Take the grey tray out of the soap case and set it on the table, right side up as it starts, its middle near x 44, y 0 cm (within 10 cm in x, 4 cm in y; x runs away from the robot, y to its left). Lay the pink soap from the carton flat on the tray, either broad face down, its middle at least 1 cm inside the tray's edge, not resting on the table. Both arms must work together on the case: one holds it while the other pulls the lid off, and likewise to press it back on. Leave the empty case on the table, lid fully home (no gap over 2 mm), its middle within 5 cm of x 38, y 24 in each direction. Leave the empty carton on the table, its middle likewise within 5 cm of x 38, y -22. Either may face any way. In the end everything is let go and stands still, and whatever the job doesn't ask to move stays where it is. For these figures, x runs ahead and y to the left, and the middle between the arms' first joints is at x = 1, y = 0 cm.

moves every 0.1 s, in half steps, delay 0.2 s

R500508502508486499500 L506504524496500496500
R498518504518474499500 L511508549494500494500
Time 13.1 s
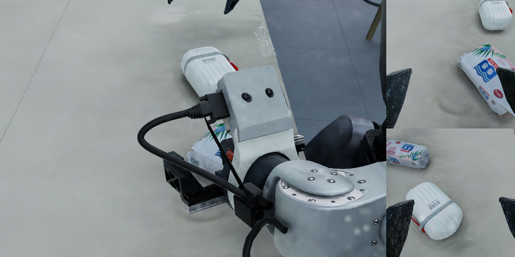C540 R501570403469540414406497533082e560555439 L502576334460540582591507541082e567558295

R499526510526464498500 L519516585487502491500
R501534512528464498500 L525520603483502489500
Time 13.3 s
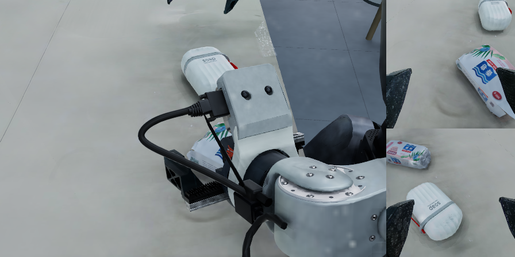C540 R500570403475542413404496526082e558554439 L503576337461542582591506541082e566558295

R503534514528462498500e452468505 L527522617481504487500
R503534514528462496500e452466503 L532526618481504483500
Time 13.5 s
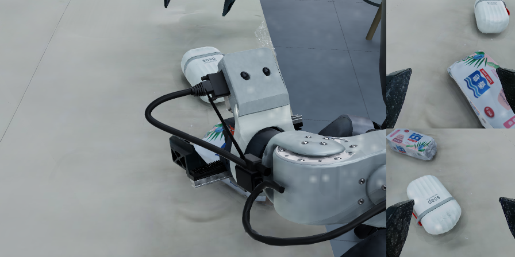C540 R500573403485549414401494514082e553553439 L504577346462546580592505540082e564559296

R505532512528462496500 L533530616481502483500
R504530508524462496500 L539536612479502481500
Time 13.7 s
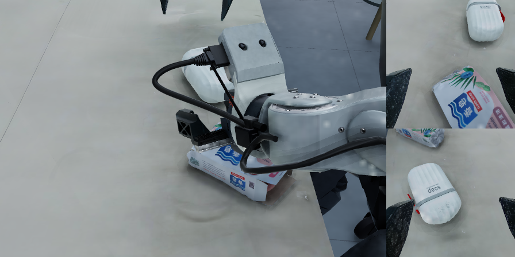C540 R500575405494557418400493502082e549550439 L506578357465551579592504539082e559561298

R503532512528462496500 L536534590481502483500
R503532514528462496500 L530532568481502487500
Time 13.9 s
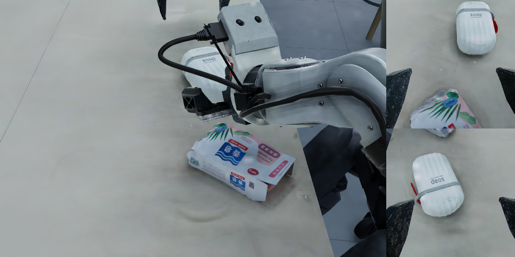C540 R500577405504562422401494490082e544547439 L508579368467555577592501538082e551565304

R507532514526464494500 L523526543485500491500
R507532516526464496500 L514516531488502495500
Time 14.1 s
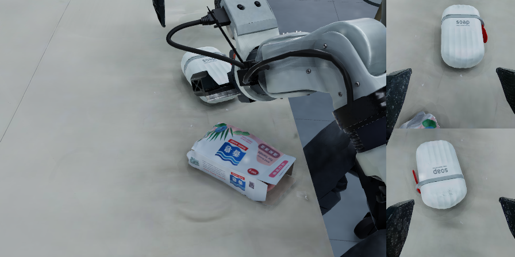C540 R499580406513569429403495478082e539544438 L511582375471560574593499538082e547568311

R505522512516476497500 L507510514492500499500e483498513
R504512506508490497500 L502506504e488496501
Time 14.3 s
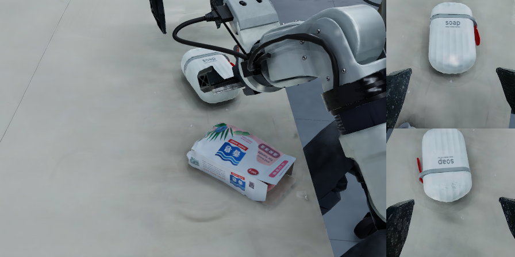C540 R499582407521575437406498467082e535541436 L512583378472563572593498537082e544569314

L506504504
R496494500 L503498508
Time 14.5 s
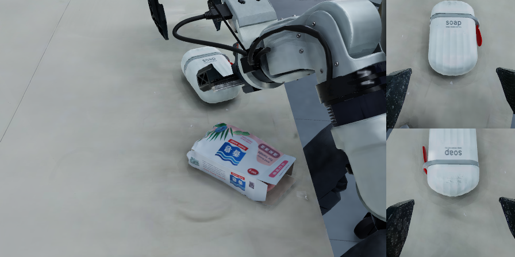C540 R500584407525576440408501462082e533540435 L512584378471565570592499538082e543569315

R494492500 L502498506
R494492500 L502498506
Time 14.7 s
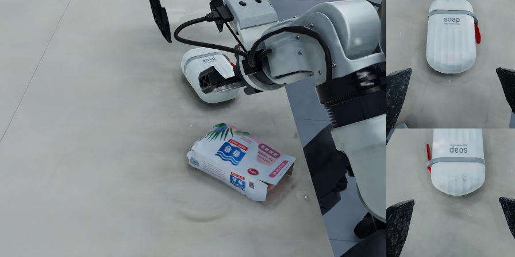C540 R501584407526576441408501462082e533540435 L512584378471565571592499538082e543569315

R494494500
R496496500
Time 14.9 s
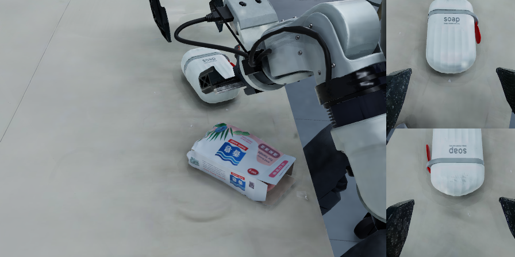C540 R500584407525576441408501462082e533540435 L512584378472565571592499538082e543569315

hold
hold
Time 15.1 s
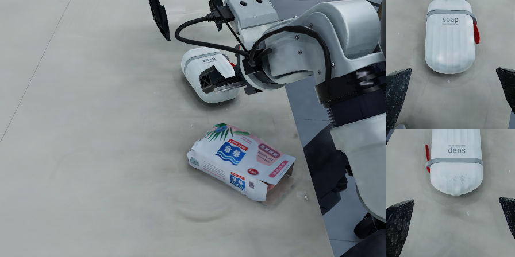C540 R500583407525576441408500462082e533539435 L512584378472565571593499538082e543569315

hold
R503516492496500498500 L495514508504502502500
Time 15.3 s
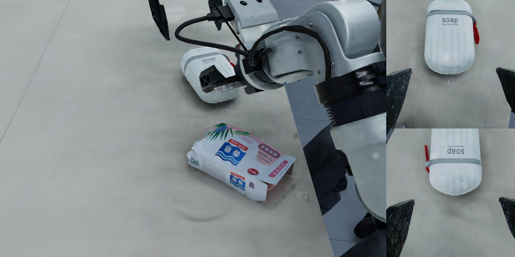C540 R500583407525576440407500462082e533539435 L512584378472565571593499538082e543569315

R507532484492500497500 L489530519508502503500
R512542475488500495500 L486542525510502503500
R514544473488502495500 L484544531512502505500
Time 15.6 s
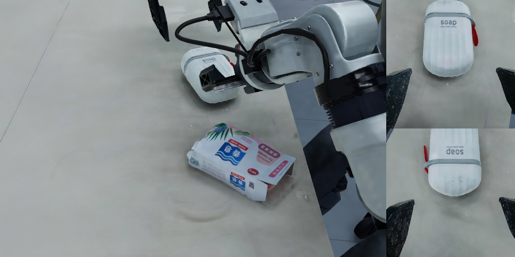C540 R500585406525575439408500462082e533541434 L511586380472563572593499537082e544569314

R512534473490502497500 L486536529508502503500
R512526473494500498500 L486528529
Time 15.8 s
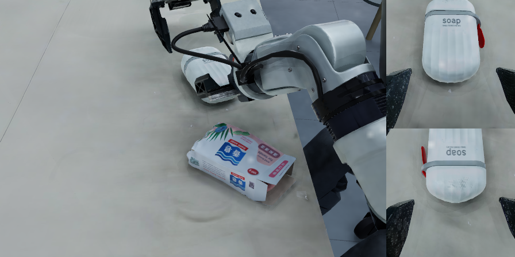C540 R502589404526572436407501462082e533543433 L510590383471560575593499537082e545569313

R512516473e502494504 L490516527
R516514471e503490508 L490512525
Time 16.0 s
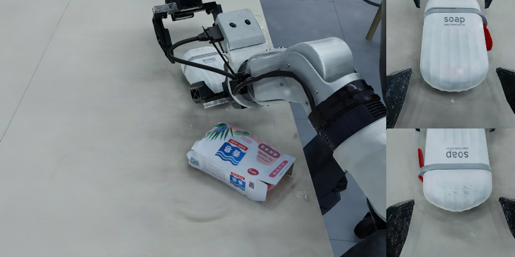C540 R502591402526571434407500464082e533545432 L509593385471558576593499537082e545569315

R515510481 L493508512
R509506489 L496504504
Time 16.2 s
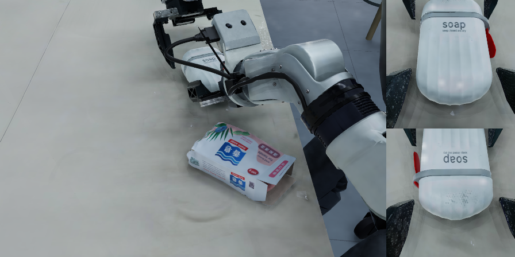C540 R503592400526571434407500463082e533544433 L508593388472558576593499536082e544570316

R504502496500500498460 L500502500500500502460
R502502496500500500460 L498500500500500502460
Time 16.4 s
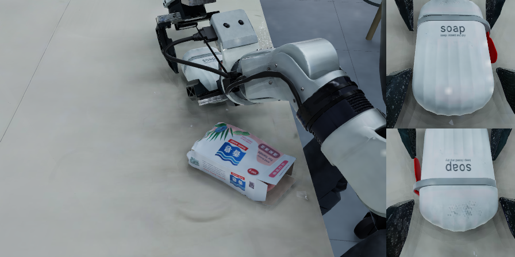C540 R504593399526571434407500463082e533544433 L508594388472558576593498536082e544570317

R502500498500500500460 L500500500500500500460
R502500498498500500460 L500500500500500500460
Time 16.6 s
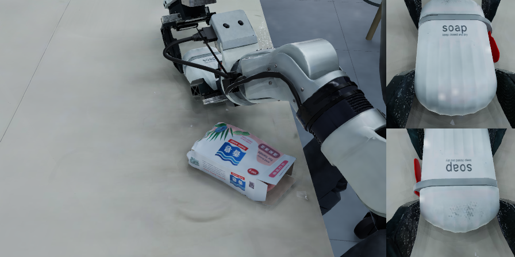C540 R504593399526571434407501463067e533544433 L508594388471558576593499536067e544570317

R502500498498498500460 L500500500500500500460
L500500500500500500460
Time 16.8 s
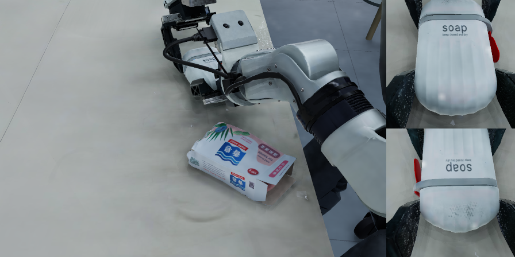C540 R504593399526571434407501463067e533544433 L508594388471558576593499536067e544570317

hold
hold
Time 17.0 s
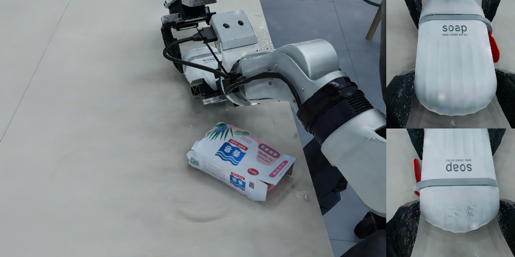C540 R504593399526571434407500463067e533544433 L508594388471558576593499536067e544570317

hold
hold
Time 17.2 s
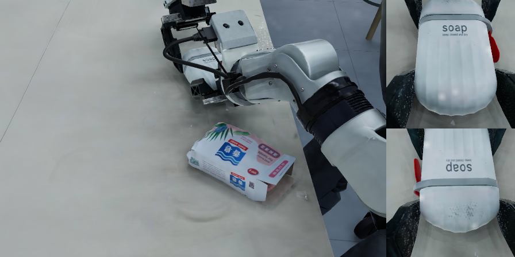C540 R504593399526570434407500463067e534544433 L508594388471558576593499536067e544570317

R502486498500512500490 L496486498500512500490
R502472498500526500490 L490472497500526500490
R502464498500532498490 L488464497500532500490
R502466496500532498490 L490466497502532498490
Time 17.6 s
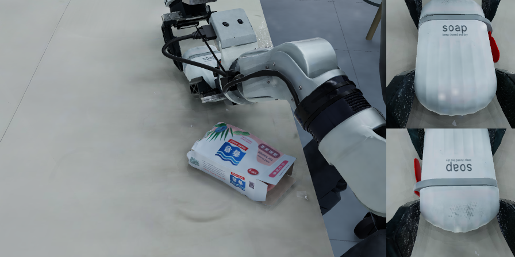C540 R504591399521571432405499469067e536542436 L507592388476558577596501529067e541568316

R502480506504522498490 L491484491498518498490
R501492514506514498490 L493502484496504496490
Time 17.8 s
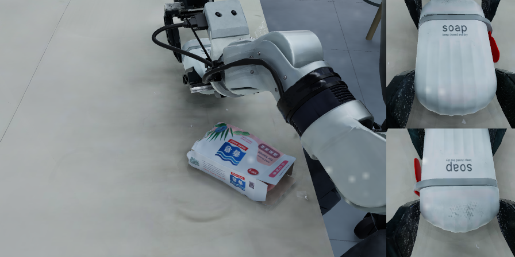C540 R504588399514571431402499479067e539539439 L506589388484559579598501520067e537566315

R499502522508508497490 L491514479492496497490
R496504530510510497490 L488520473490494497490
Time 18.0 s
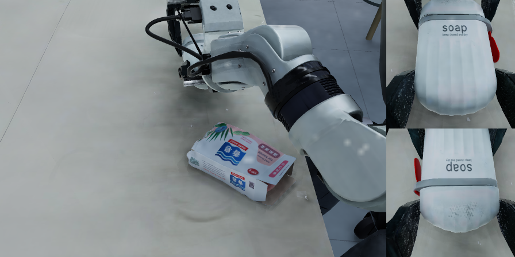C540 R504587399512571431402500482067e540537441 L506588388487558580599500516067e535565315

R494496536510508497490 L491510454490494497490
R494488538510508497490 L496496436492494499490
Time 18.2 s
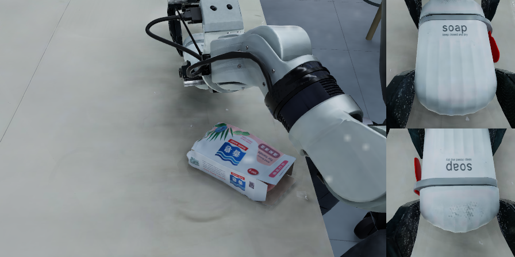C540 R504587399512571431402500483067e540537441 L506588388488558580599500515067e535564314

R494480530506504500490 L486470437498498500490
R492476525 L477458445
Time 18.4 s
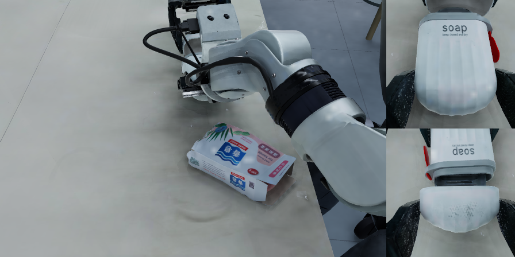C540 R504587403512573433401502485067e541536441 L505591380486564575598499519067e536563311

R493482518 L440464442498500500490
R495490514 L414470441496500500490
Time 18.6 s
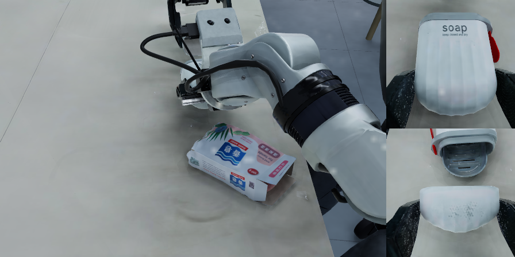C540 R504585404512573433401502485067e541535442 L504588375487565575598499518067e536561307

R495496510 L396476438494500500490
R495496508 L394480435492498501490
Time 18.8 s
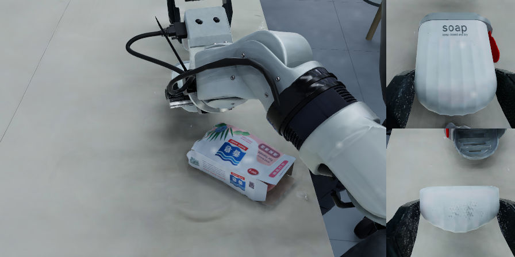C540 R504584404512573433401502485067e541535442 L498586371488566574599499517067e534557306

R495496508 L404488438488498499490
R497496508 L416496445484498497490
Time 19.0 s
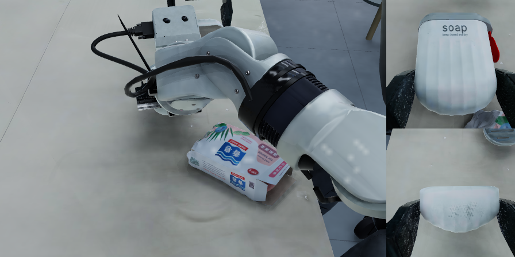C540 R504584405512573433401502485067e541535442 L489584366489567573599499516067e530553306

R483492491500508500490 L446510467474498496490
R472488472496514502490 L471520488466498496490
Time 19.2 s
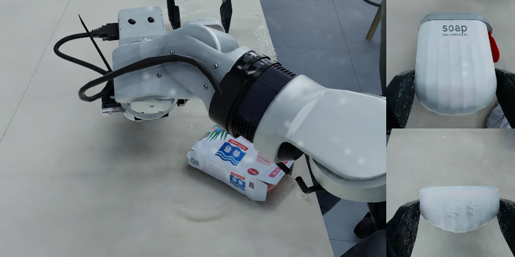C540 R504584405511574433401502486067e541534442 L482584361490571570599498516067e526550308

R465484456494518502490 L488514499460498495490
R465484448494520500490 L490502501458496495490
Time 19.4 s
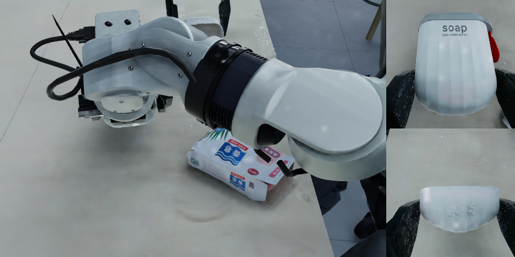C540 R501583404508573433401501489067e541534442 L479586361491577563599499515067e522548311

R469486456494516500490 L490494499457494493490
R476490463496514500490 L490494499457494493490
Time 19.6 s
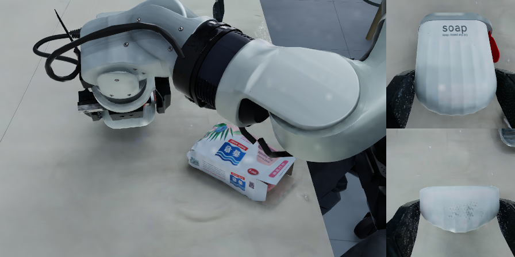C540 R498581399504572431400501495067e539534441 L479586362493584553599499515067e519545314

R487494479496508500490 L490496493472494496490
R493496488 L489496487486494499490
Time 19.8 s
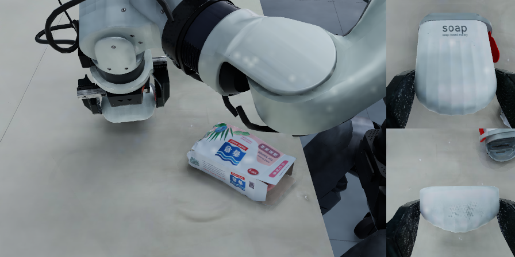C540 R496581396501571430400501500067e538534440 L479586364496591542599498514067e516543319

R498498494 L489494487496494502490
R498500496 L490490495
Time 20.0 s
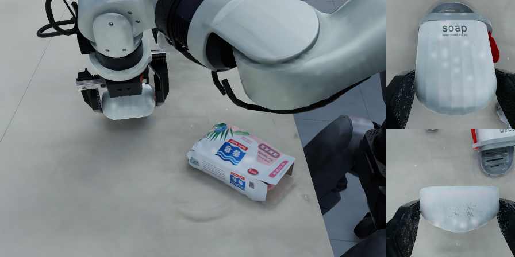C540 R495580395500571429400501501067e538534440 L479587363497593537599497515067e515541321

L488488495
L488488497
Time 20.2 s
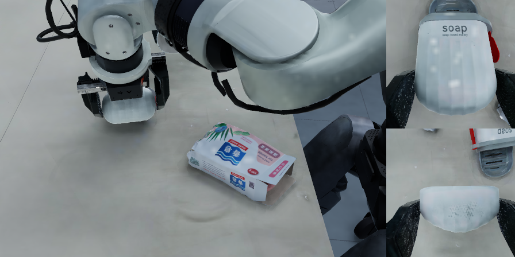C540 R495580395500571429400501501067e538534440 L479587362497593536599497516067e515541321

L490488499
L492490499
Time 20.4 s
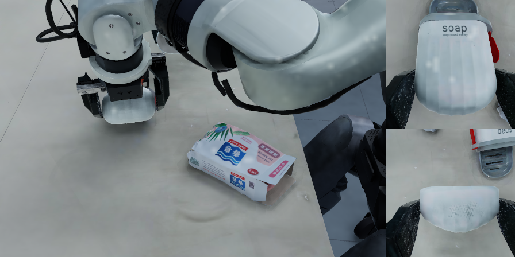C540 R495580395500570429400501501067e538534440 L479587362496593536599498516067e515541321

L496494500
L498496500
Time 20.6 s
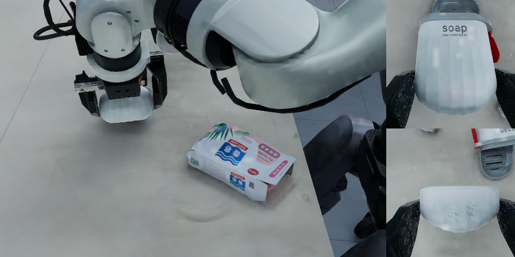C540 R495580395500570429400501501067e538534440 L478586362495593536599498517067e515541321

hold
hold
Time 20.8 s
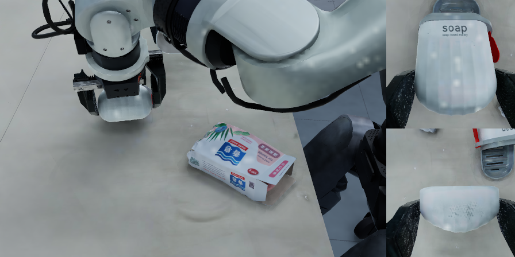C540 R495580395500570429400501501067e538534440 L478586362495593536599499517067e515541321

hold
hold
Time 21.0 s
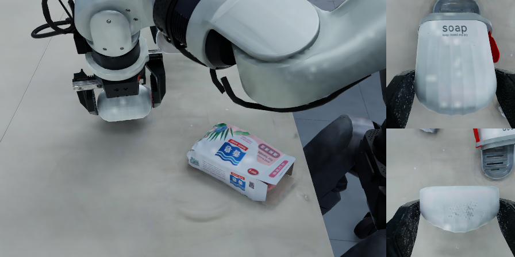C540 R495580395500570429400501501067e538534440 L478586362495593536599499517067e515541321

L501502488504500500490
L504502476506500502490
L508504467508502499490
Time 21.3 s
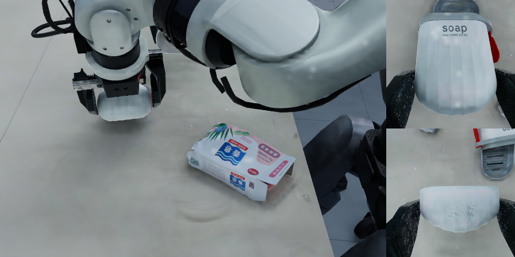C540 R495580395500570429400501501067e538534440 L478585361494593536598499517067e515541319

L512502469510504499490
L512502467510504499490
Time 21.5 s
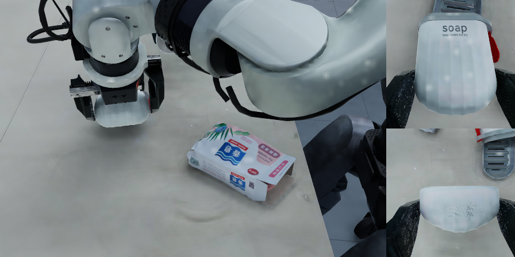C540 R495580395500570429400501501067e538534440 L478586357493592537598500518067e517541316

L514502465510502499490
L514500465510502499490
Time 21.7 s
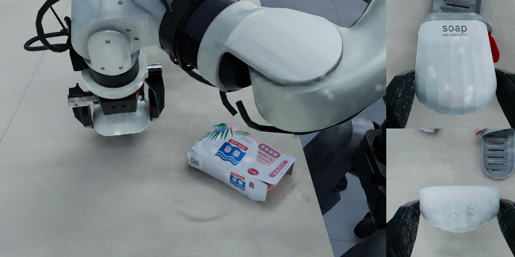C540 R495580395500570429400501501067e538534440 L478586354493592539598500518067e518542314

L514498463512504499490
L514484469524504502490
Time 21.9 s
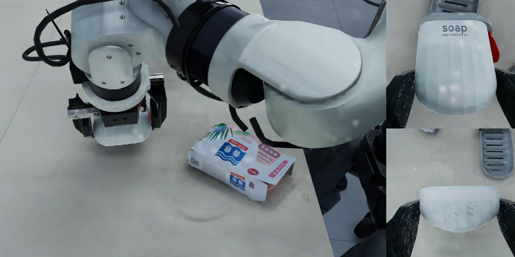C540 R495580395500570429400501501067e538534440 L479586349492591541598500518067e520542309

L512474473536504504490
L520470497542508505490
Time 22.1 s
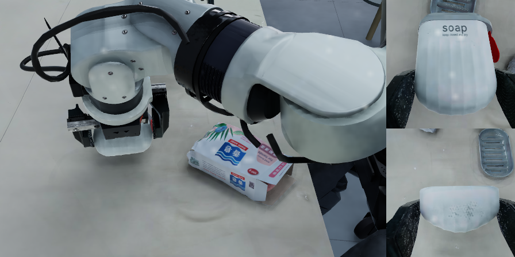C540 R495580395500570429400501501067e538534440 L480586345492589545598500518067e523542305

L525470516544512505490
R500498472508500499490 L536480538542516503490
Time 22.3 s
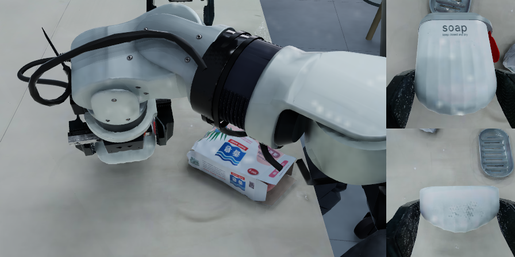C540 R495580395500570429400501501067e538534440 L481584343491583555599499517067e527543302

R499496446516500501490 L545486553540520503490
R503494420524498498490 L552490561538522504490
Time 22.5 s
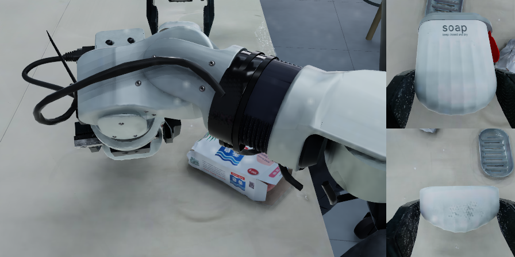C540 R494580394499571429400500502067e537534439 L484582346493576565599498513067e529545300

R505500414528500496490 L554492565538524504490
R506502432528502496490 L538494562528516502490
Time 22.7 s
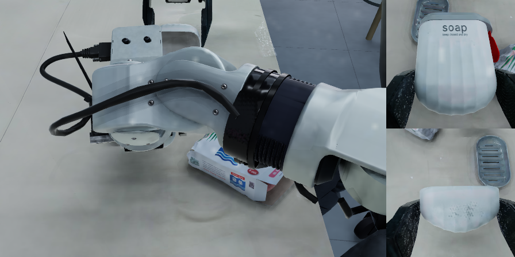C540 R494578386499575433400499501067e533533437 L489582351498568573600498506067e532547299

R507504451526504496490 L524494557518510501490
R505504480516502497490 L512498535510504499490
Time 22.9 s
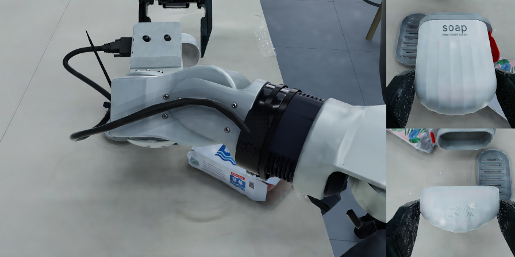C540 R494578378499580440400499500067e529532433 L493581356501561579600499499067e533550300

R506504494508502497490 L511502515
R502502502 L508504503
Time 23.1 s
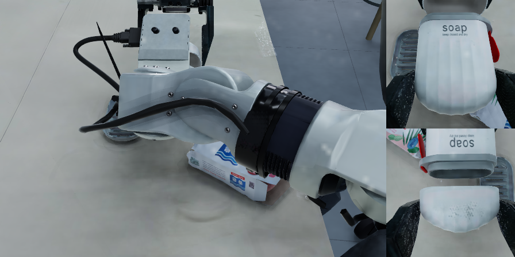C540 R494578375500583445400500501067e526531430 L493580360502559581600500498067e533551301

L508504503
L508504503
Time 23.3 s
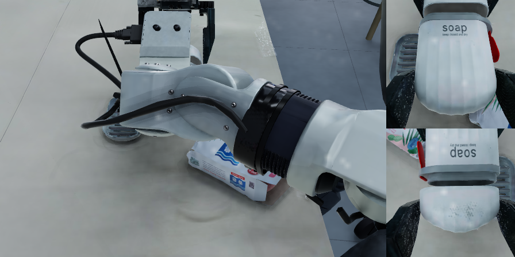C540 R495579375499584445400500502067e526531430 L493580360502559581600501498067e532551301

L508504503
L508504501
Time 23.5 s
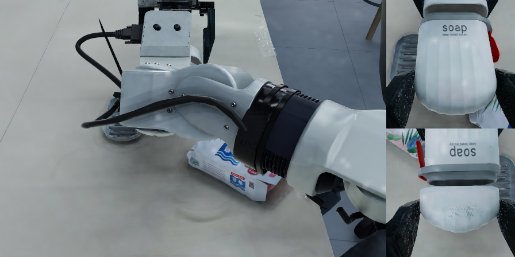C540 R495579375499584446400500502067e526531430 L493580360502559581600500498067e533551301

L504502502
hold
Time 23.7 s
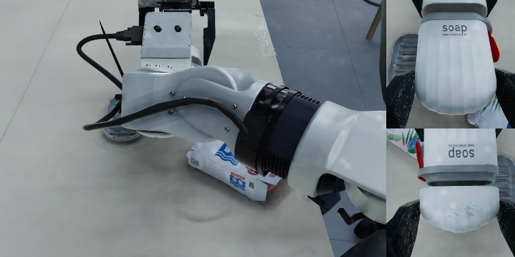C540 R495579375500584445400501502067e526531430 L494581360502558581600499498067e533551301

hold
hold
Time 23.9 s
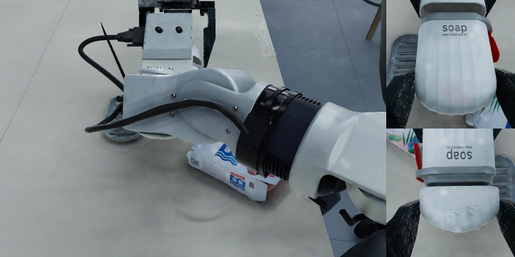C540 R495579375500584446400500501067e526531430 L494581360503558582600499497067e533551301

R500500494
R499500488
R501500484
R499500482
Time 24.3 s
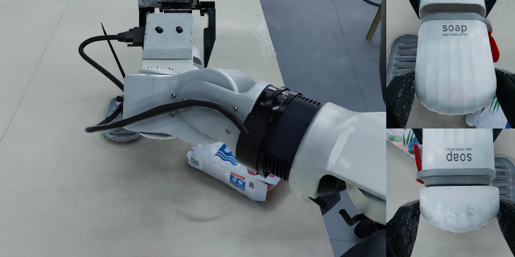C540 R495579374500584446400500501067e525531429 L494581360503558582600499497067e533552301

R497506488498500500490
R499512492494500500490
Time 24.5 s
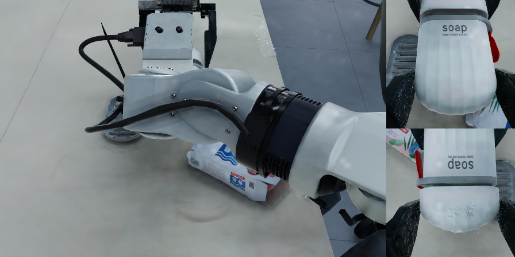C540 R495579373500584446400501502067e525531428 L494581360503558582600499498067e533551301

R499508490486498501490
R501504490482498501490
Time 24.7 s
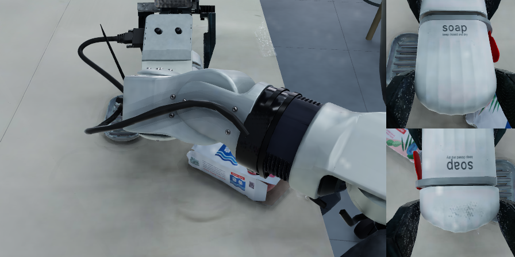C540 R495580373499584446400501502067e525532428 L494581360503558581600499498067e533551301

R499500490478498501490 L500496502
R499498488476498502490 L500496504
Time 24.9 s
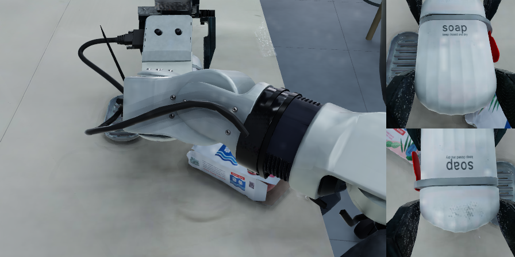C540 R495580372499582442400501502067e526533429 L494581360503558581600498498067e533551301

R499498488476498502490 L500496504
R499496488476498502490 L500496504
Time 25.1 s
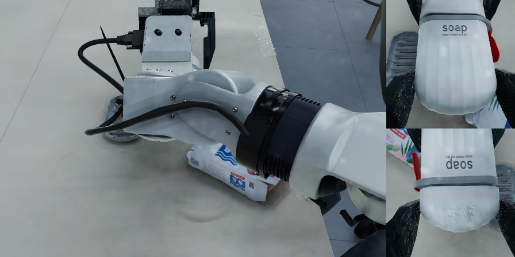C540 R494581372499578437400501502067e527535430 L494582360503558581600498498067e533551301

R505492482482494501490 L505492510504504502490
R509490477486492501490 L507490516506504502490
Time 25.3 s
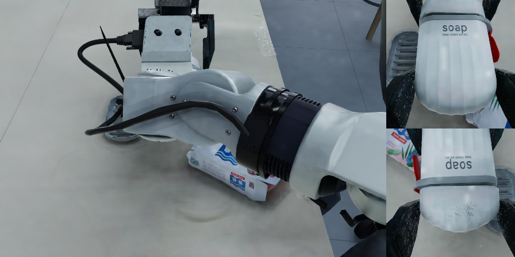C540 R494581372499574432400501502067e528536431 L494581360502558581600499498067e533551301

R510488473488490501490 L507488522508506501490
R512484467486488501490 L510484525510508501490
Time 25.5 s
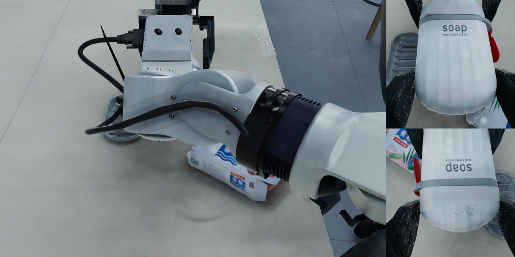C540 R494580371499572431400501502067e528537431 L494581360502558581600499498067e533551301

R512482465486488503490 L512482529510510501490
R515480457484486503490 L512480533512510503490
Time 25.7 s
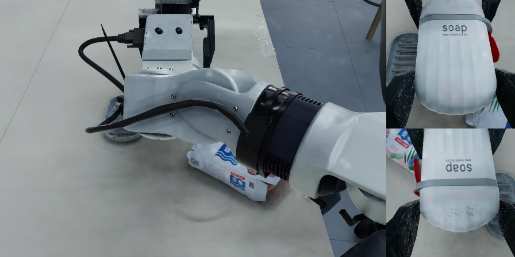C540 R495580372500572430400501502067e528537431 L494581360503558581600498498067e533552301

R515480459484486503490 L512480531512510503490
R515480459484486503490 L512480531512510503490
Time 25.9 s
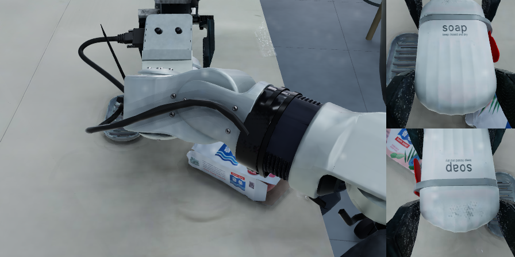C540 R494580372500572430400501501067e528537431 L494581360503558581600498498067e533552301

R515480459484486503490 L512480531512510503490
R515480459486486503490 L512480531512510503490
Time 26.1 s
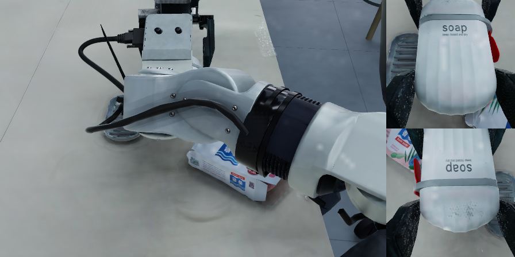C540 R495580372500572430400502501067e528537431 L494581361503558581600498498067e533552301

R515480459486486503490 L512480529512510503490
R515480459486486503490 L512480529512510503490
R513480459486486503490 L512480531512510503490
R513480459486486503490 L512480531512510503490
R508486471490492505490 L507486520508506503490
R503490484494496504490 L503492508504504504490
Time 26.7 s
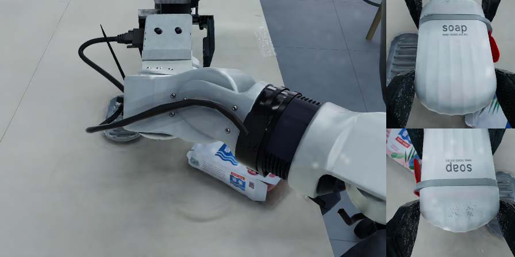C540 R495581372501572430400502501067e528537431 L494581361503558581600497498067e533552301

R501494492496500504490 L500496502502502504490
R500498498498502502490 L498500496500500502490
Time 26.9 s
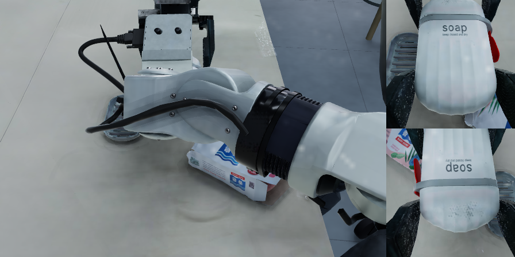C540 R495580372500572430400502501067e528537431 L494581361503558581600498498067e533552301

R500498498498502500515
R502498494498500500515
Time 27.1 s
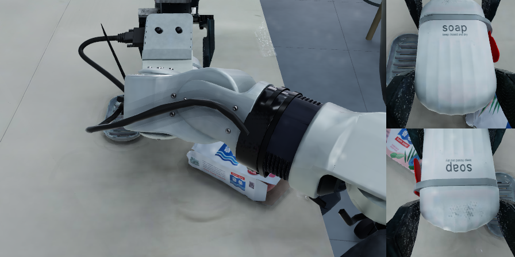C540 R494580372499572430400500501067e529537431 L494581361502558582600499498067e533552301

R503498492498498500512
L497506492
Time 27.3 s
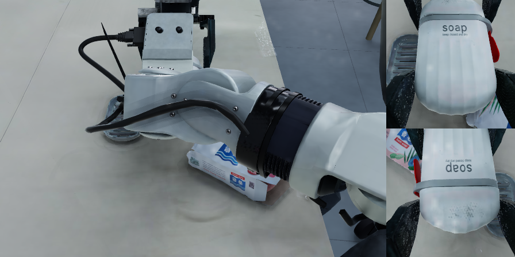C540 R495580371499571430400500501079e529537431 L494580362503556583600500497067e533552301

L497504492
L497504492
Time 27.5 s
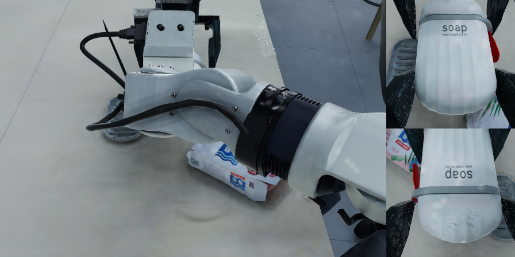C540 R495580371499571430400500501080e528537431 L494580361503557582600500497067e533552301

L498504494
L498498464
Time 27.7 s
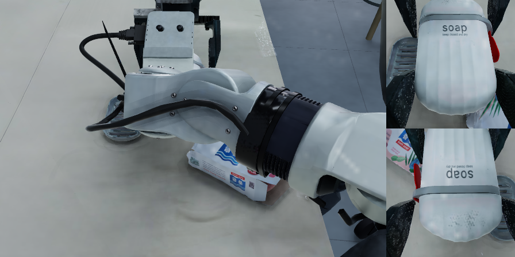C540 R495580371500571430400500501080e528537431 L494581361502557582600500497067e533552301

L498494434
L488492411500488500490
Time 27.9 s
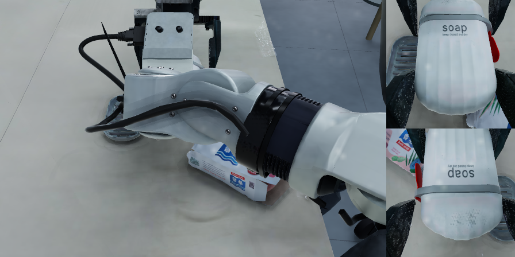C540 R495580371500571430400500501080e528537431 L494581359502558582600499498067e534551300

L478490407502476500490
L467492416502464502490
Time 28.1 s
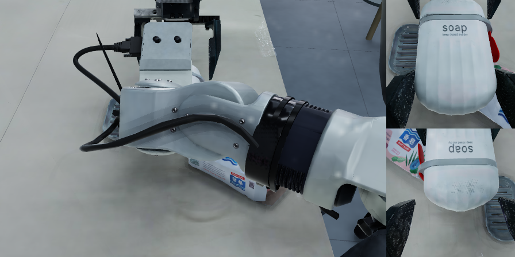C540 R495580370500571430400500501080e528537431 L493581351501559581600499500067e536550297

L460492432504460502490
L458494443504458502490
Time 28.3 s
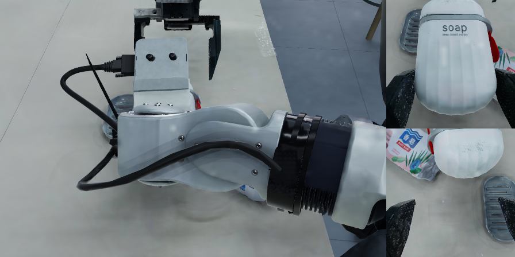C540 R495580370500571430400500501080e528537431 L491580343493559580600498510067e538548295

L456496443502456502490
R503504492500486500500 L458498441500454500490
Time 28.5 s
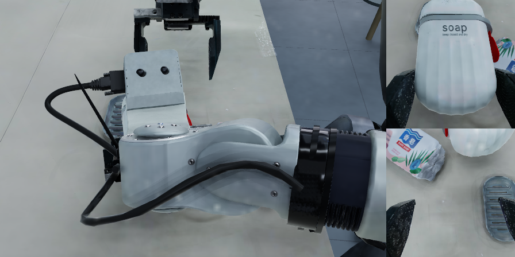C540 R495580370500571430400500501080e528537431 L488580338483558580598499522067e540548294

R509506481500470500500 L458498441500454500490
R507510480500462500500 L458500439500454500490
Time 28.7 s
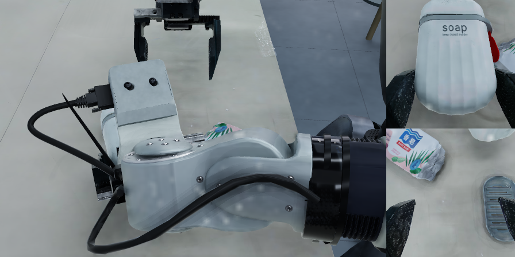C540 R495580369501570429400501499080e528537430 L484580333473558577594499535067e542547293

R505510486502460502500 L458502437500454500490
R505510486502460502500 L458516431500454500490
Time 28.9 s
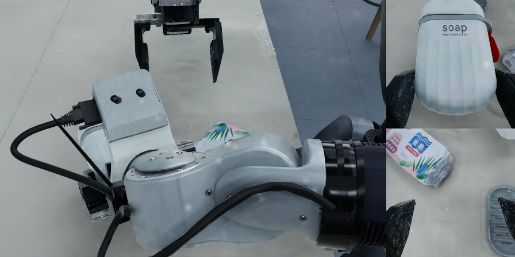C540 R496580367508569429401501490080e526538428 L481580329465558573590499544067e542547292

R507510486504460502500 L457530427500456500490
R507512486504460502500 L464554434500470500490
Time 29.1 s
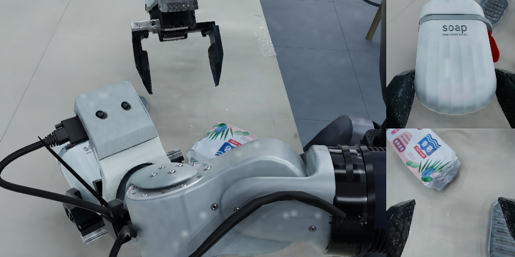C540 R497580364519569430403501474080e524539424 L477581323453558566581499558067e543547292

R505512488504460502500 L472572444498484500490
R505512488504460502500 L486570461496494500490
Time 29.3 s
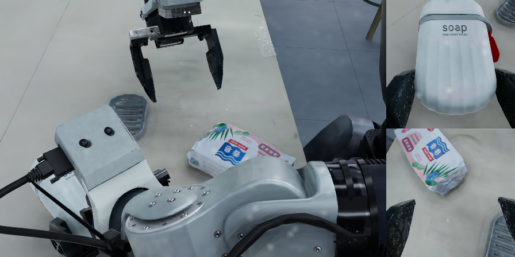C540 R499581362528569433408501462080e522539419 L473585317446557562574497568067e542549294

R505512488504460502500 L500564474494498498490
R503510490504460504500 L507538486494502498490
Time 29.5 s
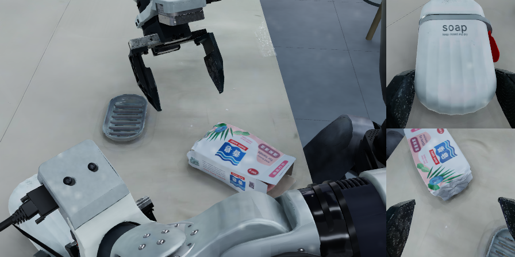C540 R500582359537569437414500450080e520540414 L470591314443556560572498570067e539552297

R503510492504462504500 L506518494
R496508504504478504500 L508512497
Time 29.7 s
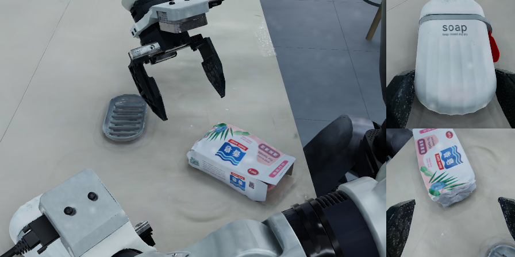C540 R501582357545568442421500439080e519541407 L470594313443557559572499570067e538553298

R493506510504492502500 L506512500
R493504514 L506510500
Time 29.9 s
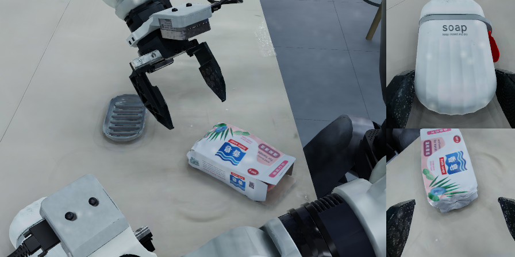C540 R502583355550569447427499431080e518541401 L470594313443556560572499570067e538553299

R497504508 L506510500
R496502506 L506510500
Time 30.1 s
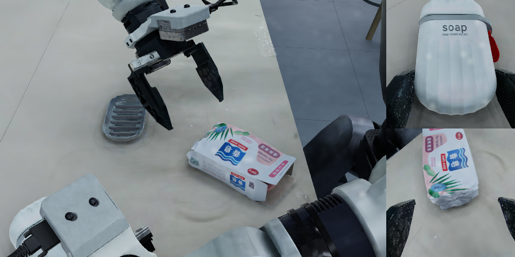C540 R501583356550569447427499431080e518541399 L470594313443556560572499569067e538553299

R496502506 L506510500
R498502506 L506510500
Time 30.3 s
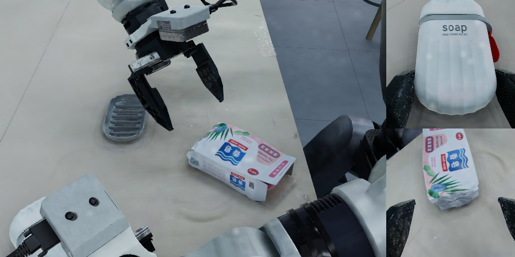C540 R501583356549569447427499431080e518541398 L470594313443557560572500569067e537553299

R500502504 L506510500
L506508500
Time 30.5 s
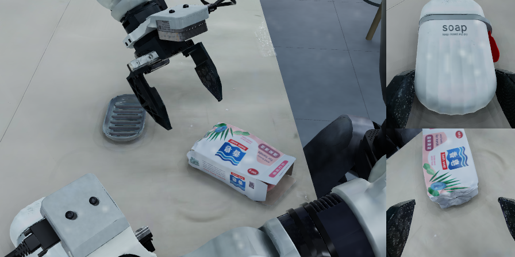C540 R500583357549570448427500431080e518541398 L470594313443557560572500569067e537553299

L506508500
L506508500
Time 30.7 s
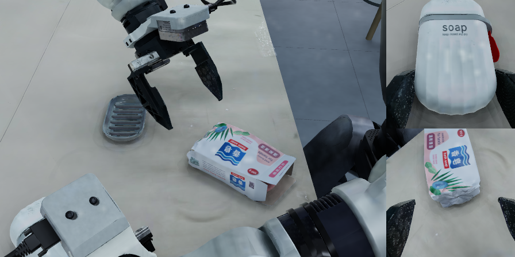C540 R501583357550570448428500431080e518541398 L470594313443557560572500569067e537553299

L506508500
L506508500
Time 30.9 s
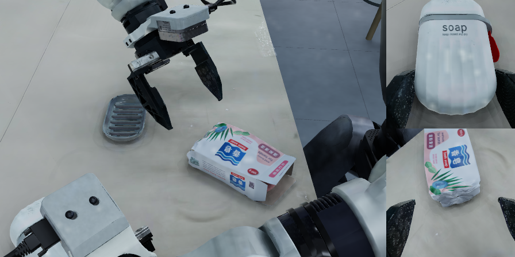C540 R501583357549570449428500431080e518541398 L470594313443557560572500569067e537553299

R509516491 L506508500500498496516
R519534483 L506508500500498496516
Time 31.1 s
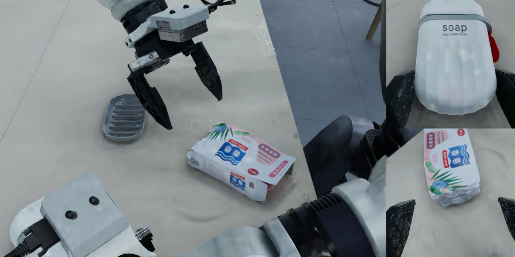C540 R501583357549570449428500431080e518541398 L470594313443557560572500569067e538553298

R529546476500496500500 L517484487500500498513
R530548474 L516444475
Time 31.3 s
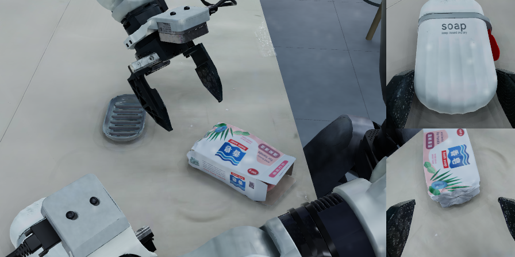C540 R502585356549570448428500431080e519542398 L472597312445560559572498569079e538553298

R529538476 L530420472506506508500
R529530476 L535406480511510511500
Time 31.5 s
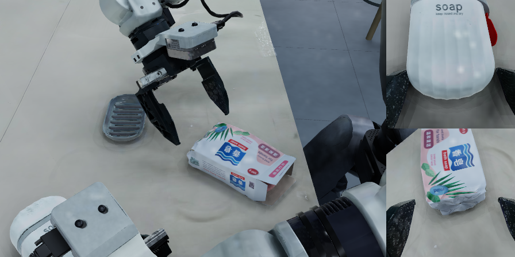C540 R504590353550570449429500430080e520544397 L475595309446562558572498569081e541552296

R529522478 L542408495515522515500
R527516480 L545412509519532519500
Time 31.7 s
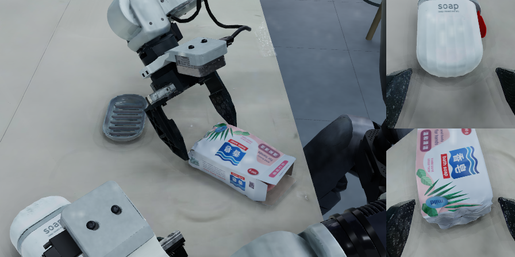C540 R506592351550571449429500430080e520545397 L479589306448561560574497567081e545549292

R519510489 L547416515521538521500
R510506495 L549422511521538521500
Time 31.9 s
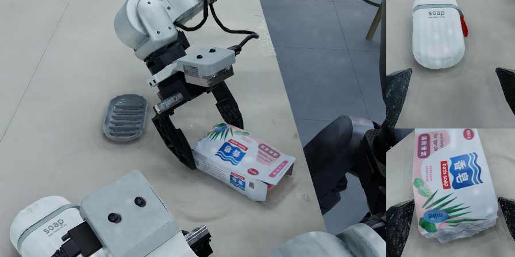C540 R508593349550571449429500430080e520546398 L484583307452556567580496560081e549546290

R506504498500500498460 L541432509517530519500
R504504500500500498460 L530444504513524517500
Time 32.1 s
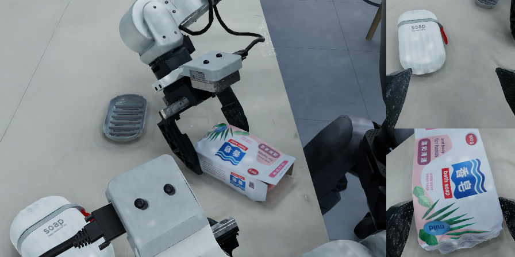C540 R509594349550571450429500430080e521546398 L490578308459550576587495550081e550545289

R504502500500500498460 L514460501507514514500
R504502500498500498460 L502472500505506512500
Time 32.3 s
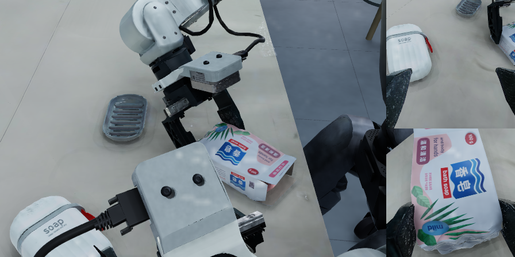C540 R509594349549571449429500430065e521546398 L493575309464546581590495543081e551545289

R504502500498500498460 L496480494503500508500
R504502500500500498460 L494482494500498506500
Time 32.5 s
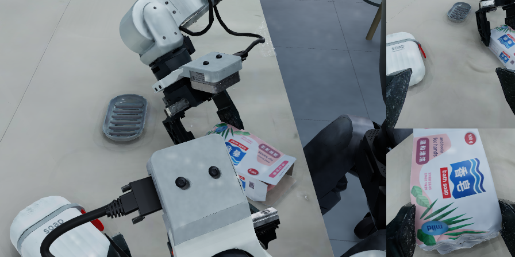C540 R509594349549571449429500430064e521546398 L494573309465544583592497540081e552545288

L494484494500498506500
L492484497500498506500
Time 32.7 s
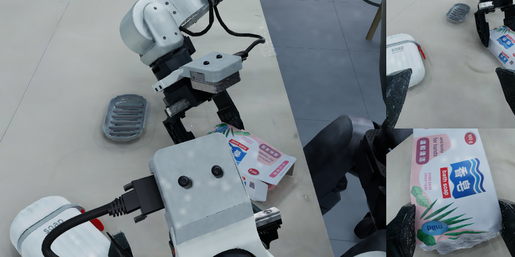C540 R509594348549570449429499430064e521546398 L494573309466543583592497540081e552545288

L494488498
L496492498
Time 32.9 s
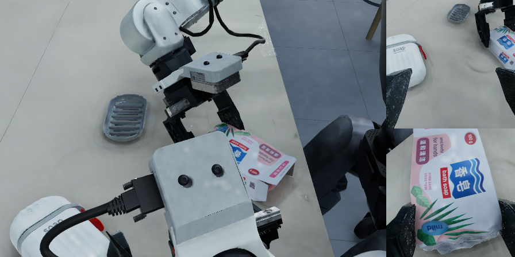C540 R509594348549570449429500430064e521546398 L494572309465543583592498540081e552544288

L498494500
hold
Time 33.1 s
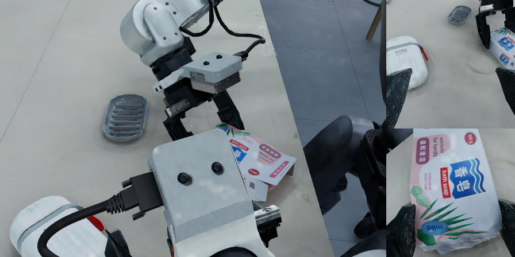C540 R509594348549570449428500430064e521546398 L494571309464543583592498540081e552544288

hold
hold
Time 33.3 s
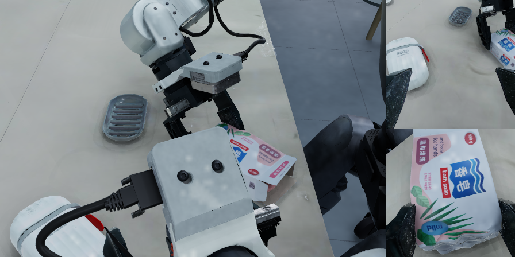C540 R509594348549570449428500430064e521546398 L494571309464542583592499540081e552544288

hold
R493482512504512506490
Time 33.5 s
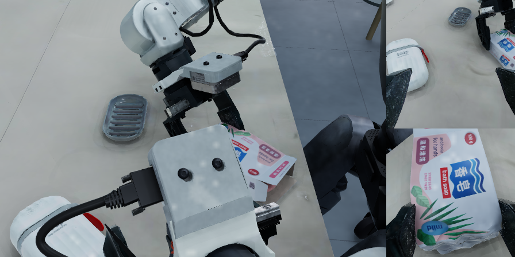C540 R509594348549570449428500430064e521546399 L494571309464542583592499540081e552544288

R486464525507524512490
R482462527509532513490
R481464517505534512490
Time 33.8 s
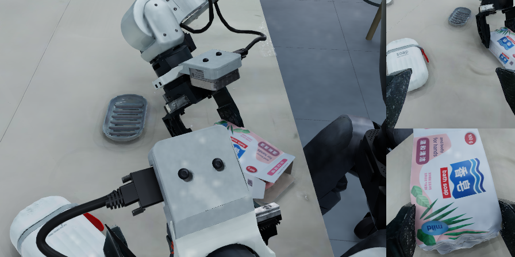C540 R508593353545573449424502435064e520545405 L494571309464542583592499540081e552544288

R477470513503536508490
R471474518503538508490
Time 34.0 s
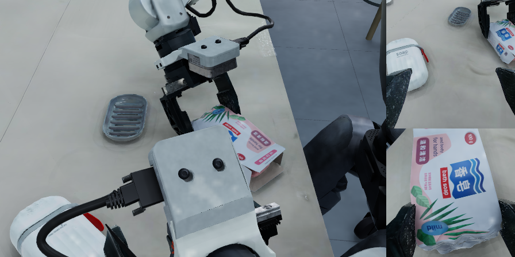C540 R507591355537577448417501444064e520543412 L494571309464542583592499540081e552544288

R469478518501540508490
R469480520501540508490 Le498488496
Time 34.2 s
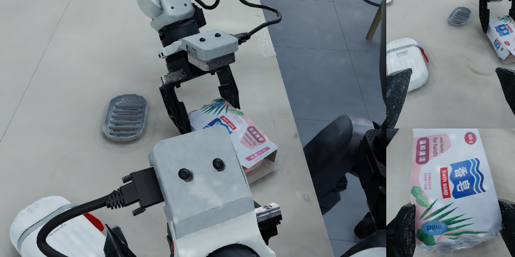C540 R505591358530579446411502453064e521541416 L494571309464542583592499540081e552544288

R471482520501540508490 Le498486496
R469482520501540508490
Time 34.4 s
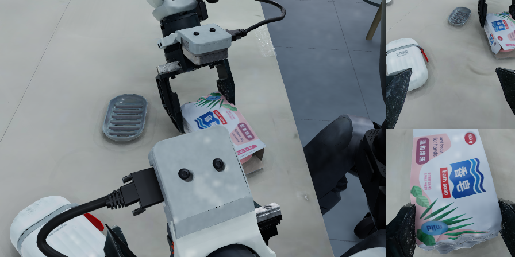C540 R503590361522581445406501465064e522540419 L494570309464542583592499540081e552543288

R467482522501542508490
R467482522500542506490
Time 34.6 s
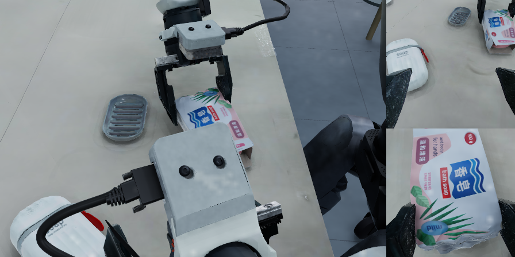C540 R501590364514582445403501476064e523540422 L494571309465542583592499540081e552543288

R469478520508536507490
R471474514517530509490
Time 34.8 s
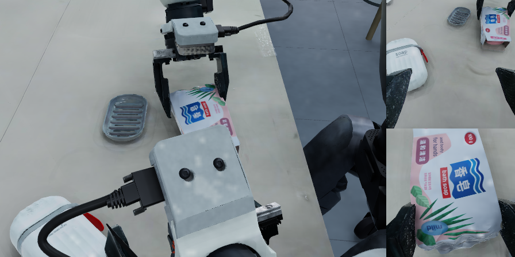C540 R500590366507583445401501489064e524540424 L494571309465542583592499540081e552543288

R478468505527518508490
R484466495533508508490
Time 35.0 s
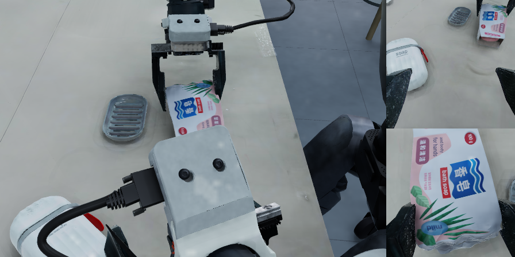C540 R498590369501586450400500498064e524538424 L494571309464542583592499540081e552543288

R490466493537502508490 L501508522500506500500
R490472499538504506490 L505518546500514500500
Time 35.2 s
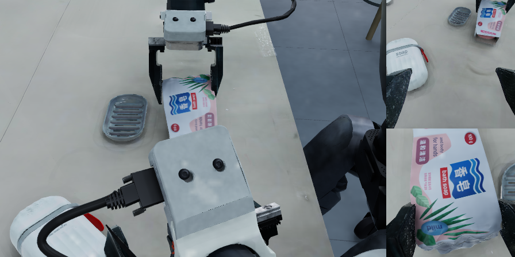C540 R497587368499591458400498500064e521536420 L494571309464542583592499540081e552543288

R488472501540506505490 L511526571500522500500e492506504
R486472501540506505490 L513534581498526500500e488510507
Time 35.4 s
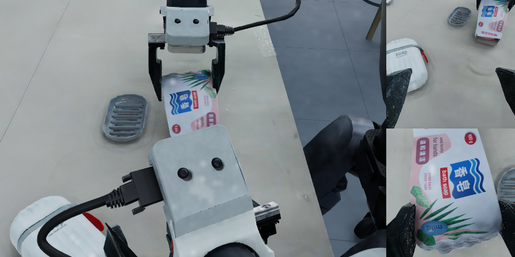C540 R498585367498595470400497499064e518532415 L494572312466542584593499538081e551543288

R488480503524504504490 L515534585500528500500
R486488505510506503490 L515534585500528500500
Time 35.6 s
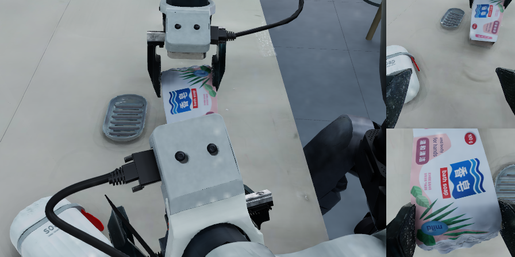C540 R498583366497598482400497498064e517529409 L495574319472542586595499531081e550544289

R487490515494504504490 L517536585498528498500
R486488527486502505490 L517536583498528498500
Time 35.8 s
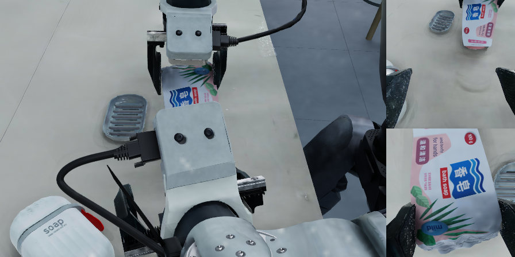C540 R498583367497599487400497499064e516527406 L495577326479541589597500523081e549546290

R488488529480500505490 L517536577498526498500
R491488523478498505490 L517534571498524498500
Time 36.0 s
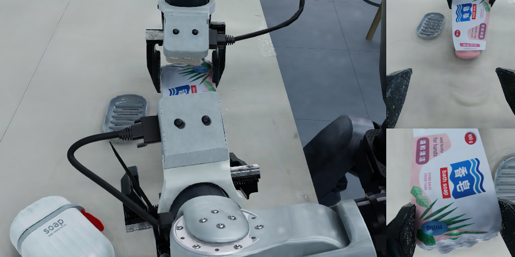C540 R497583371498599486400498502064e517527410 L496579334486541590599500515081e547548291

R491486519478496505490 L513526551496518498500
R489484519478496505490 L510518537496512498500
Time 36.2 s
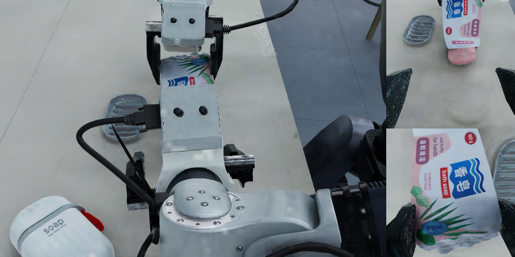C540 R497583374498598481400498502064e518528415 L497582340493541591600500508081e545551293

R488484507484496507490 L507510522498508498500
R490486495488498507490 L505504514
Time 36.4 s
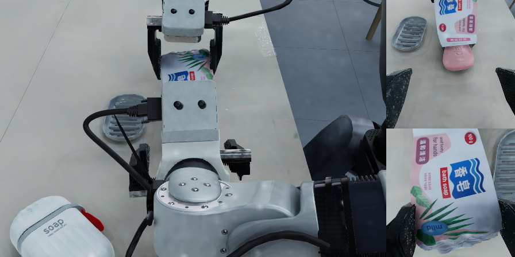C540 R497583377498597476400499502064e520528420 L498584343496542591600499505081e543552295

R487486489492498506490 L504502508
R486486493494500506490 L502502504
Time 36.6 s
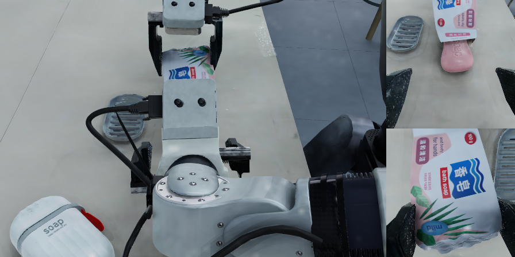C540 R498583377499596473400499501064e521528422 L498584344497542591600499504081e543552295

R486486495497500508490 L502502506
R486486497497500508490 L502502506
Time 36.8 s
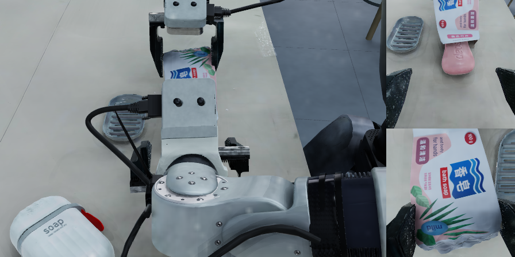C540 R498583377499596473400499501064e521529422 L498584344497542591600499504081e543552295

R486488497496500506490 L502500504
R490490497
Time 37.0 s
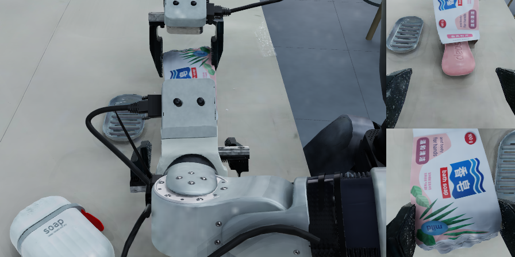C540 R497583377498596472400499501064e521528422 L498584344497542591600499504081e543552295

R492494497
R494496500
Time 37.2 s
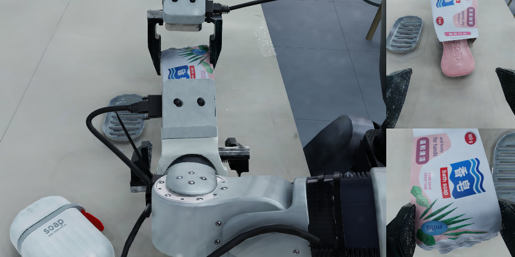C540 R497582376497596471400497500064e521528422 L498584344497542591600499504081e543552295

hold
hold
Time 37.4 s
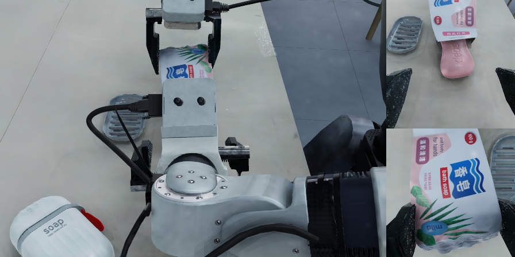C540 R496581376497596471400497501064e521528422 L498584344498542591600499503081e543552295

hold
hold
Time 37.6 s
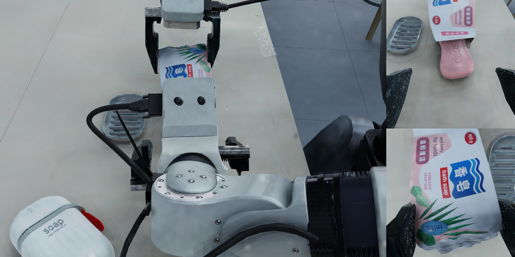C540 R496581376496596471400496501064e521528422 L498584345498542591600499503081e543552295

L503514510500492500500
L505528520500486500500
L508538528500480500492
L506538530500480502492
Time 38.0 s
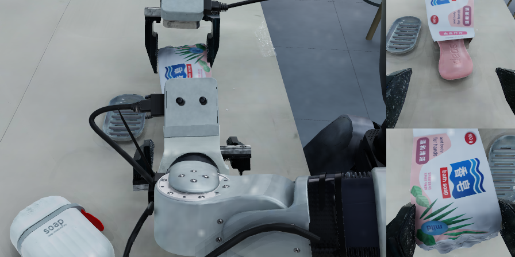C540 R496581376496596471400496501064e521528422 L499586346495542591600498506081e544553295

L504532530500484502494
L502524528498490500500
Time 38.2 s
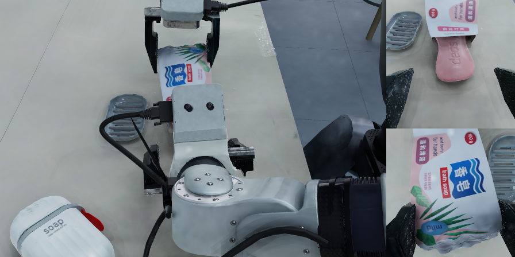C540 R496581376496596471400496501064e521528422 L500589349489542590599499512074e546555296

L500518524
L500516524
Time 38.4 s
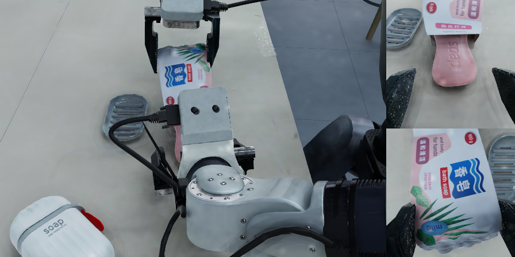C540 R496581376496596471400496501064e521528422 L500591352486542590599499516073e547557296

L499510514
L500506506
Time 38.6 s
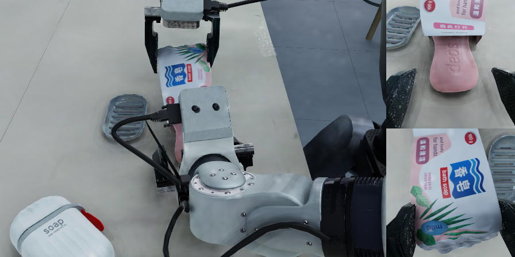C540 R496581376496596471400496501064e521528422 L499593354485542589599499517073e546557297

L500504500500500500460
L500502500500500500460
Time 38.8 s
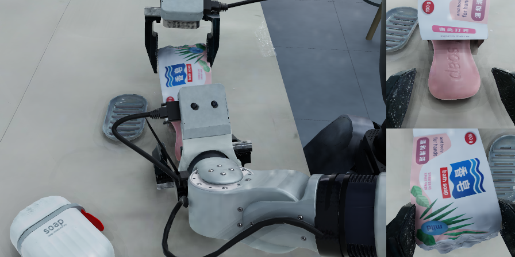C540 R496581376496596471400496501064e521528422 L499593354486542589599499516073e546558298

L500502500500500500460
L502502500500498500460
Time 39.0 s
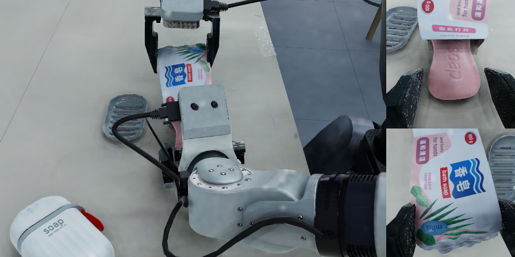C540 R496581376496596471400496501064e521528422 L499593355486542589599499517046e546558298

L502502500500498500460
L502502500500500500460
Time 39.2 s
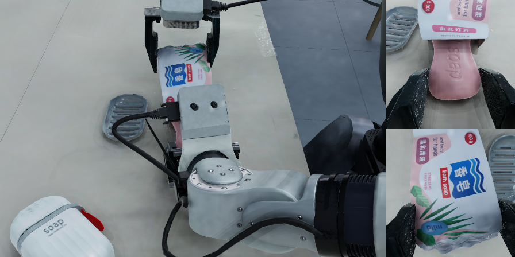C540 R496581376496596471400496501064e521528422 L499593355485542589599499517046e546558298

hold
hold
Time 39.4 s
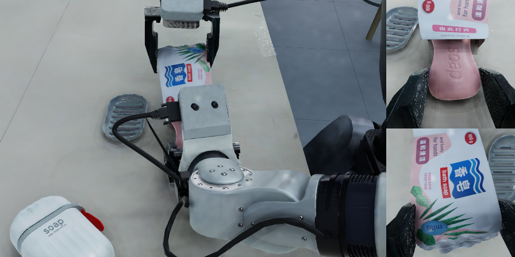C540 R496581376496596471400496501064e521528422 L499593355485542589599499517046e546558298

hold
hold
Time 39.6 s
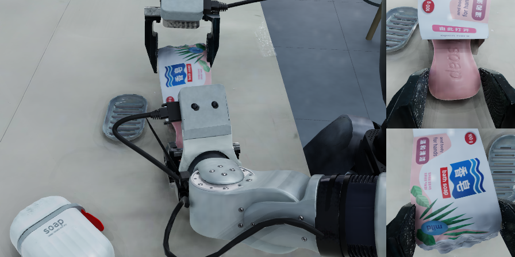C540 R496581376496596471400496501064e521528422 L499593355485542589599499517046e546558298

R499490520
R499478540
R499470552
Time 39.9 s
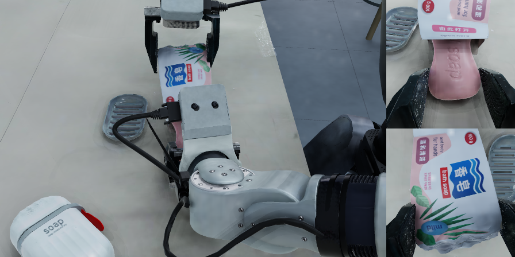C540 R496581378496596471400497501064e521527424 L499593355485542589599499517046e546558298

R505470552
R496484562494506502490
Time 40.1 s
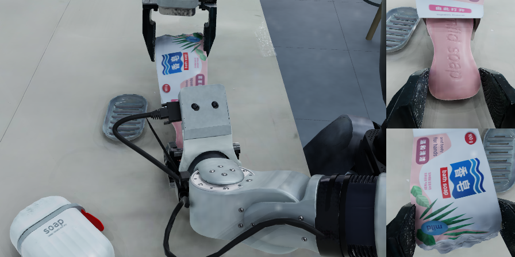C540 R495578383495596471400496503064e523525427 L499593355485542589599499517046e546558298

R488498571488516503490
R481512575482524505490 L494484502486506499490
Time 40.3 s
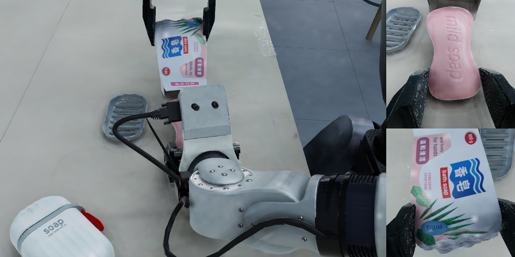C540 R494575389494595470400495504064e527523431 L499593355485542590599499517046e546558298

R474516572478528507490 L488468505474514498490
R469518574477530509490 L479462515466520498490
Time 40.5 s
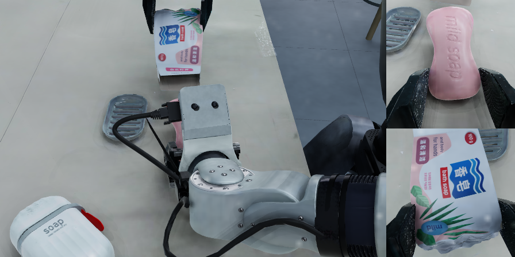C540 R493576396491594467401495512064e531524436 L499593354486545588599499516046e545557297

R469516574475532510490 L471464524468522498490
R469514574473532510490 L462482526466522498490
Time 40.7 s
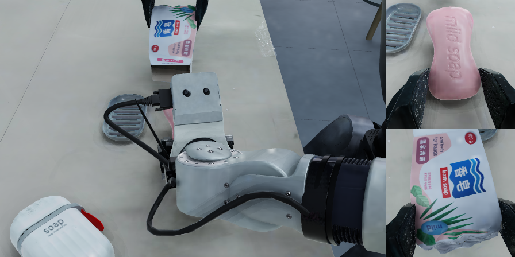C540 R491579404485592463403493522064e536525439 L496589355490554584599501511046e541554297

R467512574473534510490 L456496527464520496490
R465512576473534510490 L453504521466516496490
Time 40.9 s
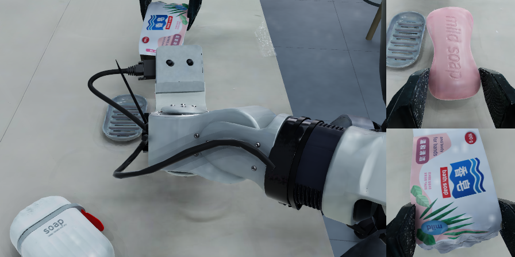C540 R488581411479588458405493532064e539527441 L493587358497562578600501503046e534551300

R465512580475536510490 L457506513470512496490
R469516578475536510490 L474504504482508499490
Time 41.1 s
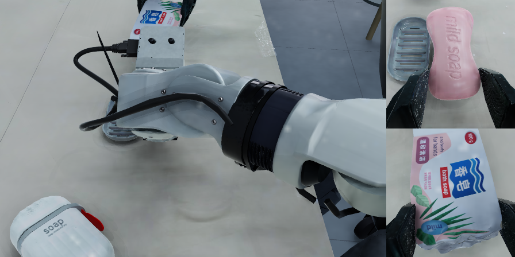C540 R486582416474586455408493539064e541528442 L490587360501568573600501498046e529549304

R468520572473536510490 L488502499492502501490
R473534550473536510490 L496496498
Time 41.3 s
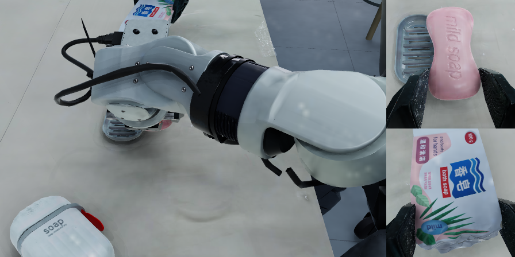C540 R482584425465581453415493552064e541532442 L486588362505575566600498494046e524548308

R476546532475538510490 L494490502
R485548513482528507490 L494490504
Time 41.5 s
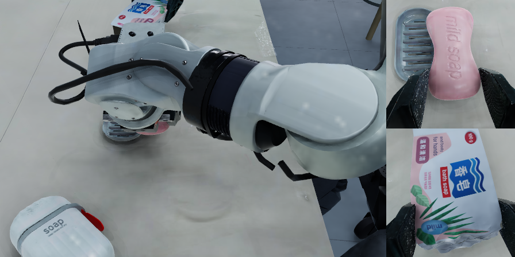C540 R480587430458576450420496560064e541535441 L486589361505576565600498494046e523548309

R490544507488518507490 L494490504
R496526506494510504490 L494490504
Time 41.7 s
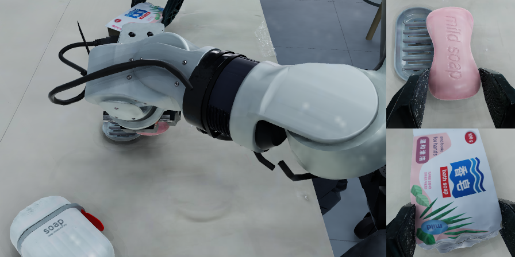C540 R478592430452572450426498567064e540539440 L486589361505576565600498494046e523548309

R500512506496506500490 L494490504
R504510504 L496492502
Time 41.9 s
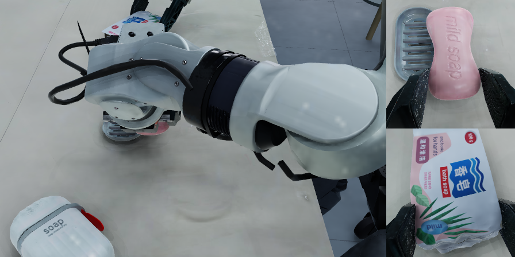C540 R477594431450570449428498569064e540541439 L486588361505576565600498494046e523547309

R506510504 L496494502
R504508502
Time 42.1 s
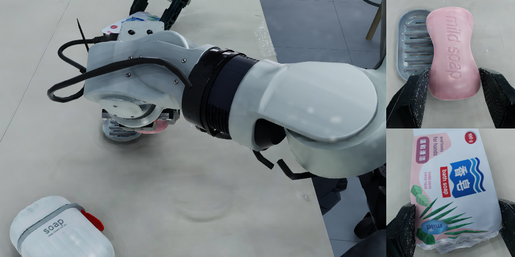C540 R477594431449570449428498569064e539542439 L486588361505576565600499494046e523547309

R504508502
R506508502
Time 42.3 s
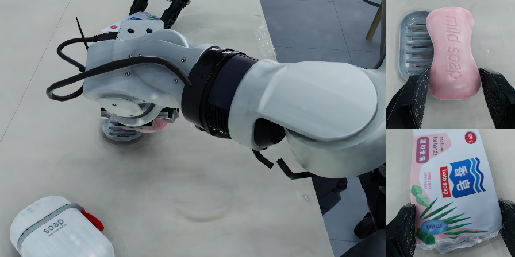C540 R477594431449570449428498569064e539542439 L486587361504576565600499494046e523547309

R506508502
R504508502
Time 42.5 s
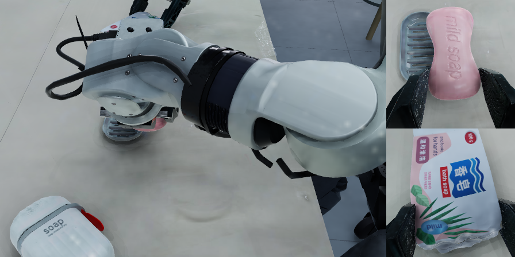C540 R477594431449569449429498570064e539542439 L486587361504576565600499494046e523547309

R504506502
R506506502
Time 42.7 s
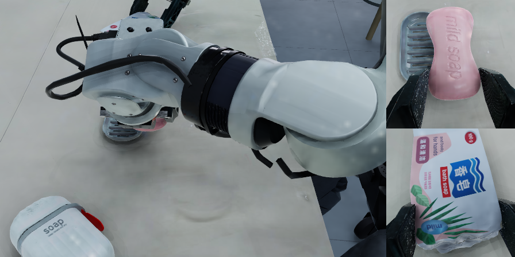C540 R477594431449569449429499570064e539542439 L486587361505576565600499494046e523547309

R504506502
R504506502
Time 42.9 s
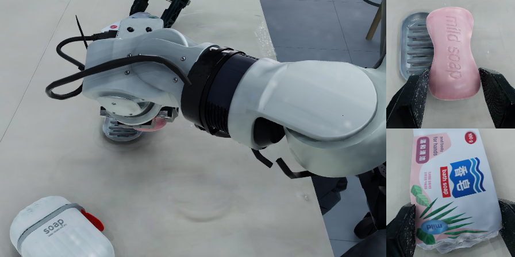C540 R477594431449569449429499570064e539542439 L486587361505576565600499494046e523547309

R504506502 L477506511502502500490
R504506500 L451510525
R504506502 L445524525500504500490
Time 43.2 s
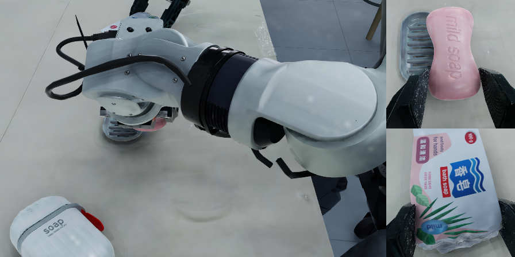C540 R477594431449569449429499570064e539542439 L485587362505575566600499493046e521547312

R504506500 L453540511
R504504500 L474546498
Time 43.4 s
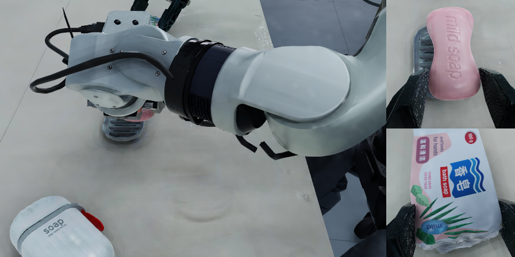C540 R477594431449569449429499570064e539542439 L479587367505573568600500492046e519547318

R504504500 L489544487
R504504502 L499530482
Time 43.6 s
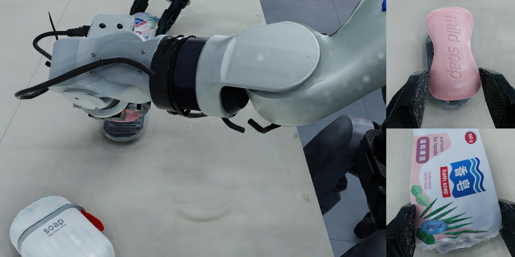C540 R477594431449569449429499570064e539542439 L476591369506573568600500491046e517546324

R504504502 L501516492
R504504502 L502508496
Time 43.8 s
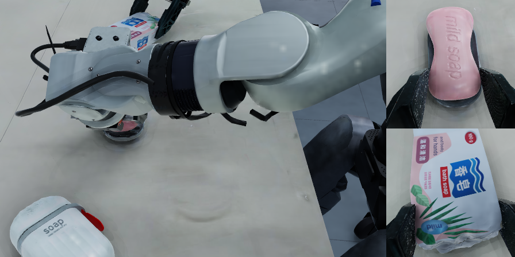C540 R477594431449569449429499570064e539542439 L476594367506574567600499492046e516546327

R504504500 L502508496
R504504502 L502506496
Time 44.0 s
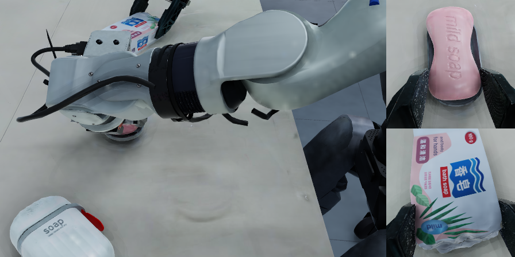C540 R477594431449569449429499570064e539542439 L476594367506574567600500492046e516546327

R504504502 L502506496
R504504502 L502506496
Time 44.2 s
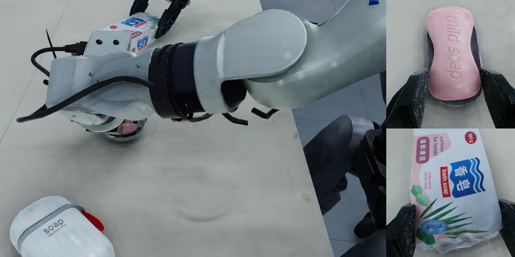C540 R477594431449569449429499570064e539542439 L476594367506574567600500492046e516546327

R504504502 L502506498
R504504502 L504506498
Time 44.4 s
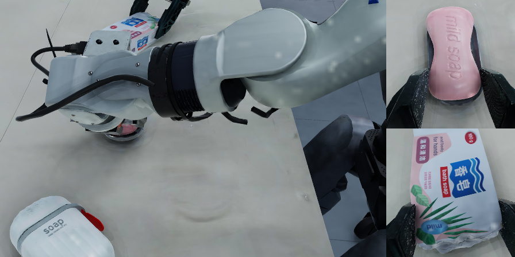C540 R477594431449569449429499570064e539542439 L476594367506574566600500491046e516546328

R504504502 L504506498
R504504502 L504504498
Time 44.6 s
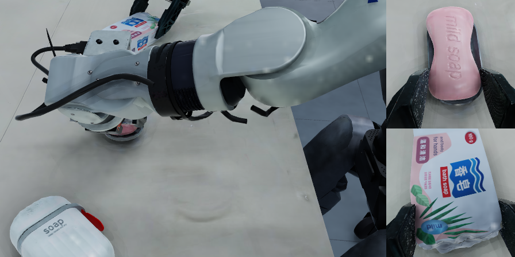C540 R477594431449569449429499570064e539542439 L476594367506575566600500491046e516546328

R504504502 L504504498
R504504502 L502504498
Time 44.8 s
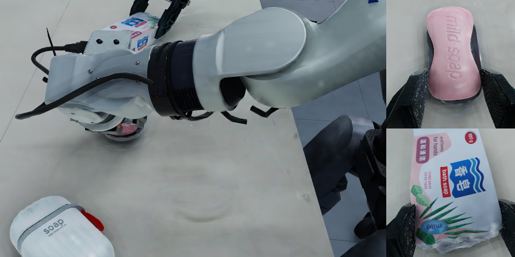C540 R477594431449569449429499570064e539542439 L476594367506575566600500491046e516546327

R504504502502500500518 L502504498500500498525
R504504502502500498518 L502504498500500498525
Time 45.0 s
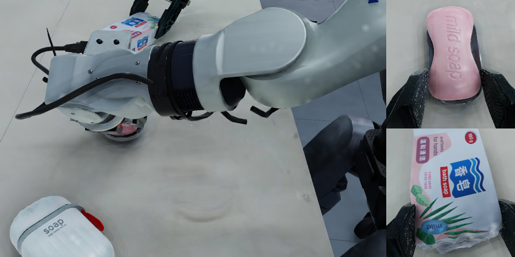C540 R477594431449569449429499570064e539542439 L476594367506575566600500491046e516546328

R504504500500500498515 L502502500500500500520
R494490498 L498496502
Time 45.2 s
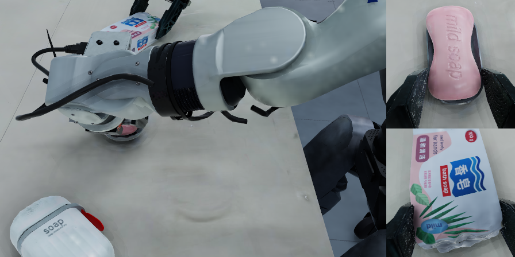C540 R479596432450571451430500571079e539542439 L476595367507575565600498492066e516546328

R492490499 L496492504
R494490498 L496494502
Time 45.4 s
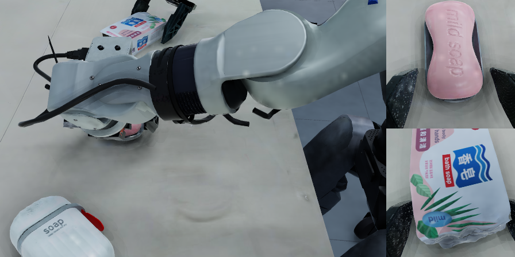C540 R479596431450571450430500571081e540542439 L477595367507575565600498491069e516547328

R494492496 L496494502
R509480509 L495472486
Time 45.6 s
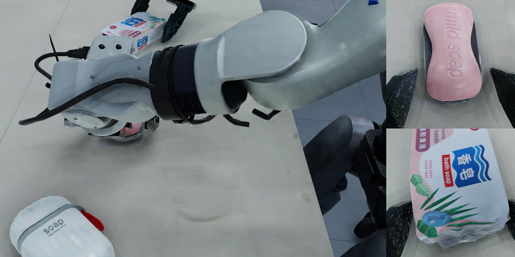C540 R478596432450571450430500571081e540542439 L477595367507575565600498491069e516547327

R524466525 L494448472
R538454524496498502500 L511428457508492501500
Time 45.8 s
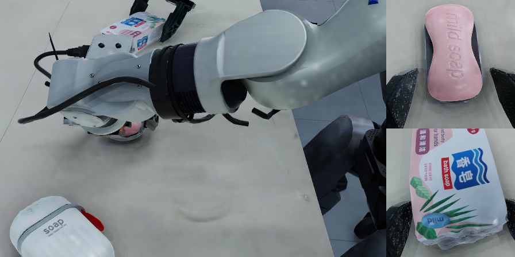C540 R478594432449570451429499571081e541541440 L476594365506576565600499491069e516546325

R543452515492498504500 L527422448514484499500
R546446497485496509500 L542422441520476503507
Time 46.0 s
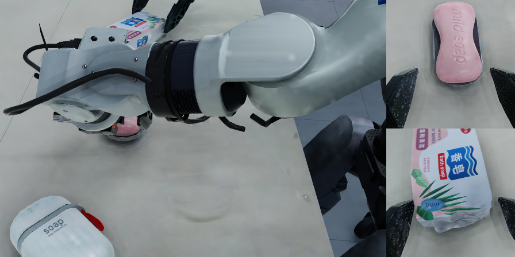C540 R481590436449571451429497571081e544538442 L475589360504576565600500494069e518545318

R545440481479496515500 L547422445524472506507
R544436471475494518500 L550430441524468506507
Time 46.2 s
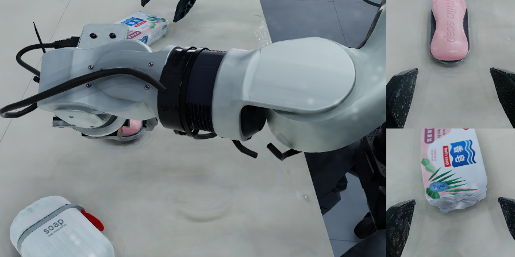C540 R486587438448569450429498570081e549535445 L479583353499574568600500501072e523544307

R542432467473494522500 L544428441527466510500
R540432467473496522500 L538434433527464510500
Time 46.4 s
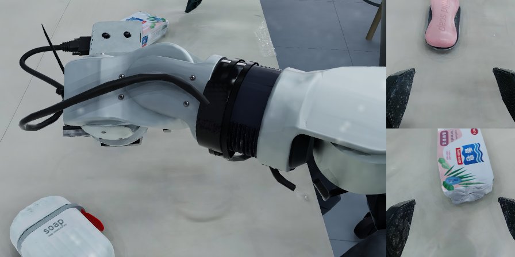C540 R491582436447564445428500569081e554531447 L484579346491570571599500512077e531543298

R538432470475496522500 L534438430527464512500
R527442476479498519500 L525442426527464514500
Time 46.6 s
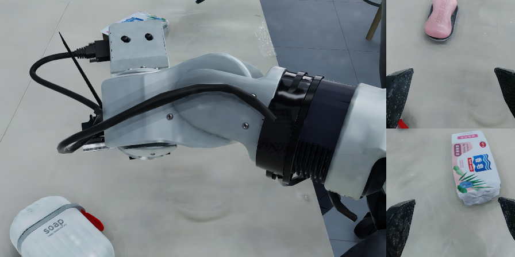C540 R496577434445557439426501568081e558528448 L489576338483566573597499524078e540540292

R519456483485498515500 L521446423525464518500
R509474491491500509500 L513450419525466520500
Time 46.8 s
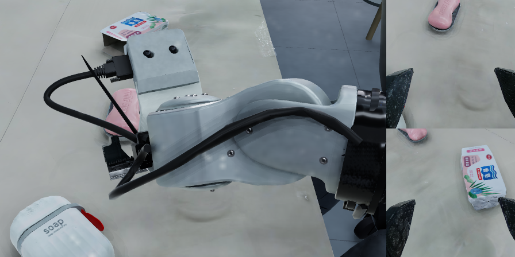C540 R499572432442550436426500567081e561524448 L493574331474561574593497535078e549537287

R504490498494502502500 L507448419523466523500
L498454430517470521500
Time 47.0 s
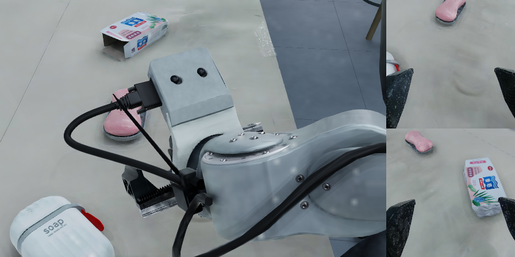C540 R500569431441546434425499566081e562523448 L497572324465556575589495545078e556533285

R502502504 L496462444511476517500
R504502504 L494470468505488512500
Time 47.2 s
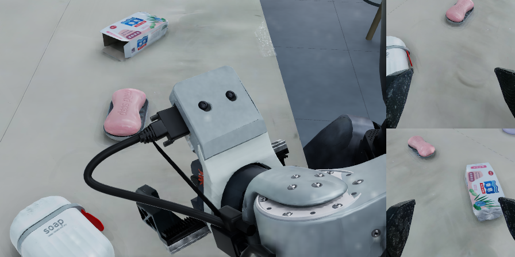C540 R500568430441545433425500566081e562522448 L497570316454550573583496555078e561532285

R504502504 L495482482500494506500
R502502504 L496490492e502506500
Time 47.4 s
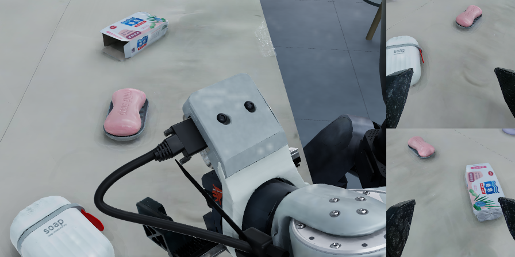C540 R500568430441545433425500566081e562522448 L497568313449546572581498559078e564532285

L500496494e502506500
L499500492
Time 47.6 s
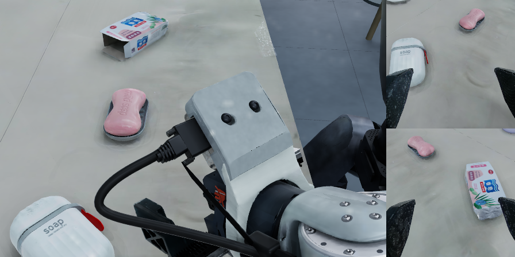C540 R500568431440545433426501567081e563522448 L496566313448545573581499559078e564533285

L502500494
L500498496
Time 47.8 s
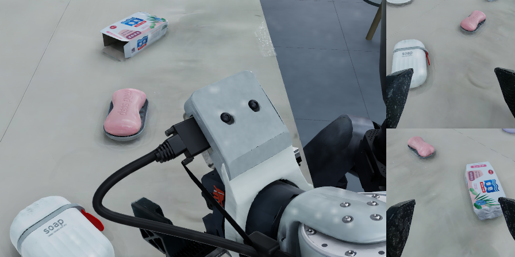C540 R500568431440545433426501567081e563522448 L496566313447545572581499559078e564533285

hold
hold
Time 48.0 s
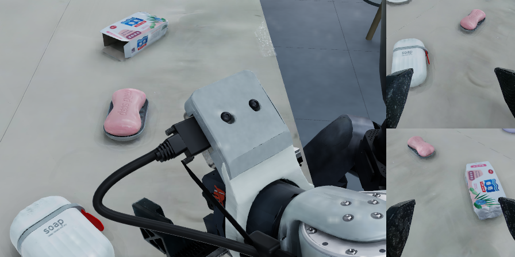C540 R500568431440545433426501567081e563522448 L496566313447545572581500559078e564533285

hold
hold
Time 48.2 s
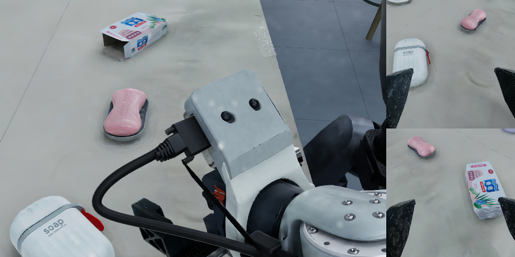C540 R500568431440545433426501567081e563522448 L496566313447546572581500559078e564533285

hold
hold
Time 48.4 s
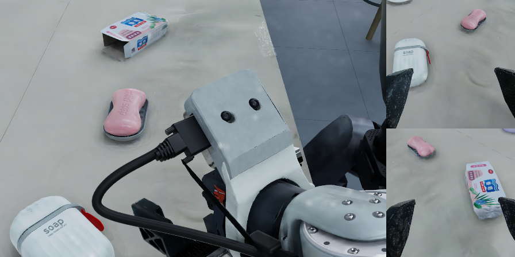C540 R500568431440545433426501567081e563522448 L496566313447546572581500559078e564533285

hold
hold
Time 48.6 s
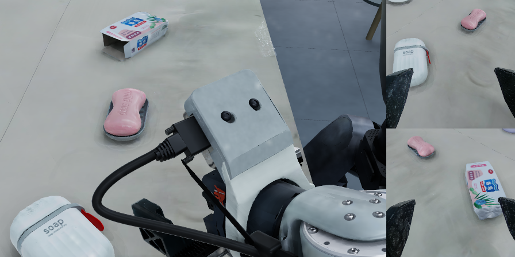C540 R500568431440545433426501567081e563522448 L496566313447546572581500559078e564533285

hold
hold
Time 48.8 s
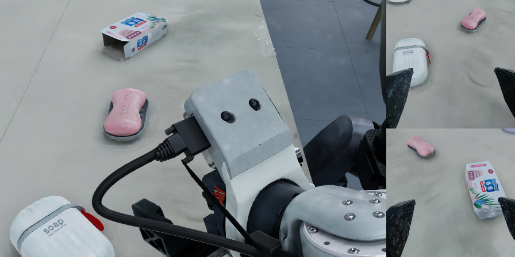C540 R500568431440545433426501567081e563522448 L496566313447546572581500559078e564533285

hold
hold
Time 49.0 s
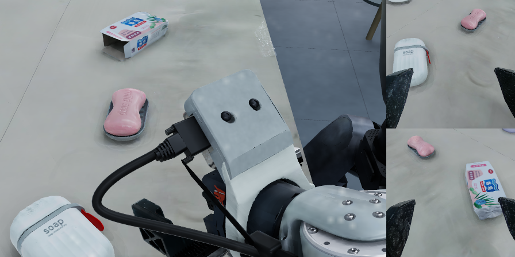C540 R500568431440545434426501567081e563522448 L496566313447546572581500559078e564533285

hold
hold
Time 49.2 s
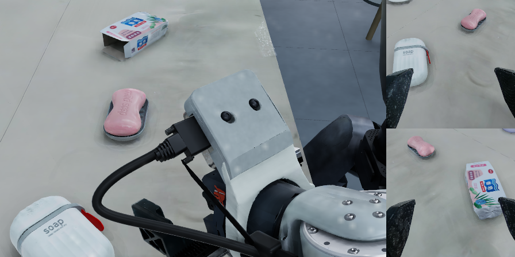C540 R500568431440545434426501567081e563522448 L496566313447546572581500559078e564533285

done
